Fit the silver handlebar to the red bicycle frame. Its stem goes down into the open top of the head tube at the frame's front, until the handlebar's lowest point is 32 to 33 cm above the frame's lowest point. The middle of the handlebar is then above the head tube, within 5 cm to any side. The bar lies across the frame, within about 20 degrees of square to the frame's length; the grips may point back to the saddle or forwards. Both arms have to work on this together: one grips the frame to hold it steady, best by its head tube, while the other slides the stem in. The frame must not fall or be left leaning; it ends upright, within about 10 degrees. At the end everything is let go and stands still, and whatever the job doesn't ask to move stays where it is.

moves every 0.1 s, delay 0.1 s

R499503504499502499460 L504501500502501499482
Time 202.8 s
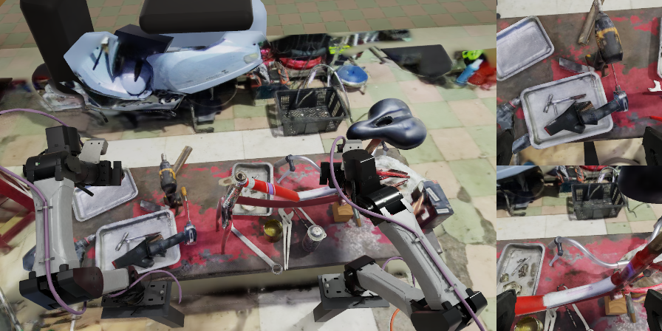C556 R565679372500555583600500500090 L393679364498588547600501503090

R498505509499505499460 L508503500503503498482
R496511519498511497471 L519506501508507496490
R493515527497516495491 L529504503513510494500
R492516534499521494500 L537503504518513492500
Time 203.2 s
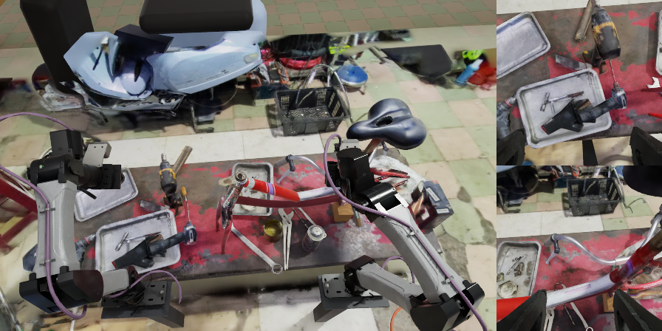C556 R564683375505559581600497496044 L395683363501588547600499500072

R495512537502525494500 L540501507520514491500
R500502528505522496500 L531497510518511492500
R502500528507522496500 L532496512518511491500
R502503530508523495500 L533496513519512490500
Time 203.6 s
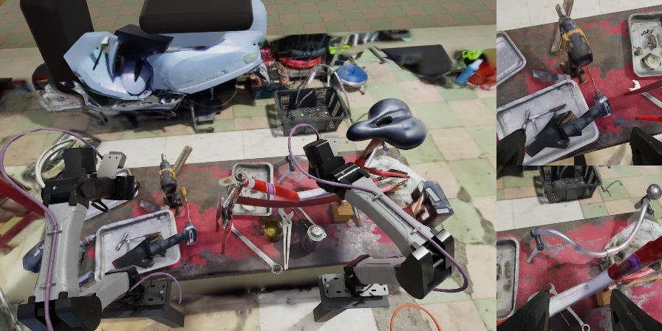C556 R560693385524563573597487480042 L406687362513581557599493487072

R501504526507520495500 L530497510517511491500
R501511527506521495500 L532495509518512491500
R503512527506522495500 L534493510520512490500
R503508525506520495500 L531493509518511491500
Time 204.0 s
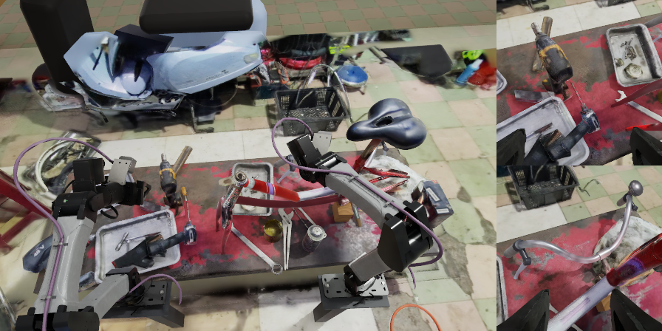C556 R559698394540561569591483462042 L414691363525573564596489475072

R505515523505520494500 L531492508518512490500
R508518522505521493500 L532490509519512490500
R509515521505520493500 L531491507517512490500
R511520521504521493500 L532490506517512490500
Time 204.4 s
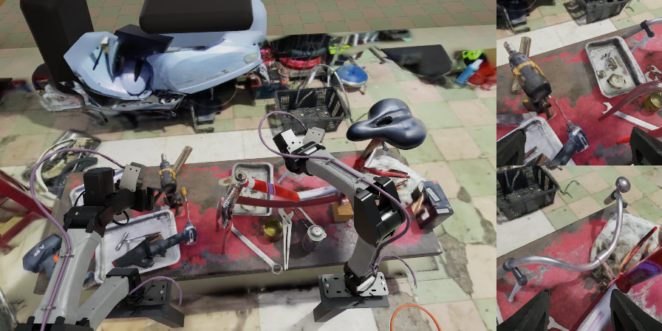C556 R557706404553557562582481447042 L423695363537563568592486463072

R515522520504521493500 L532487507519512489500
R516520520504521493500 L532488505518513490500
R519525518504521493500 L532487504518513490500
R520526516503520493500 L532484505519513490500
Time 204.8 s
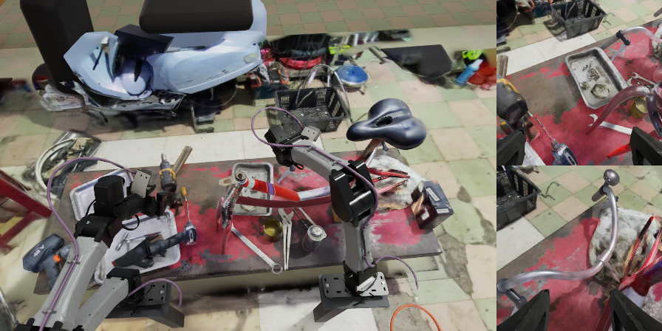C556 R558716414566554552569482430042 L432698363550552569585484450072

R521527515503520493500 L533485504519513489500
R523529514502520495500 L532485502519513489500
R525530512502519496500 L532482502519513489500
R526532509501519496500 L533480501519513489500
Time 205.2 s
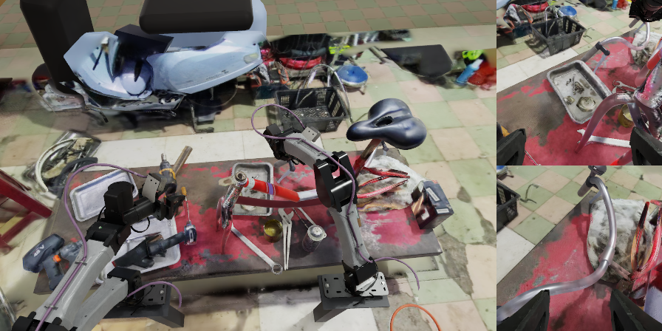C556 R562727422575553540554486417042 L441701363562541567577484438072

R520520502500513495500 L524478502516510491500
R521522500498513497500 L525480501516510490500
R523525498497514500500 L527481500516511490500
R523529503498515502500 L531484497516512490500
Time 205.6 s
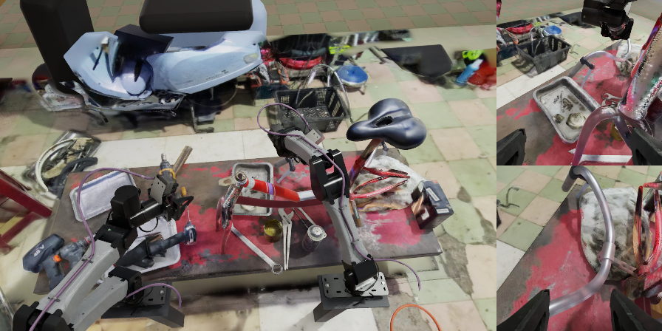C556 R568735426579553531542491410042 L449701363571530564570487430072

R527538498495516505500 L535482496518514489500
R530542493492517508500 L538479496520514487500
R524535490492513508500 L532476496519513488500
R523533488491513511500 L535471495521513486500
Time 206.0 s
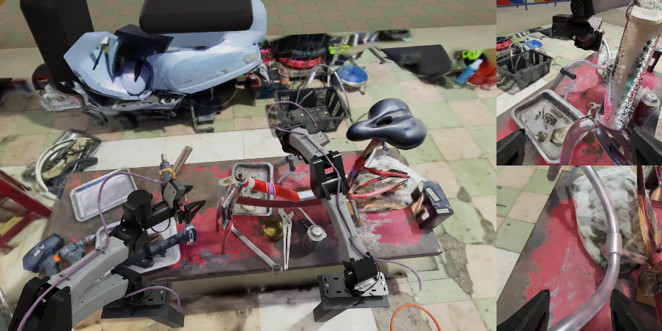C556 R576746430577561519527496404042 L460705361580521556559488420072

R522534485490513514500 L539467494523514484500
R523537485490514518500 L542469492523514484500
R522540481488514520500 L536469493522513484500
R521539478487513521500 L525463494520509485500
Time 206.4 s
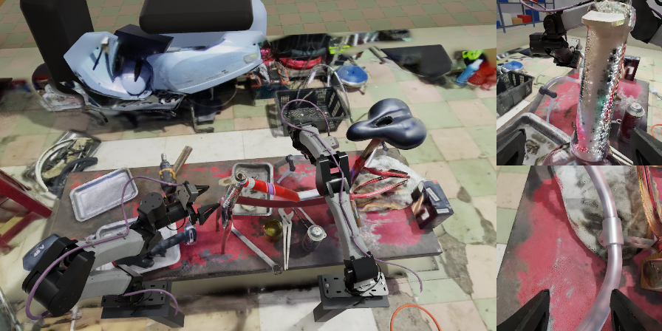C556 R583755429567574507514496401042 L472705361588508546547494412072

R517537478488511522500 L517463495518507486500
R508527480489507516500 L510464495515505488500
R504525480490505516500 L506469497511503491500
R503522482491504515500 L504474498508502493500
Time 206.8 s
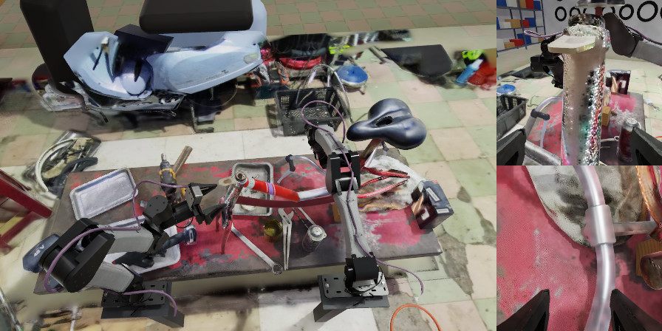C556 R591762426552586496503493400042 L475701360590497543543499410072

R502523481491503515500 L504478498507502494500
R500515485492501511500 L504479499506502495500
R503510486493501510500 L503481499506502495500
R503507487494501509500 L503482499505502496500
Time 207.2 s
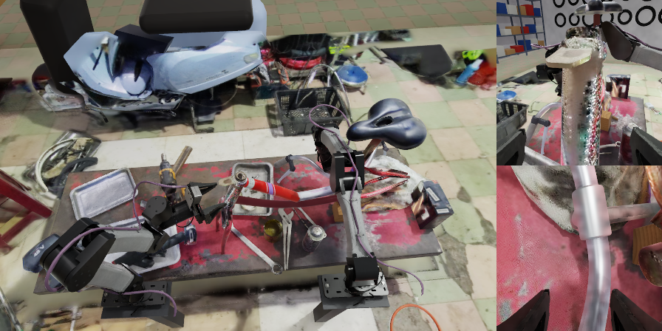C556 R591768424540591491501490401042 L476700360590496543543500410072

R502507485494501509500 L503483499505502496500
R502506485495501508500 L503483499505502496500
R502500488496500506500 L503483499505502496500
R501495492497500506500 L503483499505502496500
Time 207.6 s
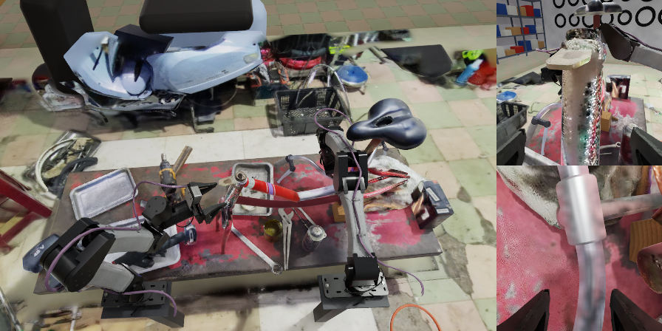C556 R592774420532594486499485401042 L476699360590495543543500410072

R501490495499500506500 L503483499505502496500
R501488495499500505500 L503483499505502496500
R501487495498499503500 L503485499504501496500
R501487496 L502490499503501497500
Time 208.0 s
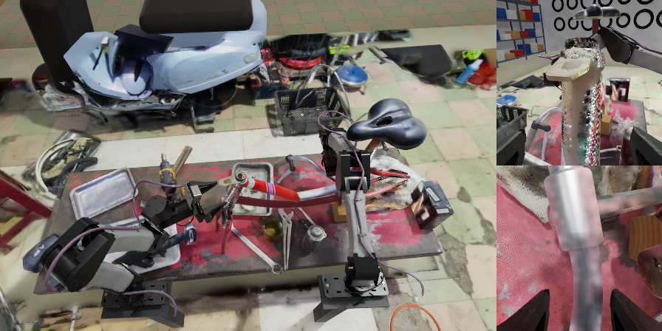C556 R592775420527595486499486401042 L476696360590492542542502409072

R500487496 L501495499
R500487496 L500498500
R500487496
R500487496
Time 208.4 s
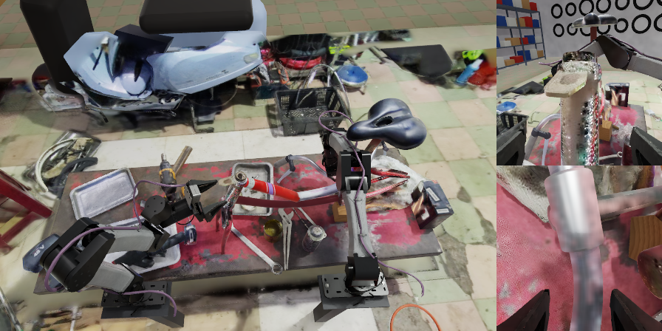C556 R592775420526595486499486401042 L476695360591490541542503409072

R500487496
R500487496
R500488496
R501491497
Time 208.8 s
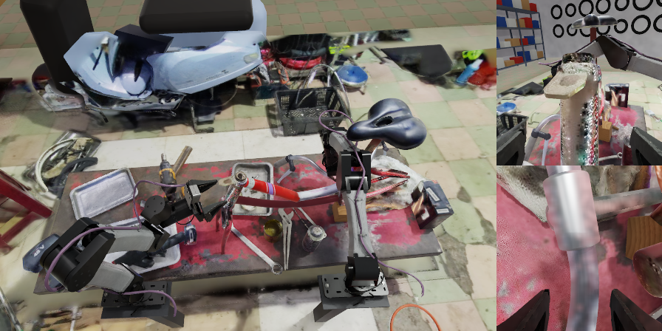C556 R592773420526595485500485401042 L476695360591490541541503409072

R501496498
R500500497
R500502497
R500502498
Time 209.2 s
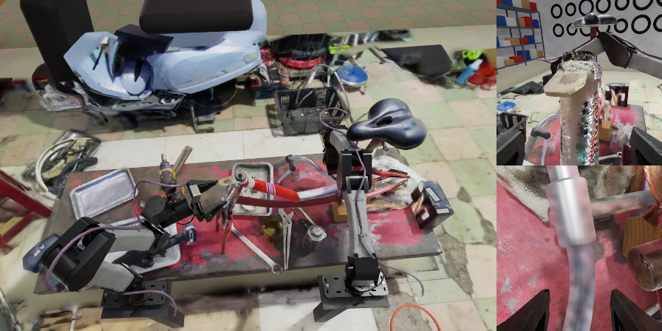C556 R592771420526595486500485401042 L476695360591490541541503409072

R501502498
R501502498
R501503498
R500503497
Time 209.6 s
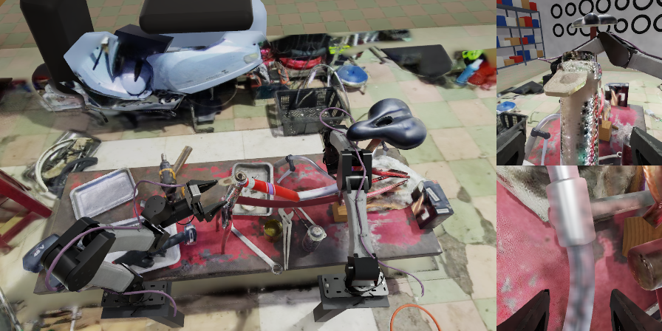C556 R592771420526595486500485401042 L476695360591490541541503409072

R500503497
R500503497
R502506497 L505500502
R503510497 L509499505
R504516496 L517499508
R506520495 L521500509
R507522495 L520501509
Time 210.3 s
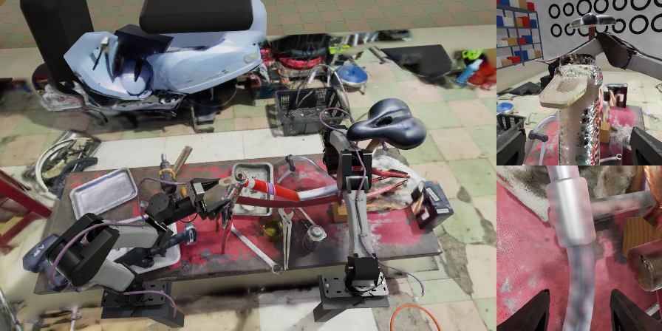C556 R592772419526595485501484401042 L481695361592490539539502408072

R507521497 L516501509
R506520499 L512500508
R504520498 L510500507
R503520497 L509501505
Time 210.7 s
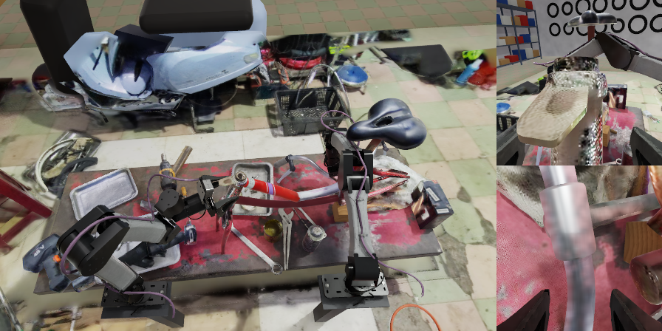C556 R594774419526596486500485401042 L486695364592490539539502408072

R504521495 L508501504
R504520495 L506500503
R504521494 L505500503502498501500
R504522493 L506501503
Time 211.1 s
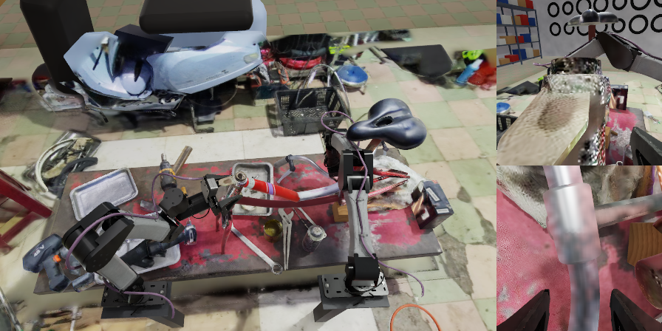C556 R594775420526596487501486401042 L489696365591490540540501408072

R504522492 L506501503
R503521492 L504503503
R503519494 L502502502
R502517495 L501503501
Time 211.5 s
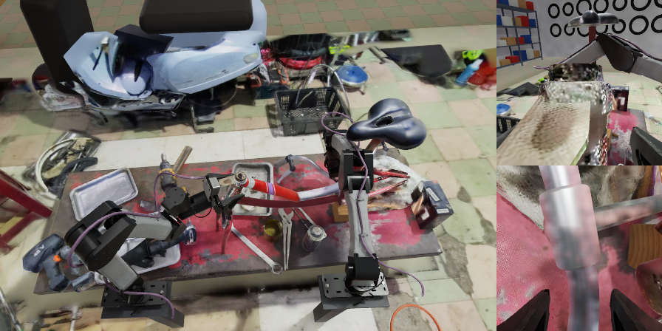C556 R595776419526596487501486401042 L490695365591490540540502408072

R502517494 L501503501
R502517494 L501503501
R502518494 L500502501
R502517494 L500502501
R502517494
R502517494
R502517494 L500502501
R502517494 L500502501
R502517493
R502516493
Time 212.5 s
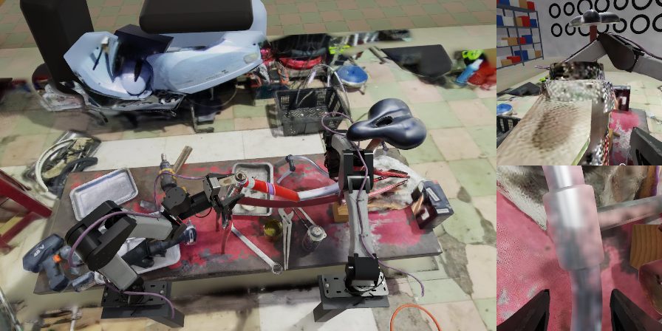C556 R595777420526596487501487401042 L490695365591490540541503409072

R502513493 L501502500
R502509496 L501502499
R501507497 L501502499
R501507497 L500502500
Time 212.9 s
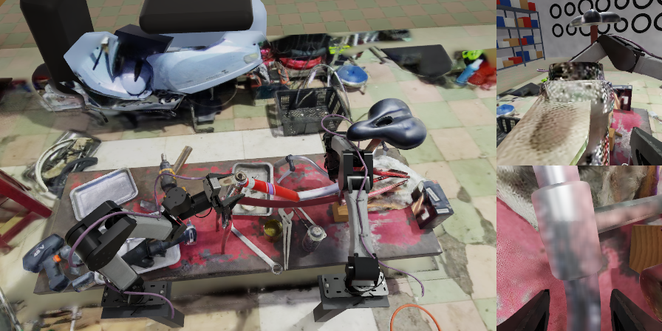C556 R595779419526596486500486401042 L490695365591490541541504409072

R501507497
R501507497
R501507497
R501506497
R501503499
hold
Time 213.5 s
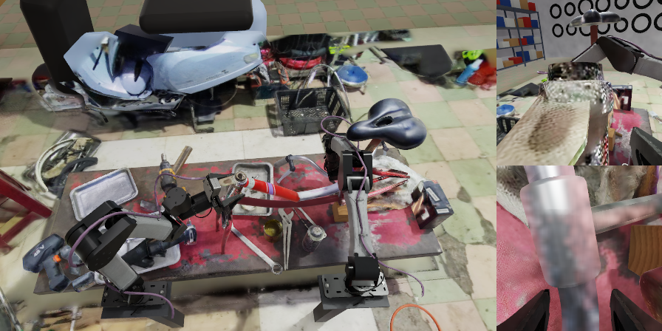C556 R595781418526595485500484401042 L490695365591490541541504409072

hold
hold
hold
hold
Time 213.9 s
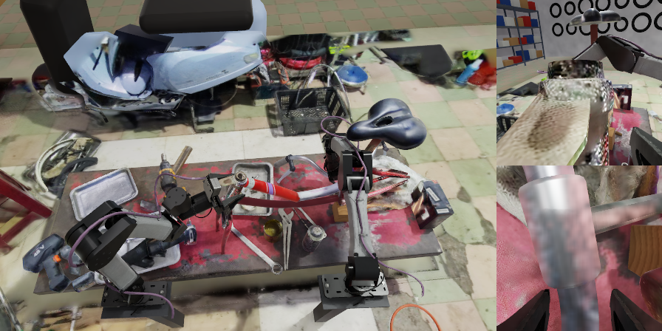C556 R595781418526595485500484401042 L490696365591491541541504409072

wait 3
R500499501501501500460 L500500499500500500460
R500499501501501500460 L500500500500500500460
R500499499500501500479 L500500500500500500460
R500499500500500500479 L500500500500500500460
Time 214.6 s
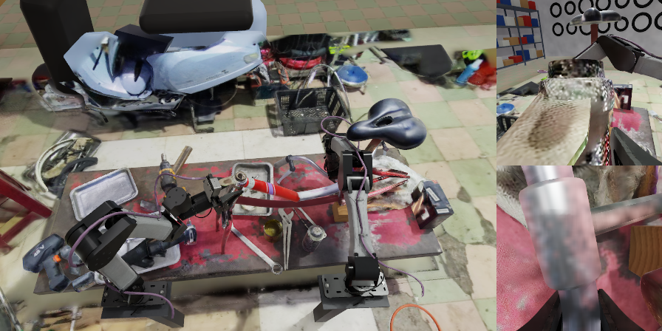C556 R595781418526595485499484401021 L490696366591491541541504409045

R500499500500499500479 L500500500500500500460
L500500500500500500460
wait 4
R502493507503500499490
R505487513506501497490
R505488512506501497490
R505488512506501497490
R504488512506501497490
R504488512506501497490
R505488512506501497490
R505488512506501497490
R505488512506501497490
R505488512506501497490
R505488512506501497490
R504488512506501497490
R504489512505501497490
R504489511505500497490
R504489511505500497490
R504489511505500497490
R504489511505500497490
R504489511505500497490
R504489511505501497490
R504489511505501497490
R504489510505500498490
R504489510505500498490
R504489510504500498490
R504489510504500498490
R504489510505500498490
R504489510505501498490
R504489510504501498490
R504489510504500498490
R504489510505500498490
R504489510505500498490
R504489510504501498490
R504489510504501498490
R504489510504500498490
R504489511505500498490
R504489511505500498490
R504489510505500498490
R504489510504501498490
R504489510504501498490
R504489510504500498490
R504489511505500498490
R504489511505500498490
R504489510505500498490
R504489509504501498490
R504489510504501498490
R504489510504500498490
R504489510505500498490
R504489511505500498490
R504489510504500498490
R504489510504501498490
R504489510504501498490
R504489510505500498490
R504489511505500498490
R504489510505500498490
R504488511505501497490
R505487513506501497490
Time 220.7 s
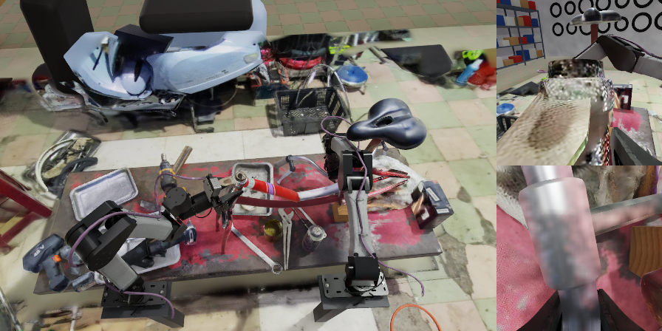C556 R595781418527595485499485401021 L490696366591491541541504409045

R505487513506501497490
R505487513506501497490
R505487513506501497490
R505487513506501497490
R505487513506501497490
R505488512506501497490
R504488512506501497490
R504488511505501498490
R504488510505501498490
R503488509504501498490
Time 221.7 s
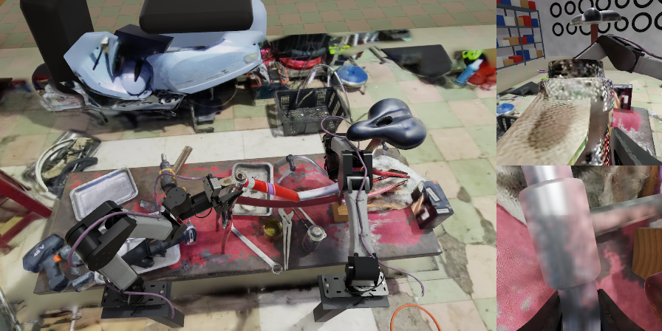C556 R596781419528595487499486401021 L490696366591491541541504409045

R503488508504501498490
R502488507503501498490
R502488507503501499490
R502488506503501499490
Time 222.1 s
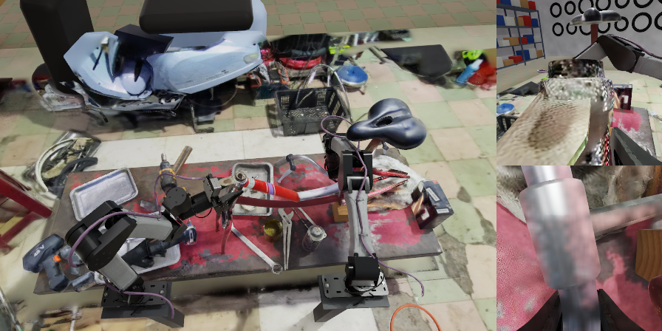C556 R596781420528595488499487401021 L490696366591491541541504409045

R502488506
R502488505
R501488505
R501489504
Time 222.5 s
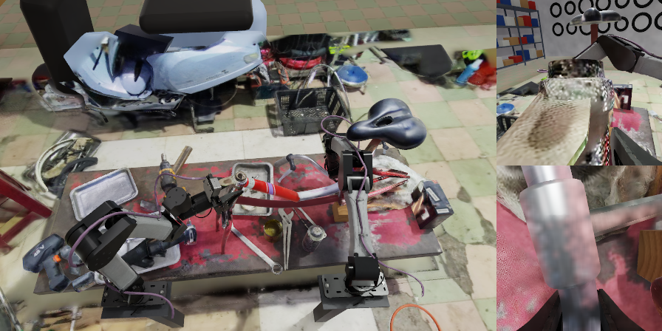C556 R596781420528595488499488401021 L490696366591491541541504409045

R501488504
R501489504
R501489504
R501488504
R501488504
R501489504
R501485508504502499490
R502482513506502499490
R503475521509504499490
R504469529513506498490
R504462537516507498490
R504459542519509498490
R503458542520509498490
R502461538518508498490
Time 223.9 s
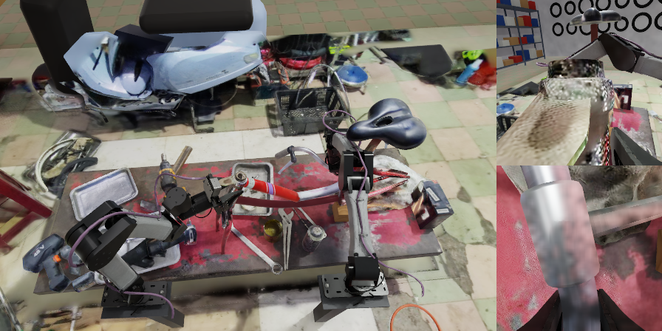C556 R597775427529596497495498400022 L490696366591491541541504409045

R500461537518508497490
R499457540520508497490
R497458542522507495490
R495460541521506493490
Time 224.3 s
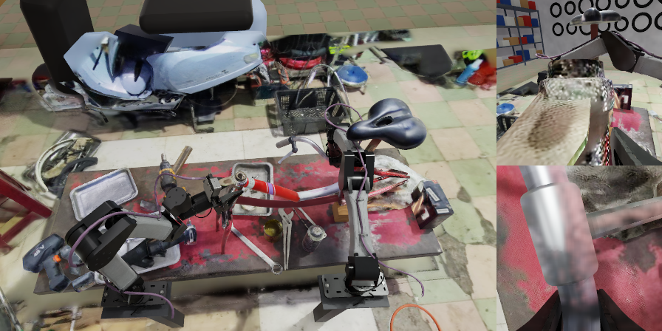C556 R597769434529596506489509401022 L490696366591491541541504409045

R491460541521505491490
R487457544523504489490
R484459544523503486490
R482462541523502485490
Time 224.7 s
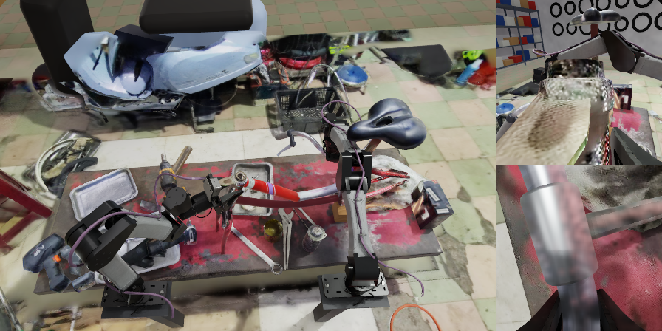C556 R594765438532594512487516402022 L490696366591491541541504409045

R481460540523502484490
R481459540524502483490
R480455539525502483490
R479451539526502484490
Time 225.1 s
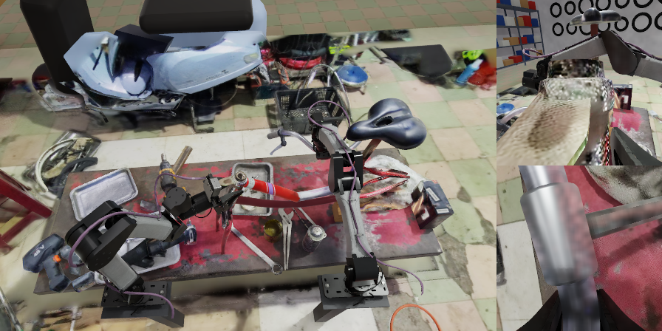C556 R583763442541589520494525403022 L490696366591491541541504409045

R479446541529503485490
R478440543531503487490
R478432545534503488490
R488435541531504490490
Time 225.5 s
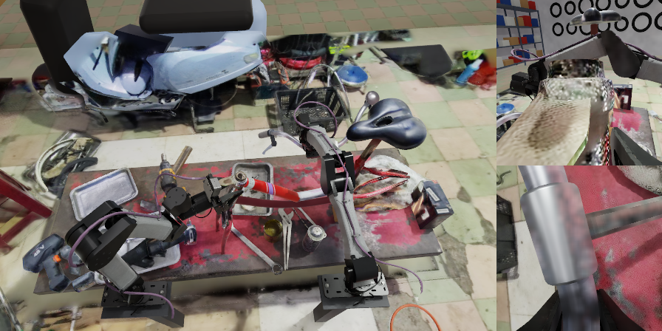C556 R574760446545584530500533406022 L490696366591491541541504409045

R497438537528506491490
R495430538530506492490
R498431535528506493490
R502432535528507493490
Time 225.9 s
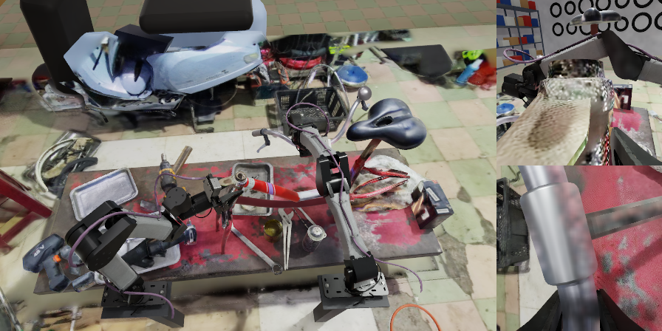C556 R569759448546582535503538407022 L490696366591491541541504409045

R505433535528507494490
R504433535527506494490
R503434534527506494490
R503434533526506494490
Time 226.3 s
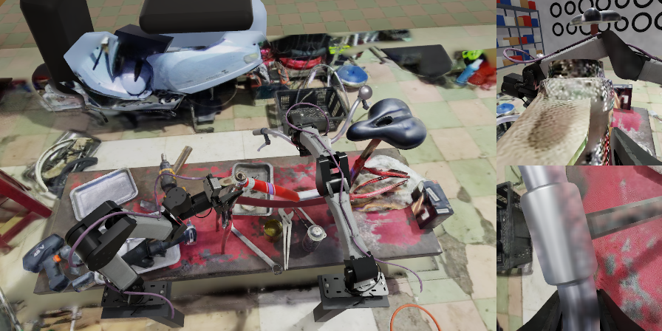C556 R570759448547581536503539408022 L490696366591491541541504409045

R504435532526506494490
R503435532526506495490
R503435532526506495490
R503435532525506495490
R503435531525506495490
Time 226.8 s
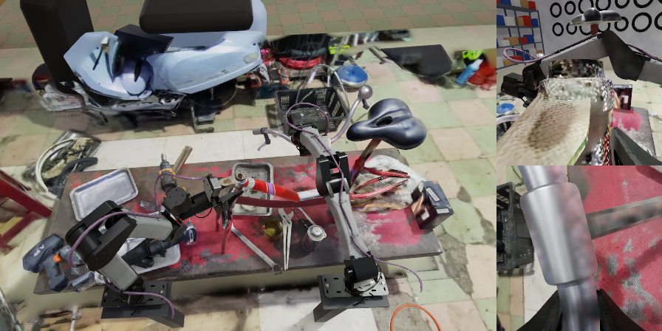C556 R570758449547580536503540408022 L490696366591491541541504409045

R503435531525506495490
R492423536530504495490
R492423536530504495490
R493423536529504495490
R495425534528504495490
R499425532527505495490
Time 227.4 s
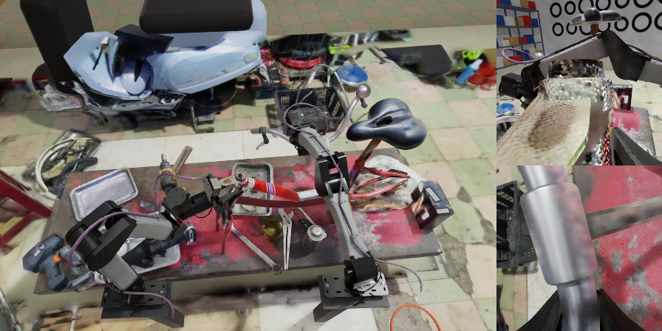C556 R567758450547580539504542409022 L490696366591491541541504409045

R503426533527506495490
R504425533527506495490
R504425533527506495490
R504425533527506495490
R504425533527506495490
R504425533527506495490
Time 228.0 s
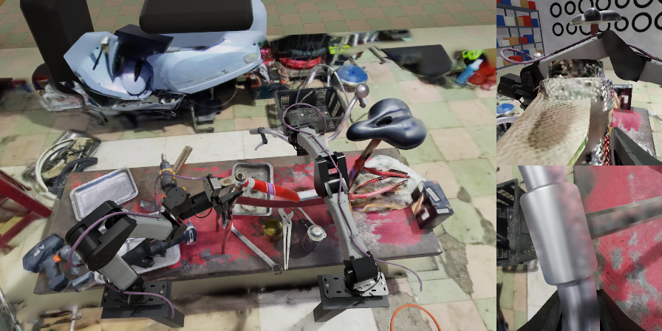C556 R566758450547579539505542409022 L490696366591491541541504409045

R504428532527506495490
R504434528525506496490
R492431528526503497490
R480428527526499498490
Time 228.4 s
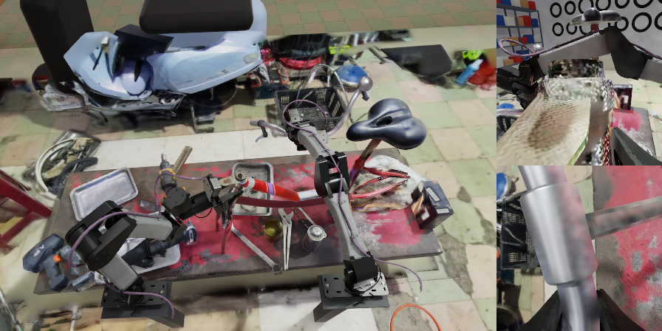C556 R566748455549573548503553415022 L490696366591491541541504409045

R469425528526496499490
R473437523522496499490
R469431523522493501490
R468423523522490502490
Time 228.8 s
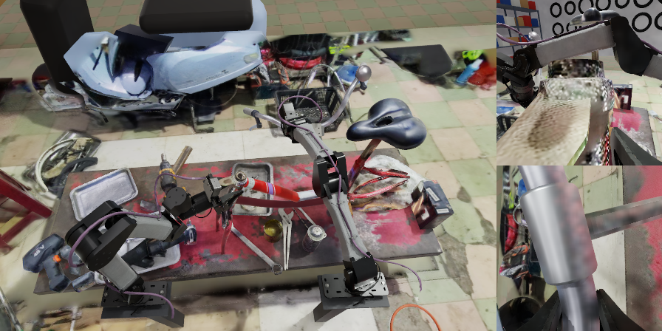C556 R557737458545567558507563422022 L490696366591491541541504409045

R479431521520493502490
R476420521522489505490
R482430520520492506490
R474422520521487509490
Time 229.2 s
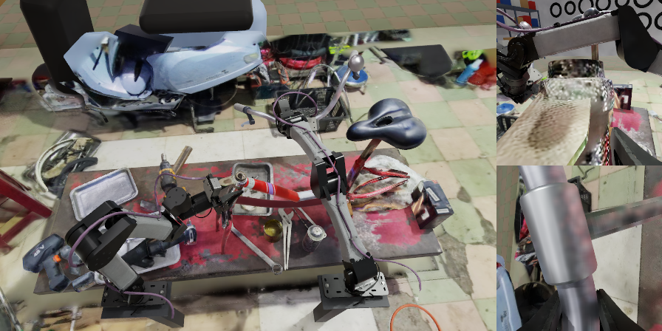C556 R552726459541563565513567427022 L490696366591491541541504409045

R466415517521482512490
R468430516518483511490
R461424513518479512490
R457419510519475513490
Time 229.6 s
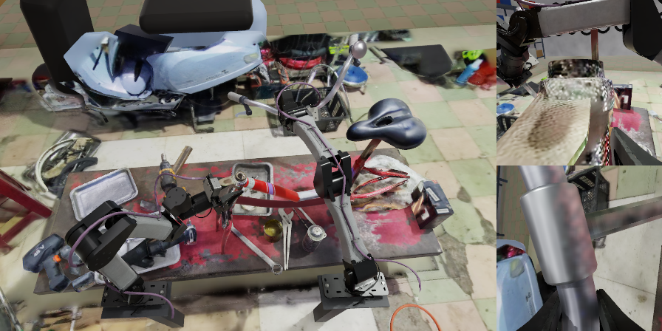C556 R548711459532561573514573433022 L490696366591491541541504409045

R463434510517478512490
R460426507518475513490
R466437511518479512490
R464430507518475513490
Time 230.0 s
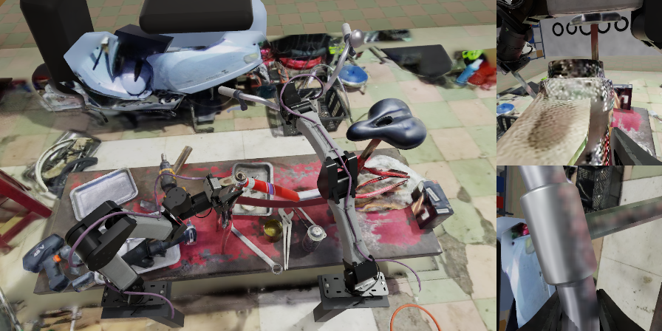C556 R542701457518561577518575437022 L490696366591491541541504409045

R461421502519471514490
R465429504518474513490
R464420498520471514490
R470430502520476512490
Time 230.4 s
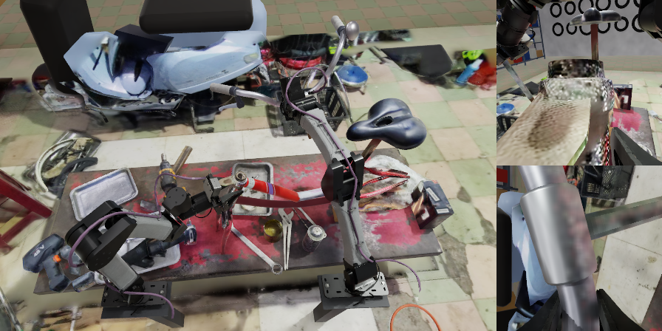C556 R537691454503561579521577440022 L490696366591491541541504409045

R467424497520472513490
R471432503520476512490
R470426496521472513490
R472433499520475512490
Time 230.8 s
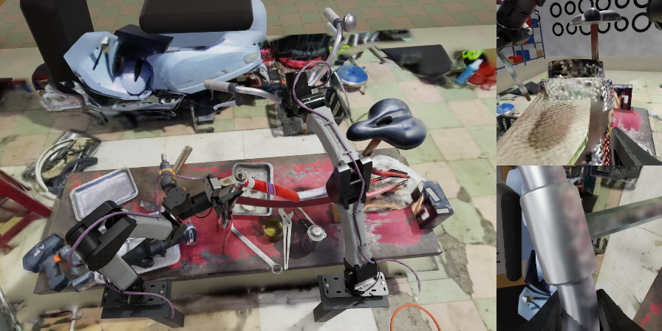C556 R535684450490560580522579443022 L490696366591491541541504409045

R469422491522470513490
R469427496522473512490
R470434501522476511490
R468426493524472512490
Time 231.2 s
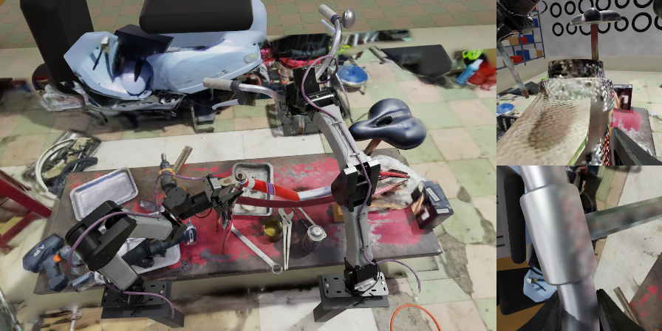C556 R534677446480559578522580445022 L490696366591491541541504409045

R469432496523474511490
R467421486525468513490
R468424490525471512490
R469430495525474511490
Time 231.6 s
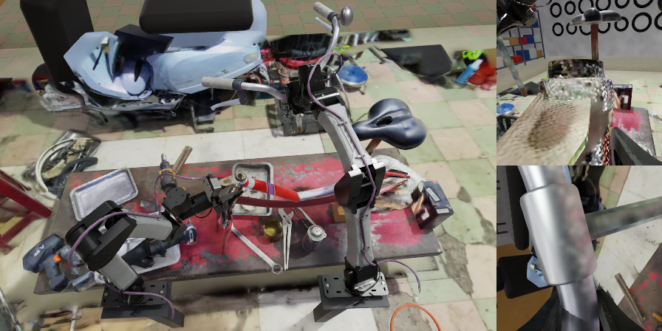C556 R533672442470558576523581446022 L490696366591491541541504409045

R469423487527470512490
R469430491526472511490
R468422479527466513490
R468427484527469512490
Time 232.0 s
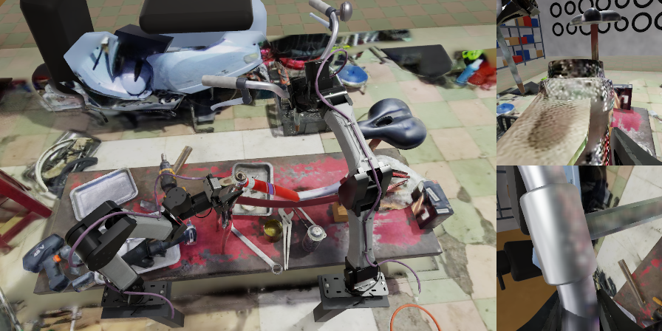C556 R532667438463556574523583449022 L490696366591491541541504409045

R470433489526471511490
R468427480527467512490
R469434484527469511490
R468426471528463513490
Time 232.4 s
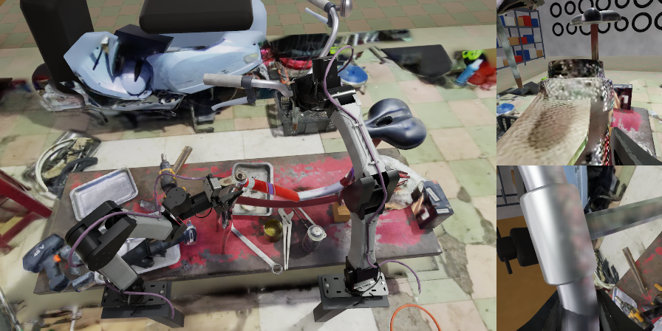C556 R532662433454553571523585452022 L490696366591491541541504409045

R469428476528466512490
R469432481528469511490
R468427471530465512490
R469433475529467511490
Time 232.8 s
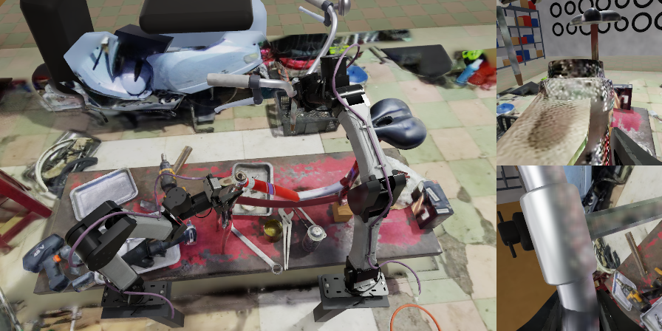C556 R532656428446550568522586454022 L490696366591491541541504409045

R469426461530461513490
R470431467530464512490
R470438474529466511490
R470439469529464511490
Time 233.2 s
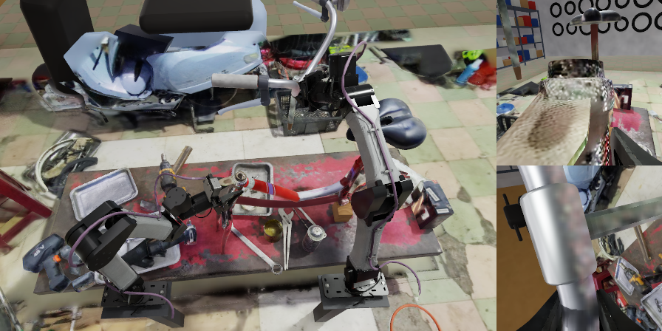C556 R532650422438546564521588458022 L490696366591491541541504409045

R471440461528461512490
R472440455528459513490
R472443460528462512490
R472440454529460513490
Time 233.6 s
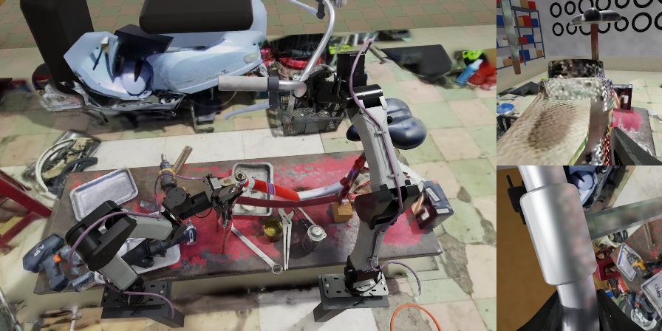C556 R532645415430541558520590461022 L490696366591491541541504409045

R472440448530458514490
R472447455529460513490
R473449452528459513490
R474449448529458513490
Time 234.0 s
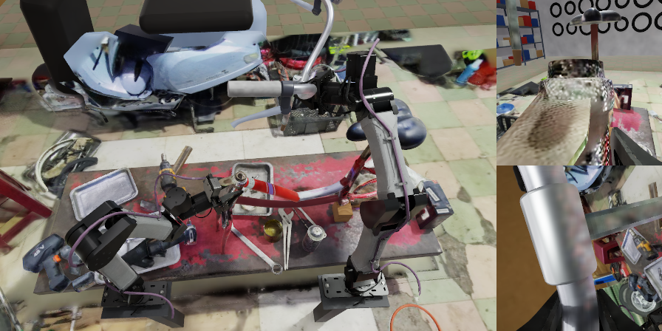C556 R531638407422535552519592466022 L490696366591491541541504409045

R475451442528456514490
R476453439528456514490
R475454434528455514490
R475456430528454514490
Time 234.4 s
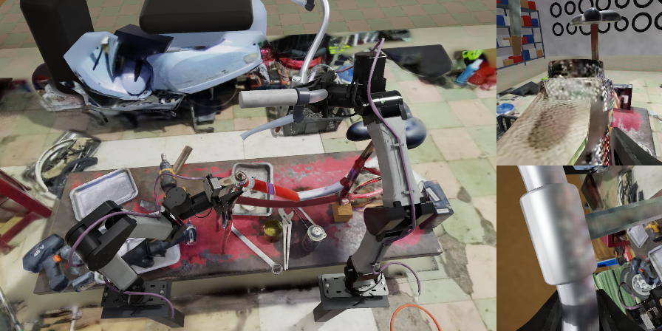C556 R529632397414528543517595472022 L490696366591491541541504409045

R476461436528456513490
R476465435528457513490
R475469435527457512490
R476474444526459512490
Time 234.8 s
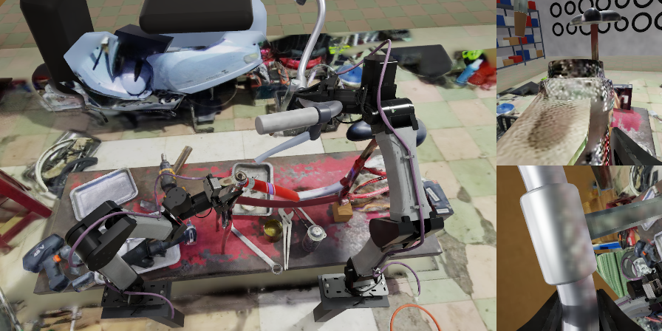C556 R528626383409522534516597481022 L490696366591491541541504409045

R473476444527459511490
R473479443527459511490
R476481452526462511490
R477482454526463511490
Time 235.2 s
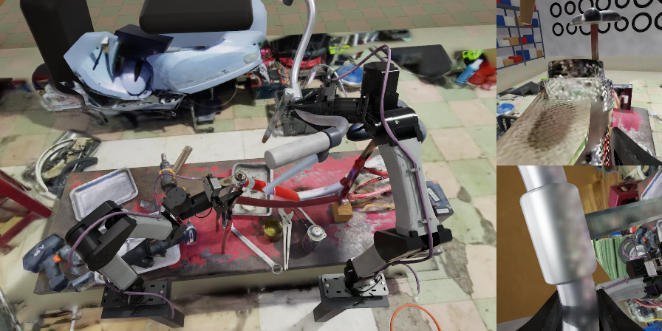C556 R523624372405519524517598489022 L490696366591491541541504409045

R479482458525464511490
R479483462525466511490
R480483465524466511490
R483485471522468511490
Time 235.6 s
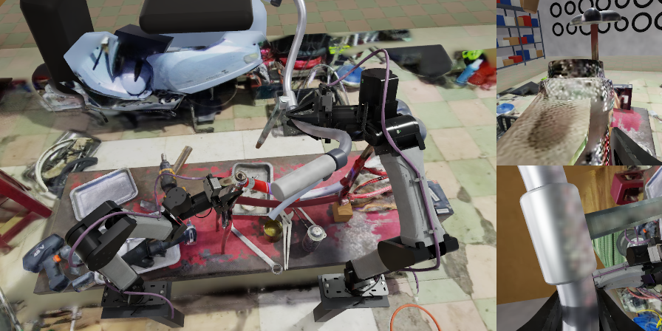C556 R520623364403518519517598497022 L490696366591491541541504409045

R484485474521469511490
R485487476520470511490
R484488476519470510490
R484488475519469510490
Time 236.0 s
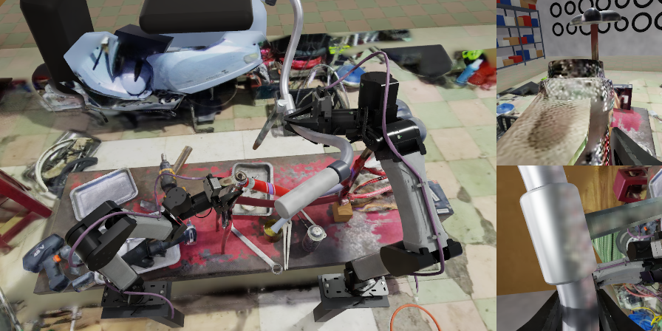C556 R519622361403517517517599500022 L490696366591491541541504409045

R484488475519470510490
R485488474519470510490
R486488477518471510490
R487487480518472510490
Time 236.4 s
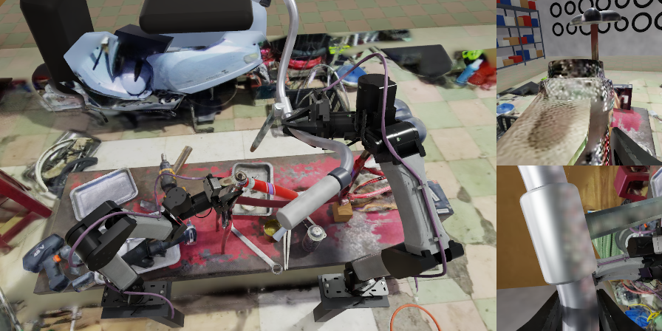C556 R518622359402517514517598503022 L490696366591491541541504409045

R488488483517472510490
R488489485516473510490
R488489485515473510490
R488489485515473510490
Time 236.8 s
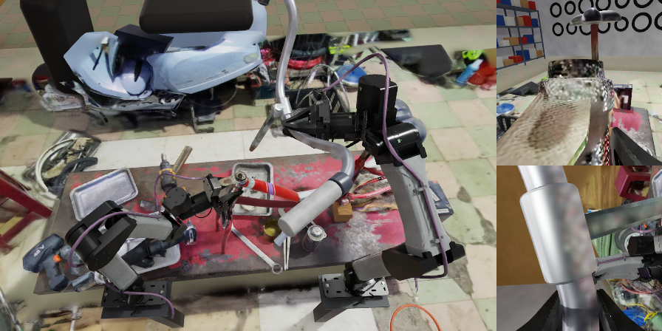C556 R518622358402516514517598505022 L490696366591491541541504409045

R488489485515473510490
R488489485515473510490
R488489485515473510490
R488490485515473510490
R489488484514473510490
R490486482513474510490
R490484481512474510490
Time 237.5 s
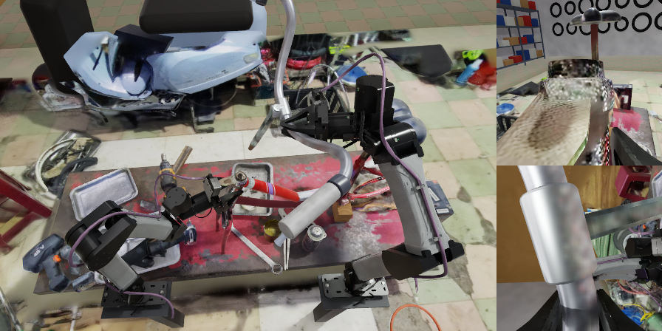C556 R517623359402516513517598508022 L490696366591491541541504409045

R491484481512475510490
R500500500500500500490
hold
hold
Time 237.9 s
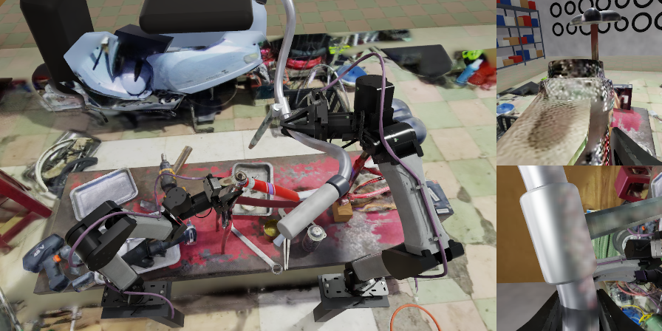C556 R518625361404520519521598507022 L490696366591491541541504409045

R496494492501491504490
R493486486505485507490
R491481483508483509490
R490479482509482509490
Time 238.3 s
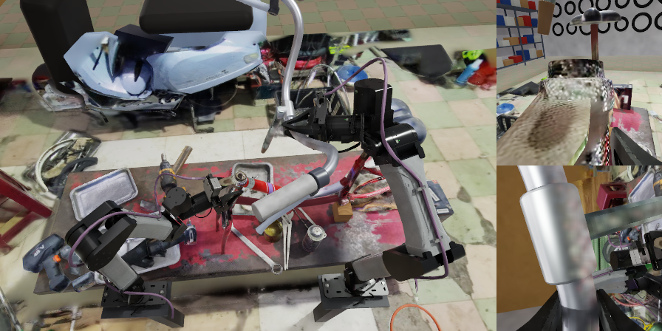C556 R520628363407526526526597498022 L490696366591491541541504409045

R490479482509482509490
R490479482509482509490
R490479482509482509490
R490479482509482509490
R490479482509482509490
R490478482509482509490
R490479482509482509490
R490479482509482509490
R490479482509482509490
R490479482509482509490
R490479482509482509490
R490479482509482509490
R490479482508482509490
R491479483508482509490
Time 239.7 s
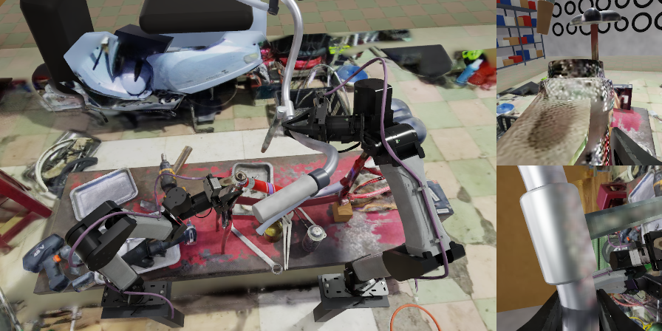C556 R520628363407525525526597499022 L490696366591491541541504409045

R491480484507484509490
R491481485507485508490
R492483486506486508490
R492484487505486507490
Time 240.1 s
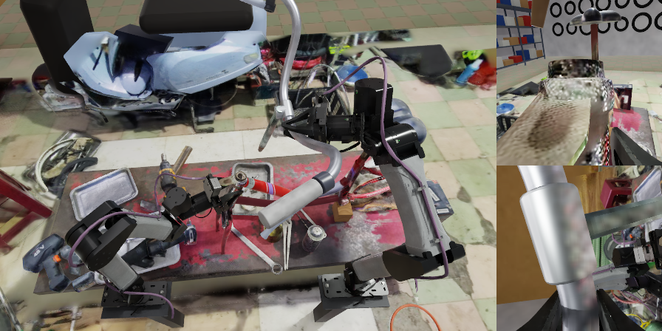C556 R519627362405523523524597503022 L490696366591491541541504409045

R493485487505487507490
R492485486504486507490
R493485486504487507490
R493485486504487507490
R492485487504487507490
R493485486504487507490
R493485487504487507490
R493485487504487507490
R493485486504487507490
R492485486504487507490
R492485487504487507490
R493485487504487507490
R493485487504487507490
R493485487504487507490
R493485487504487507490
R493485487504487507490
R493485486504487507490
R492485486504486507490
R492485486504487507490
R493485486504487507490
R493485487504487507490
R493485487504487507490
R493485487504487507490
R493485486504487507490
R491487484504486507490
R490489481503485507490
R488493476502483506490
R485497471501482506490
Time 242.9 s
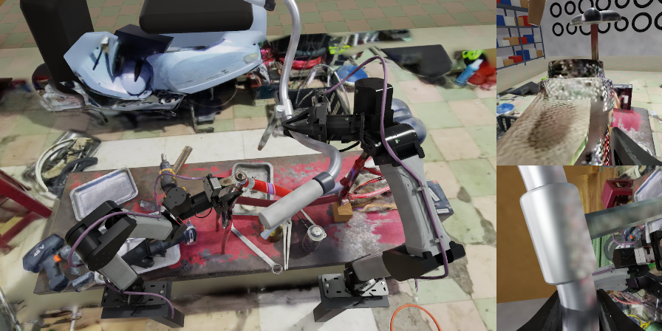C556 R519627362405523522524597503022 L490696366591491541541504409045

R487496471501482506490
R488495468501482506490
R491491468502483507490
R491490466502483507490
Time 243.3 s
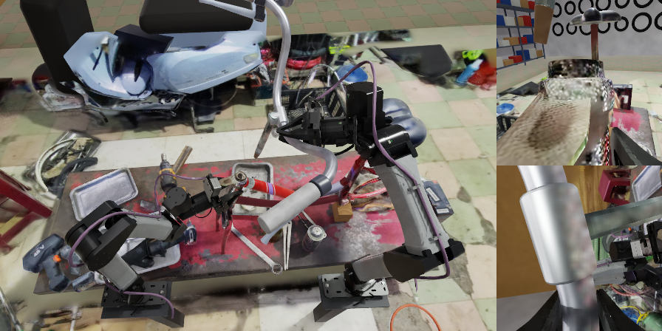C556 R516631360405525518525597501022 L490696366591491541541504409045

R492488467503483508490
R492487469503484508490
R492487472502484508490
R491488473502484508490
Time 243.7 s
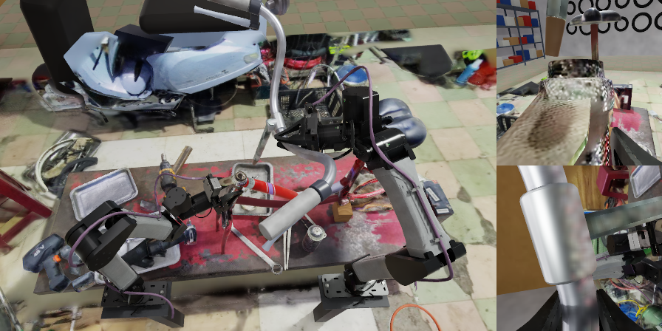C556 R515634357405526514526596499022 L490696366591491541541504409045

R492486475503484508490
R492487477502485508490
R493487478502485508490
R493486478502485508490
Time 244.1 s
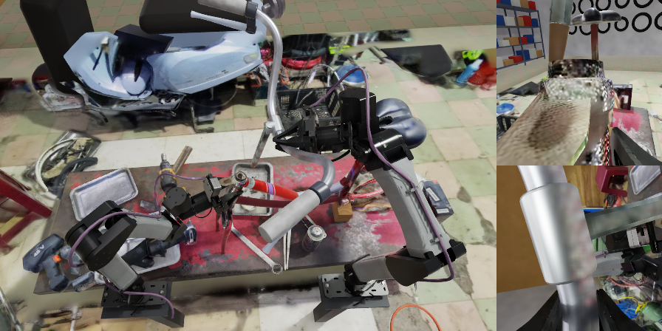C556 R514635357404527513527596499022 L490696366591491541541504409045

R493486478502485508490
R493485478503485508490
R494485479503485508490
R494485479503485508490
R494485479502485508490
R494485479502486508490
R494485479502486508490
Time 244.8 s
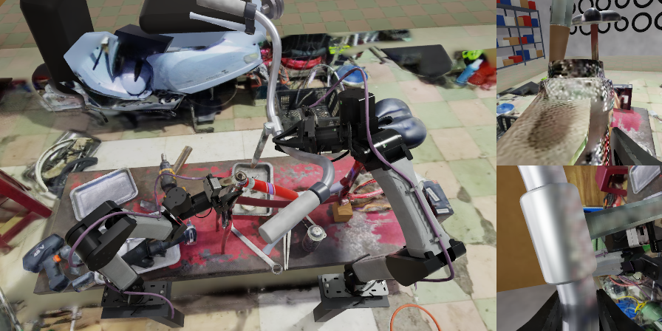C556 R514635357404527512527596499022 L490696366591491541541504409045

R494485479502486508490
R494485479502486508490
R494485479502486508490
R494485479502486508490
R494485480502486508490
R495485481502487508490
R496485484503488507490
R497486486503490507490
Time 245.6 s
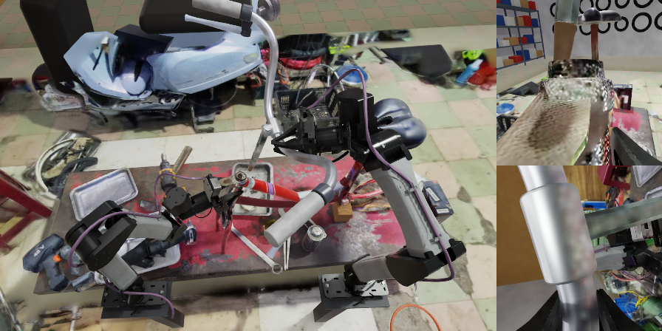C556 R513635355404526508526597499022 L490696366591491541541504409045

R497486488503491507490
R497487488503491506490
R498486488503491506490
R498486488503491506490
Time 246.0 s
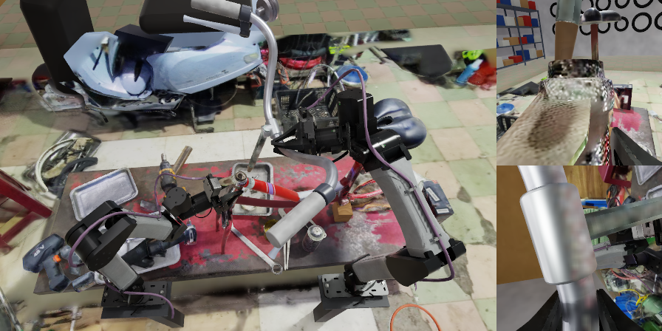C556 R513635354404525507525597499022 L490696366591491541541504409045

R498486488503491506490
R498486488504491506490
R498486488503491506490
R498486488503491506490
R498486488503491506490
R498486488503491506490
R498486488503491506490
R498486489504492506490
R498487491504493506490
R499488494504495505490
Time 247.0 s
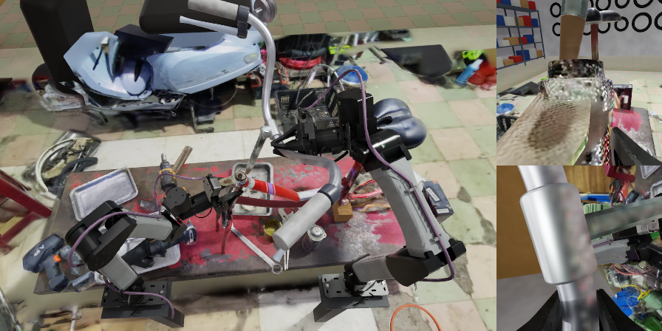C556 R512634353403523503523597499022 L490696366591491541541504409045

R499489496504496504490
R499490496504497504490
R499491497504497504490
R499491497504497503490
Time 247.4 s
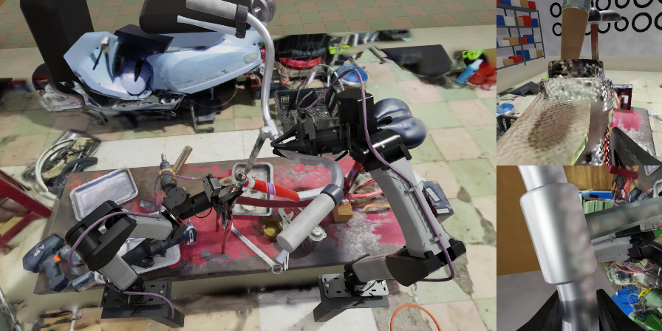C556 R512633352403523502523597500022 L490696366591491541541504409045

R499491497504497503490
R499491497504497503490
R499491497504497503490
R499491497504497503490
R499491497504497503490
R499491497504497503490
R499491497504497503490
R500492498504498503490
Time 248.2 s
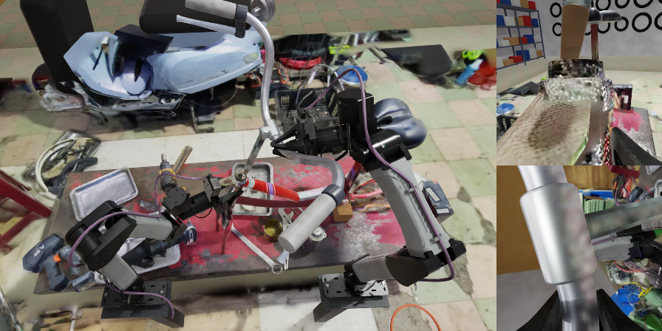C556 R512633352402522501522598500022 L490696366591491541541504409045

R500492499504499503490
R500493500504500502490
R500493501504500502490
R500494501504500502490
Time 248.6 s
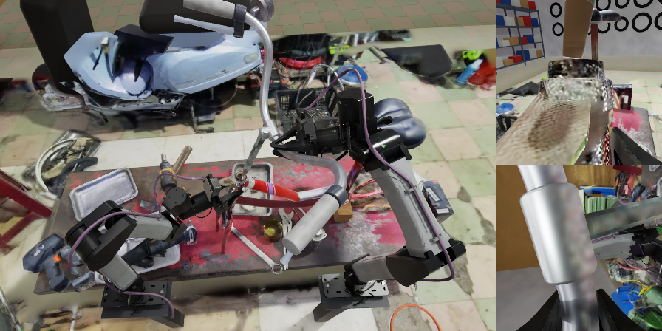C556 R512633351402521499521598500022 L490696366591491541541504409045

R500494501504500502490
R500494501503500502490
R500494501504500502490
R500493501504500502490
R500494501504500502490
R500494501504500502490
R500494501504500502490
R500494501504500502490
R500494501504500502490
R500494501503500502490
R500494501504500502490
R500494501504500502490
R500494502504500502490
R500494502504501502490
R499494501504500502490
R499494501504500502490
R500494502503501502490
R500495502503501502490
R500495502503501502490
R500495502503501501490
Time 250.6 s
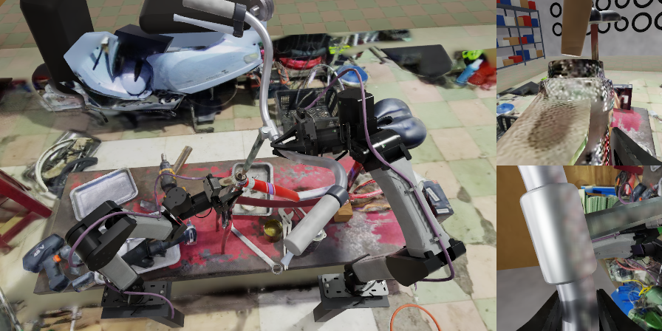C556 R512632351402521500521598501022 L490696366591491541541504409045

R500495501503501501490
R500496501
R500496501
R500496501
R500496501
R499496499502500501490
R498497498
R498497496502499501490
R497497495
R498497496
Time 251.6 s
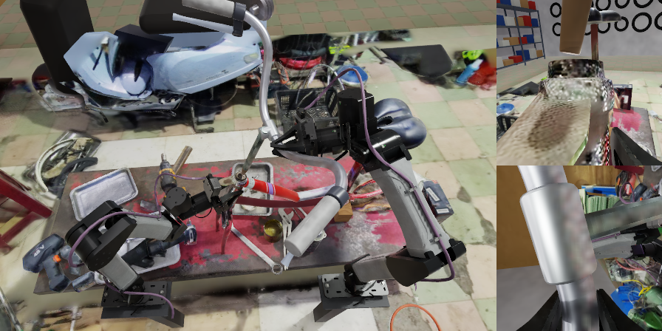C556 R512632350402520499520598502022 L490696366591491541541504409045

R498498498
hold
hold
R498500502
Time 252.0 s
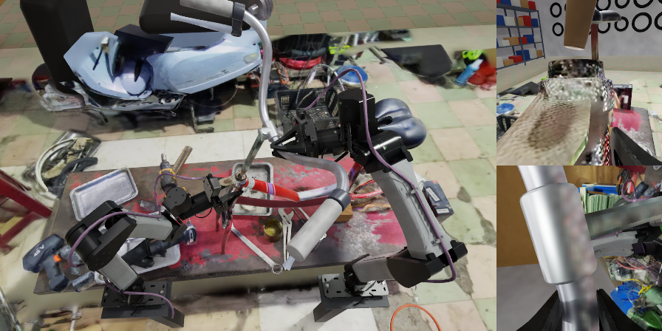C556 R512631349402520498520598503022 L490696366591491541541504409045

R498500502
R499500502
R499500502
R499500503
R499500503
R499500503
R499500503
R499500503
R498502503
R497503503500500500490
R495504504500499500490
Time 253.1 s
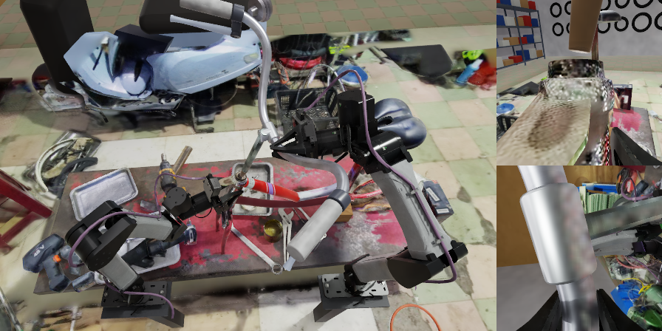C556 R512632349402520498520598502022 L490696366591491541541504409045

R493504506500498500490
R492507508
R491509510499498499490
R490511512498498499490
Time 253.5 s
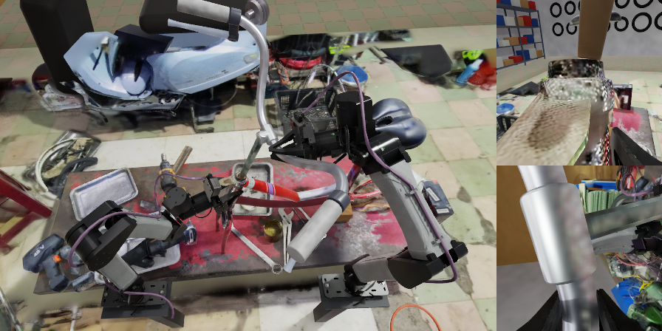C556 R511633348402521496521598501022 L490696366591491541541504409045

R489511514498498499490
R490511513
R490511514498498499490
R491510515
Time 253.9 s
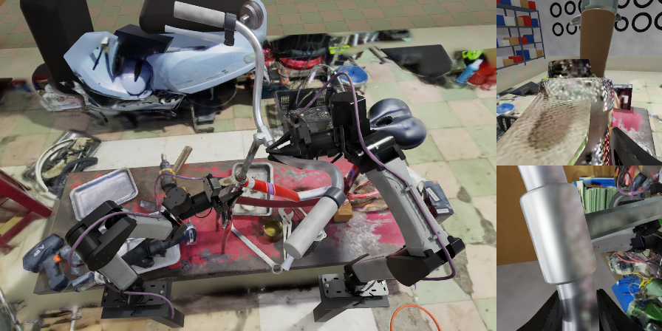C556 R509635349403522495522598499022 L490696366591491541541504409045

R491509514
R491510514
R492510514498499499490
R493510513498499498490
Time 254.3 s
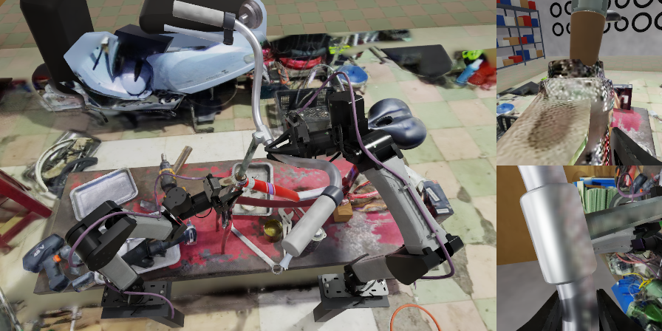C556 R509635350402521495521598499022 L490696366591491541541504409045

R493510512498499498490
R493510511497499498490
R493510511497499498490
R493510511497499498490
R493510511497499498490
R493510511497499498490
R493510511497499498490
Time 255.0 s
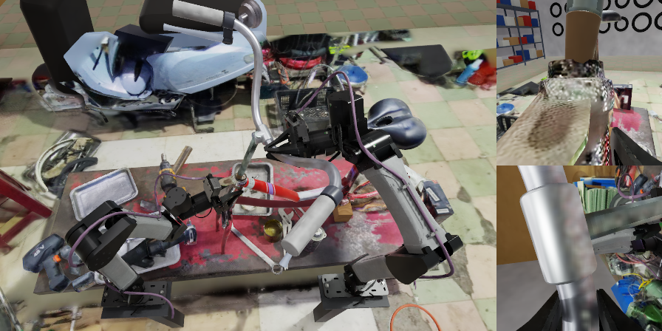C556 R508635351402521494521598500022 L490696366591491541541504409045

R494510510497499498490
R497510507497500498490
R499510504496501497490
R500510502495501497490
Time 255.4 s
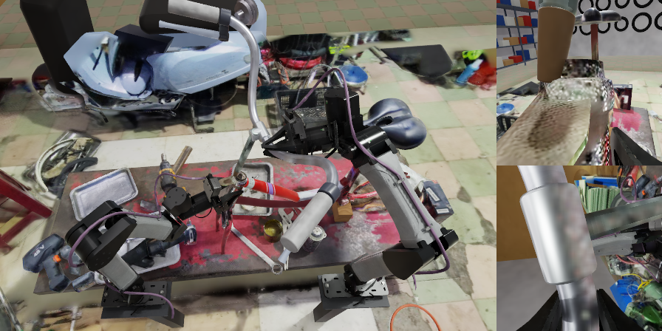C556 R507635353402520493520598502022 L490696366591491541541504409045

R500510502495501497490
R500510502495501497490
R500510502495501497490
R500510502495501497490
R500510502495501497490
R500510502495501497490
R500509502496501497490
R500509502496501497490
R500509502496501497490
R500509502495501497490
R500509502495501497490
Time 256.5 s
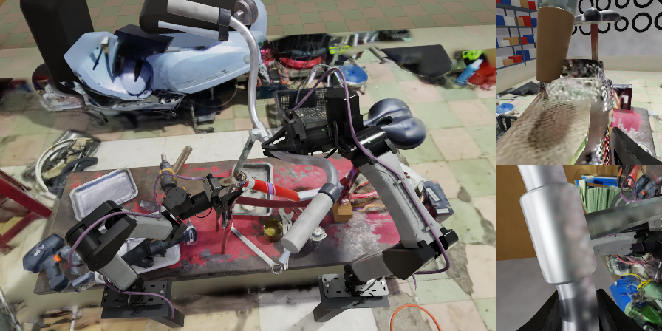C556 R507635352402520493520598503022 L490696366591491541541504409045

R501507501496502498490
R502505501496502498490
R505500499498503499490
R508496496499504499490
R510492495500504500490
R513489493501505501490
R513488492502505501490
R513486490502505501490
R512486490502504501490
R511486490503504501490
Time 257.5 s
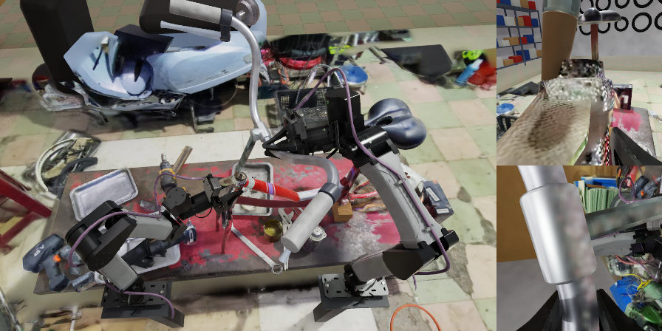C556 R508635353402521494521598502022 L490696366591491541541504409045

R510486490503504502490
R510485490504503502490
R510485490504503502490
R509485490504503502490
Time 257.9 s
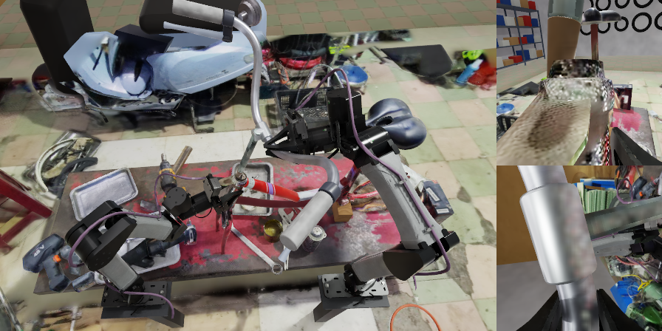C556 R508635353402521495521598500022 L490696366591491541541504409045

R509485490504503502490
R509485490504503502490
R510485490504503502490
R509485490504503502490
R508485491504502502490
R507483492506502503490
R506480493508501505490
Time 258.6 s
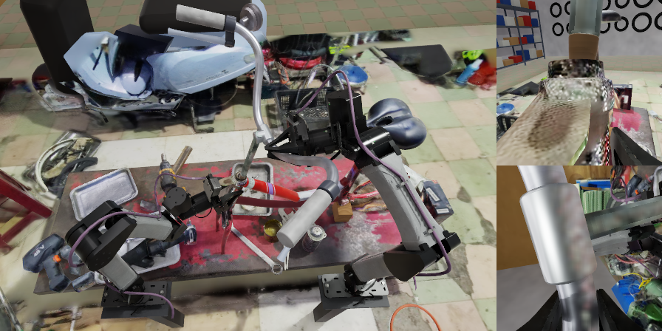C556 R509637352403523496524597496022 L490696366591491541541504409045

R500500500500500500490
hold
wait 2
R501497499
R502497498
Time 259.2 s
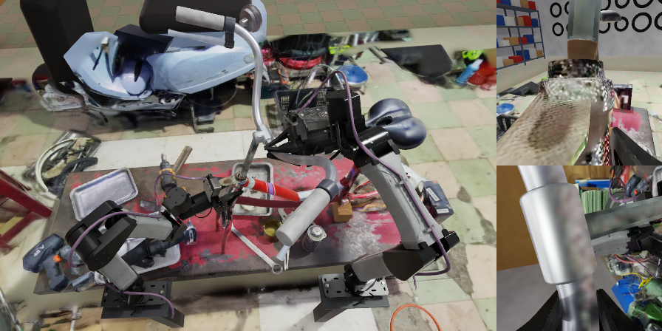C556 R509637353403524496524597496022 L490696366591491541541504409045

R502497498
R501501500
R499505501500501502490
R498513504498501503490
R497517507497502505490
R498516508497502506490
R499513507497502508490
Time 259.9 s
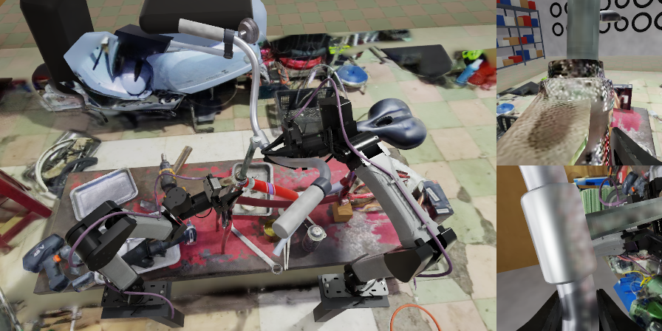C556 R506648356403523494524596489022 L490696366591491541541504409045

R499510506498501509490
R499509505500501509490
R498508504502500510490
R497507502504499510490
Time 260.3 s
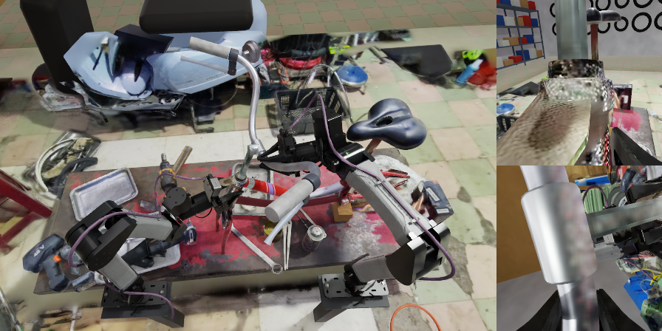C556 R505658359402521494522595479022 L490696365591491541541504409045

R496506500506498510490
R496507501507498509490
R495510504506499508490
R493515507505499507490
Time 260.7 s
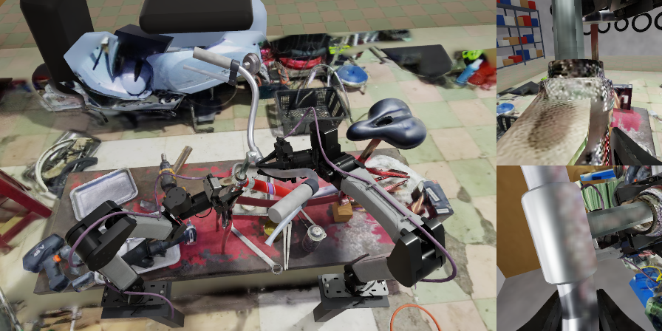C556 R503667359401514491516596479022 L490696366591491541541503409045

R493517509501501505490
R494518511497502502490
R495520512493504499490
R497523512489505497490
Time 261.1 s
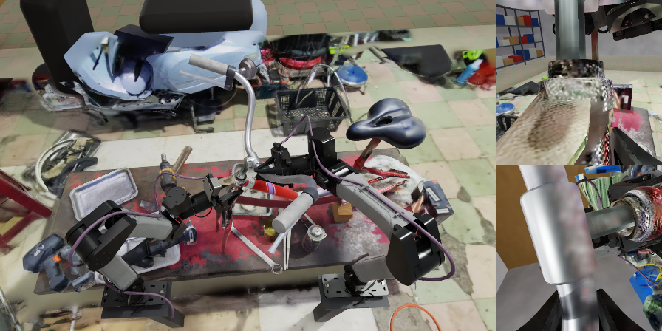C556 R502671359401511488514597480022 L490696366591491541541503409045

R498527512486506494490 L500500498
R499533512482507492490
R499533512482507492490
R499538512478508490490 L500500498
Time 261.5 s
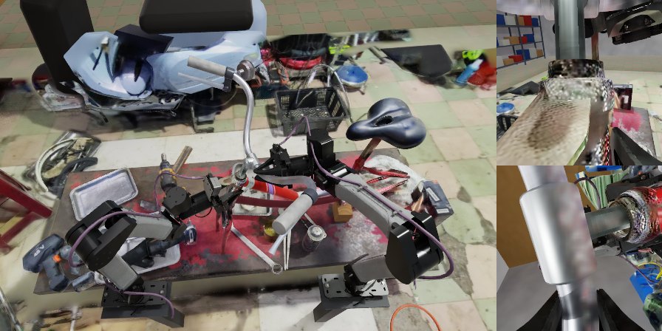C556 R502672359401511487513597479022 L490696366591491541542503409045

R500543512476508489490 L500500498
R500547511474508488490 L500500498
R500548511473508487490 L500500498
R500551511472508486490
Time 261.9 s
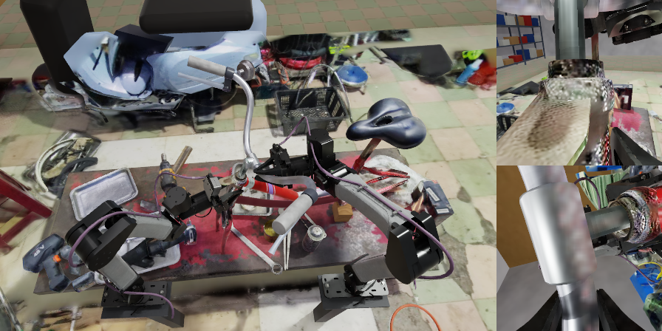C556 R502672359401510487513597479022 L490696366591491541542503409045

R500554511470509486490
R501557511468509485490
R501560510467509484490
R501562510466509483490
R501562510466510483490
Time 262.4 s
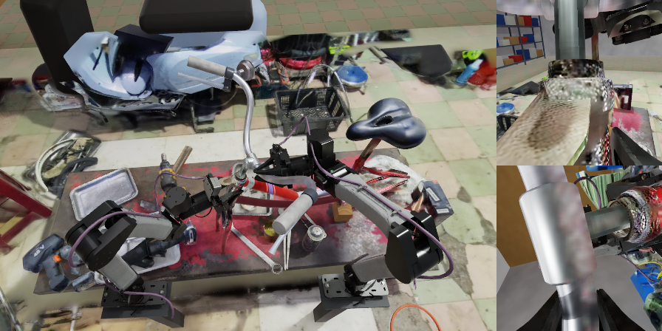C556 R502672359401510487513597479022 L490696366591491541542503409045

R501561510466510483490
R501562510466510483490
R501562510466510483490
R501561510466510483490
R501562510466510483490
R501561510466510483490
R501562510466510483490
R501561510466510483490
R501561510466510483490
R501561510466510483490
R501561510466510483490
R501562510466510483490
R501560509467509483490
R501560509467509483490
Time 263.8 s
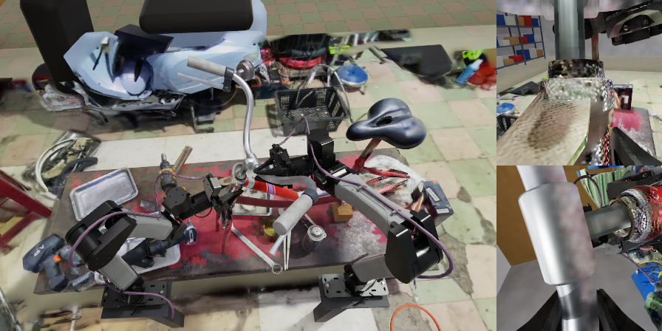C556 R502672359401509486512597479022 L490696366591491541542503409045

R501560509467510482490
R501560509467510482490
R501560509467510482490
R501560509467510482490
R501560509467510482490
R501560509467510482490
R501561509467510482490
R501560509467510482490
R500500500500500500490
hold
R500502502
R500503502
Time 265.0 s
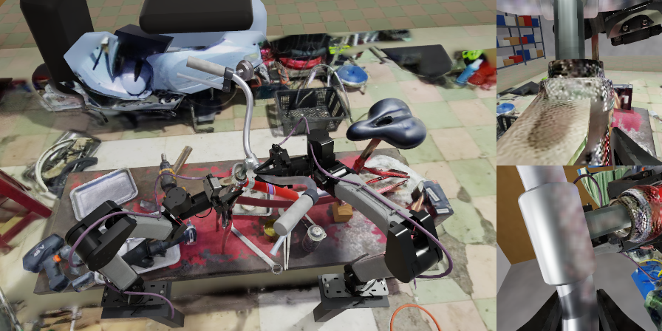C556 R502672358402509485512597479022 L490696366591491541542504409045

R499503503
R499503503
R500503503498502499540
R500503503498502499540
R500504503497502498540
R500510504493503496517
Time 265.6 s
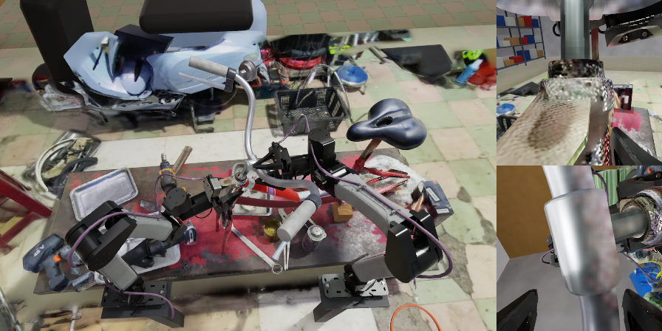C556 R502669358402506484509599485064 L490696365591491541542504409045

R500513504491504495511
R500515504490504494500
R500517505489504494500
R500517505489505494500
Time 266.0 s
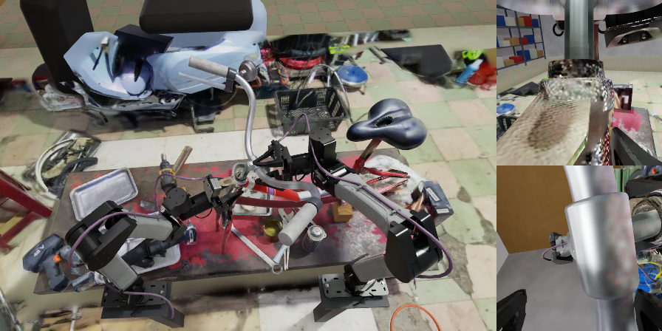C556 R502668358402505483508599487075 L490696365591491541542504409045

R500517505489505494500
R500518505489505493500
R500519505488505493500
R500519505488505493500
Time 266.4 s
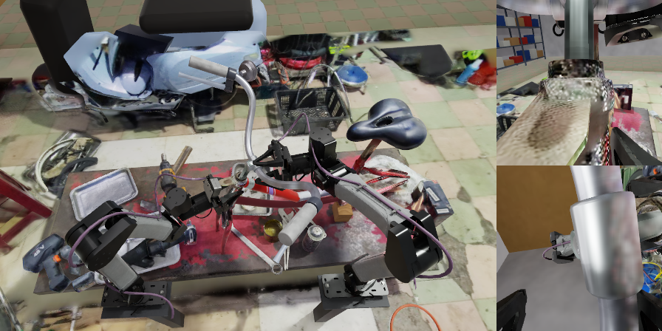C556 R502668358402505483507599488075 L490696365591491541542504409045

R500519505488505493500
R500519505488505493500
R500519505488505493500
R500519505488505493500
R500518504489504494500
R500515502491503495500
R501513501492501496500
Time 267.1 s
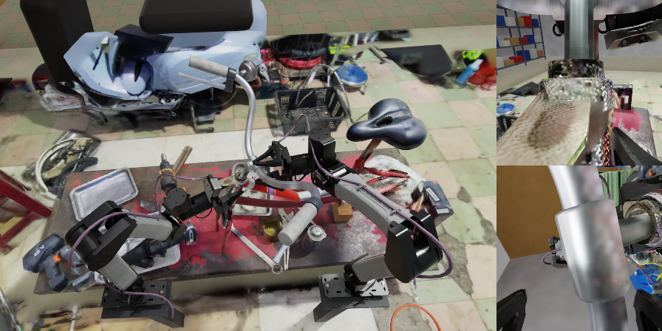C556 R502669359401507486509598484075 L490696365591491541542504409045

R501512500493501496500
R501511499494500496500
R501510499495500497500
R500509499496500497500
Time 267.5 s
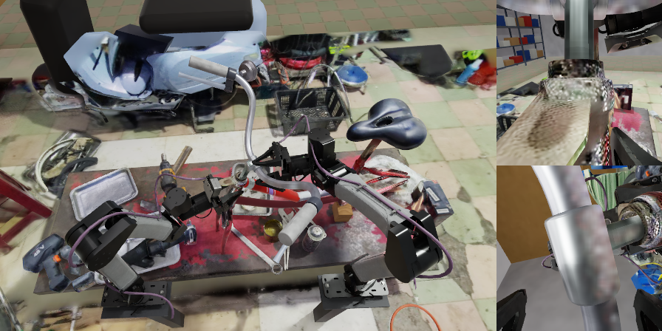C556 R502670359401508486511598481075 L490696365591491541542504409045

R500508500496500498500
R500508500496500498500
R500507499497500498500
R500507499497500498500
R500507499497500498500
R500507499497500498500
R500507499497500498500
R500507499497500498500
R500506499
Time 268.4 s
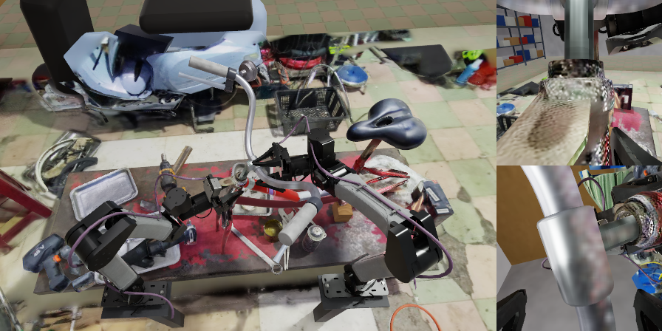C556 R502671359401509487512597479075 L490696365591491541542504409045

R500505500
R500504500
R500503500
R500503500
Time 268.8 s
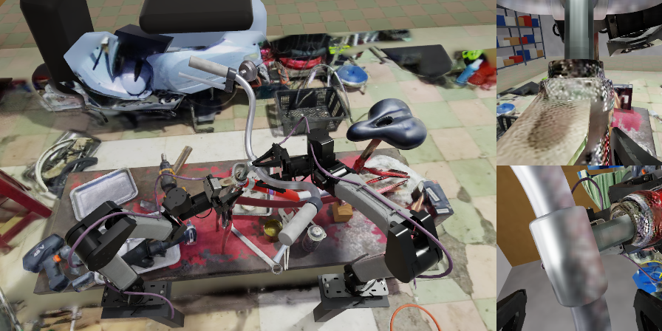C556 R502672359401509487512597478075 L490696365591491541542504409045

R500503500
R500503500
R500503500
R500503500
R500503500
R500503500
R500502500
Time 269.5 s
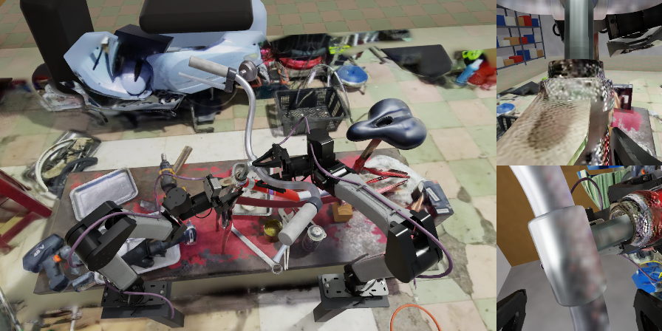C556 R502672359401509487512597478075 L490696365591491541542504409045

R500502500
hold
R505501501 L500500500500501500527
R509500501499501501500 L500500500500501500527
R521499503499503501500 L500500500500500500525
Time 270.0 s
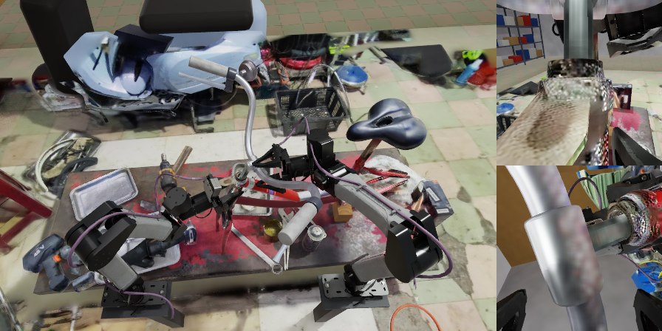C556 R502672359401510486513597478075 L491696365591492540540503408058

R531495502500504503500 L498496504501497499500
R539488502502507503500 L492494504502495498500
R540486499503508503500 L488493503503495497500
R530488497503507502500 L477492498503494497500
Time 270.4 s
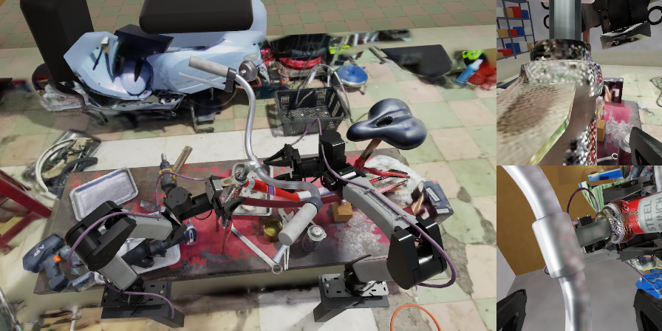C556 R513672362400509496509597476075 L491698363593495536536502407071

R521492496502504502500 L469496495503493497500
R512496497500502501500 L470496495503493497500
R506497497 L474495496504493497500
R504496497 L477494498504493497500
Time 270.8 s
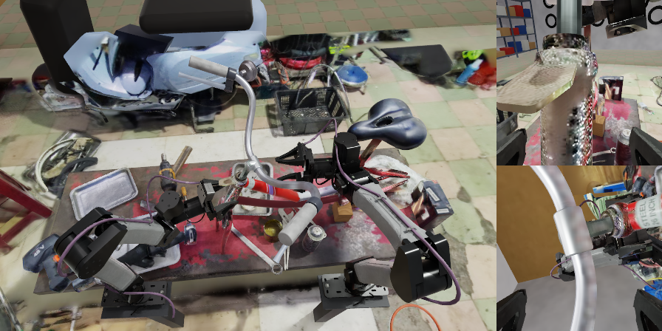C556 R517671362400508501508597477075 L485699361592496538538501407071

R503496497 L478493498504493497500
R503496497 L480493499504493497500
R503496497 L483494500504494497500
R503496497 L485496501503494497500
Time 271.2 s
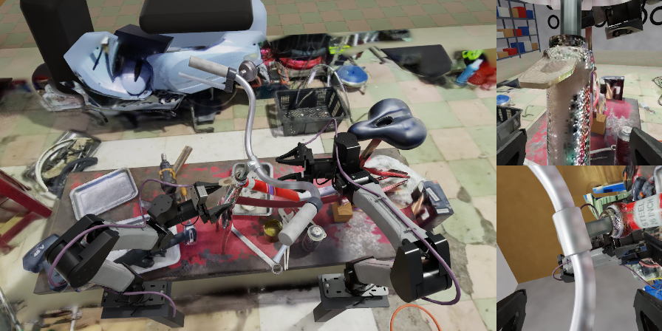C556 R518671362400508501508597477075 L480698359592495539539501408071

R503495497 L485497502503494497500
R503496497 L485495501504493497500
R502497498 L484493501505493497500
R501498498 L486492501505493497500
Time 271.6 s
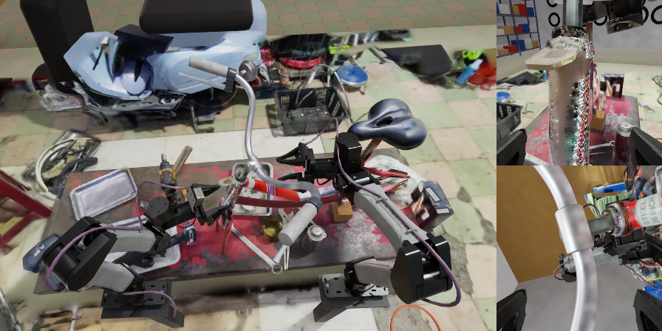C556 R518671361400508501507597478075 L477700357592496540540500408071

R501498499 L488492503505494497500
R501498499 L491494504504494497500
R501498499 L492495505504494498500
R501498499 L492496504504494498500
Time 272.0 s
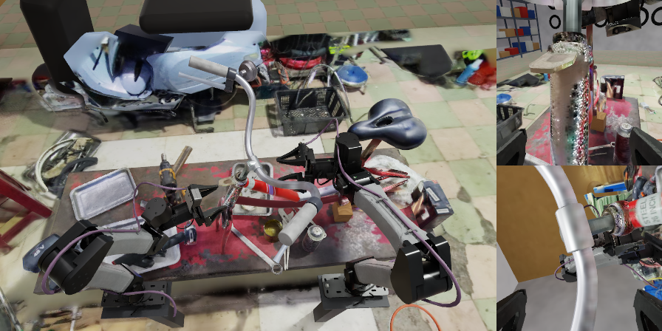C556 R518671361400508501507597478075 L476699357592495540540501408071

R501498499 L492495504504494498500
R501498499 L492496505504494498500
L492495505504494498500
L492496505504494498500
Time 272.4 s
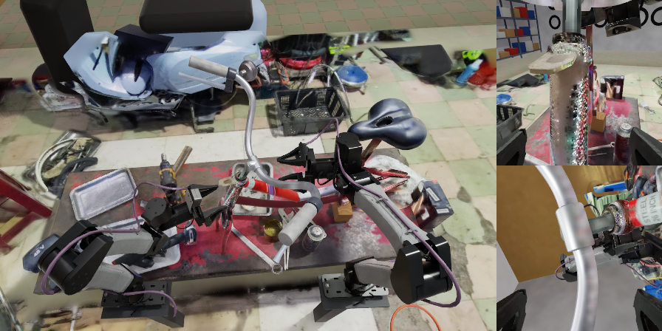C556 R518670361400507501507597477075 L476699357592495540540501408071

L492496505504494498500
L492496505504494498500
L492496505503493498500
L492496505504493498500
L493496505504493498500
L493497505503494498500
L493497505503494498500
L493497505503494498500
L492496505503493498500
L493496505503493498500
L493496505504494498500
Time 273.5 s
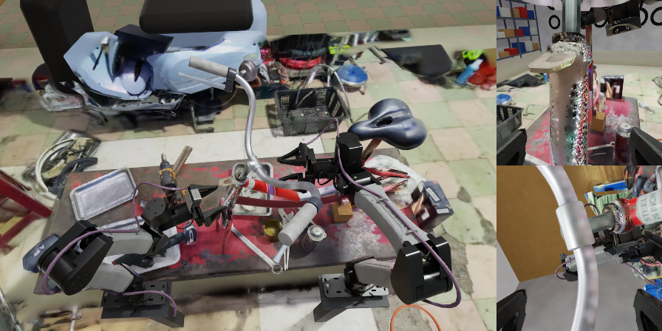C556 R518670361400507501507597477075 L476699357592495540540501408071

L494495505504495498500
L494495504504495498500
L494495504503495498500
L494496504503495498500
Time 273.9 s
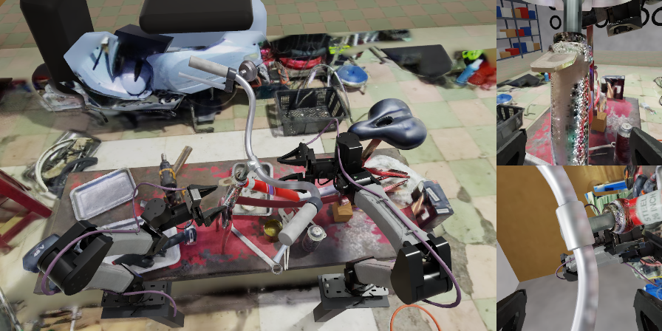C556 R518670361400507501507597477075 L476699357591495540540501408071

L494496504503495498500
L494496504503495498500
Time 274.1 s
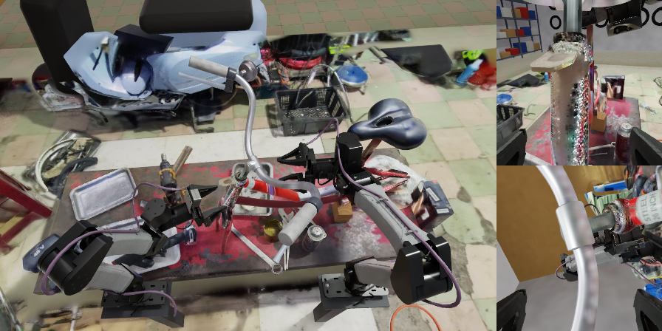C556 R518670361400507501507597477075 L476699357591495540540501408071

done
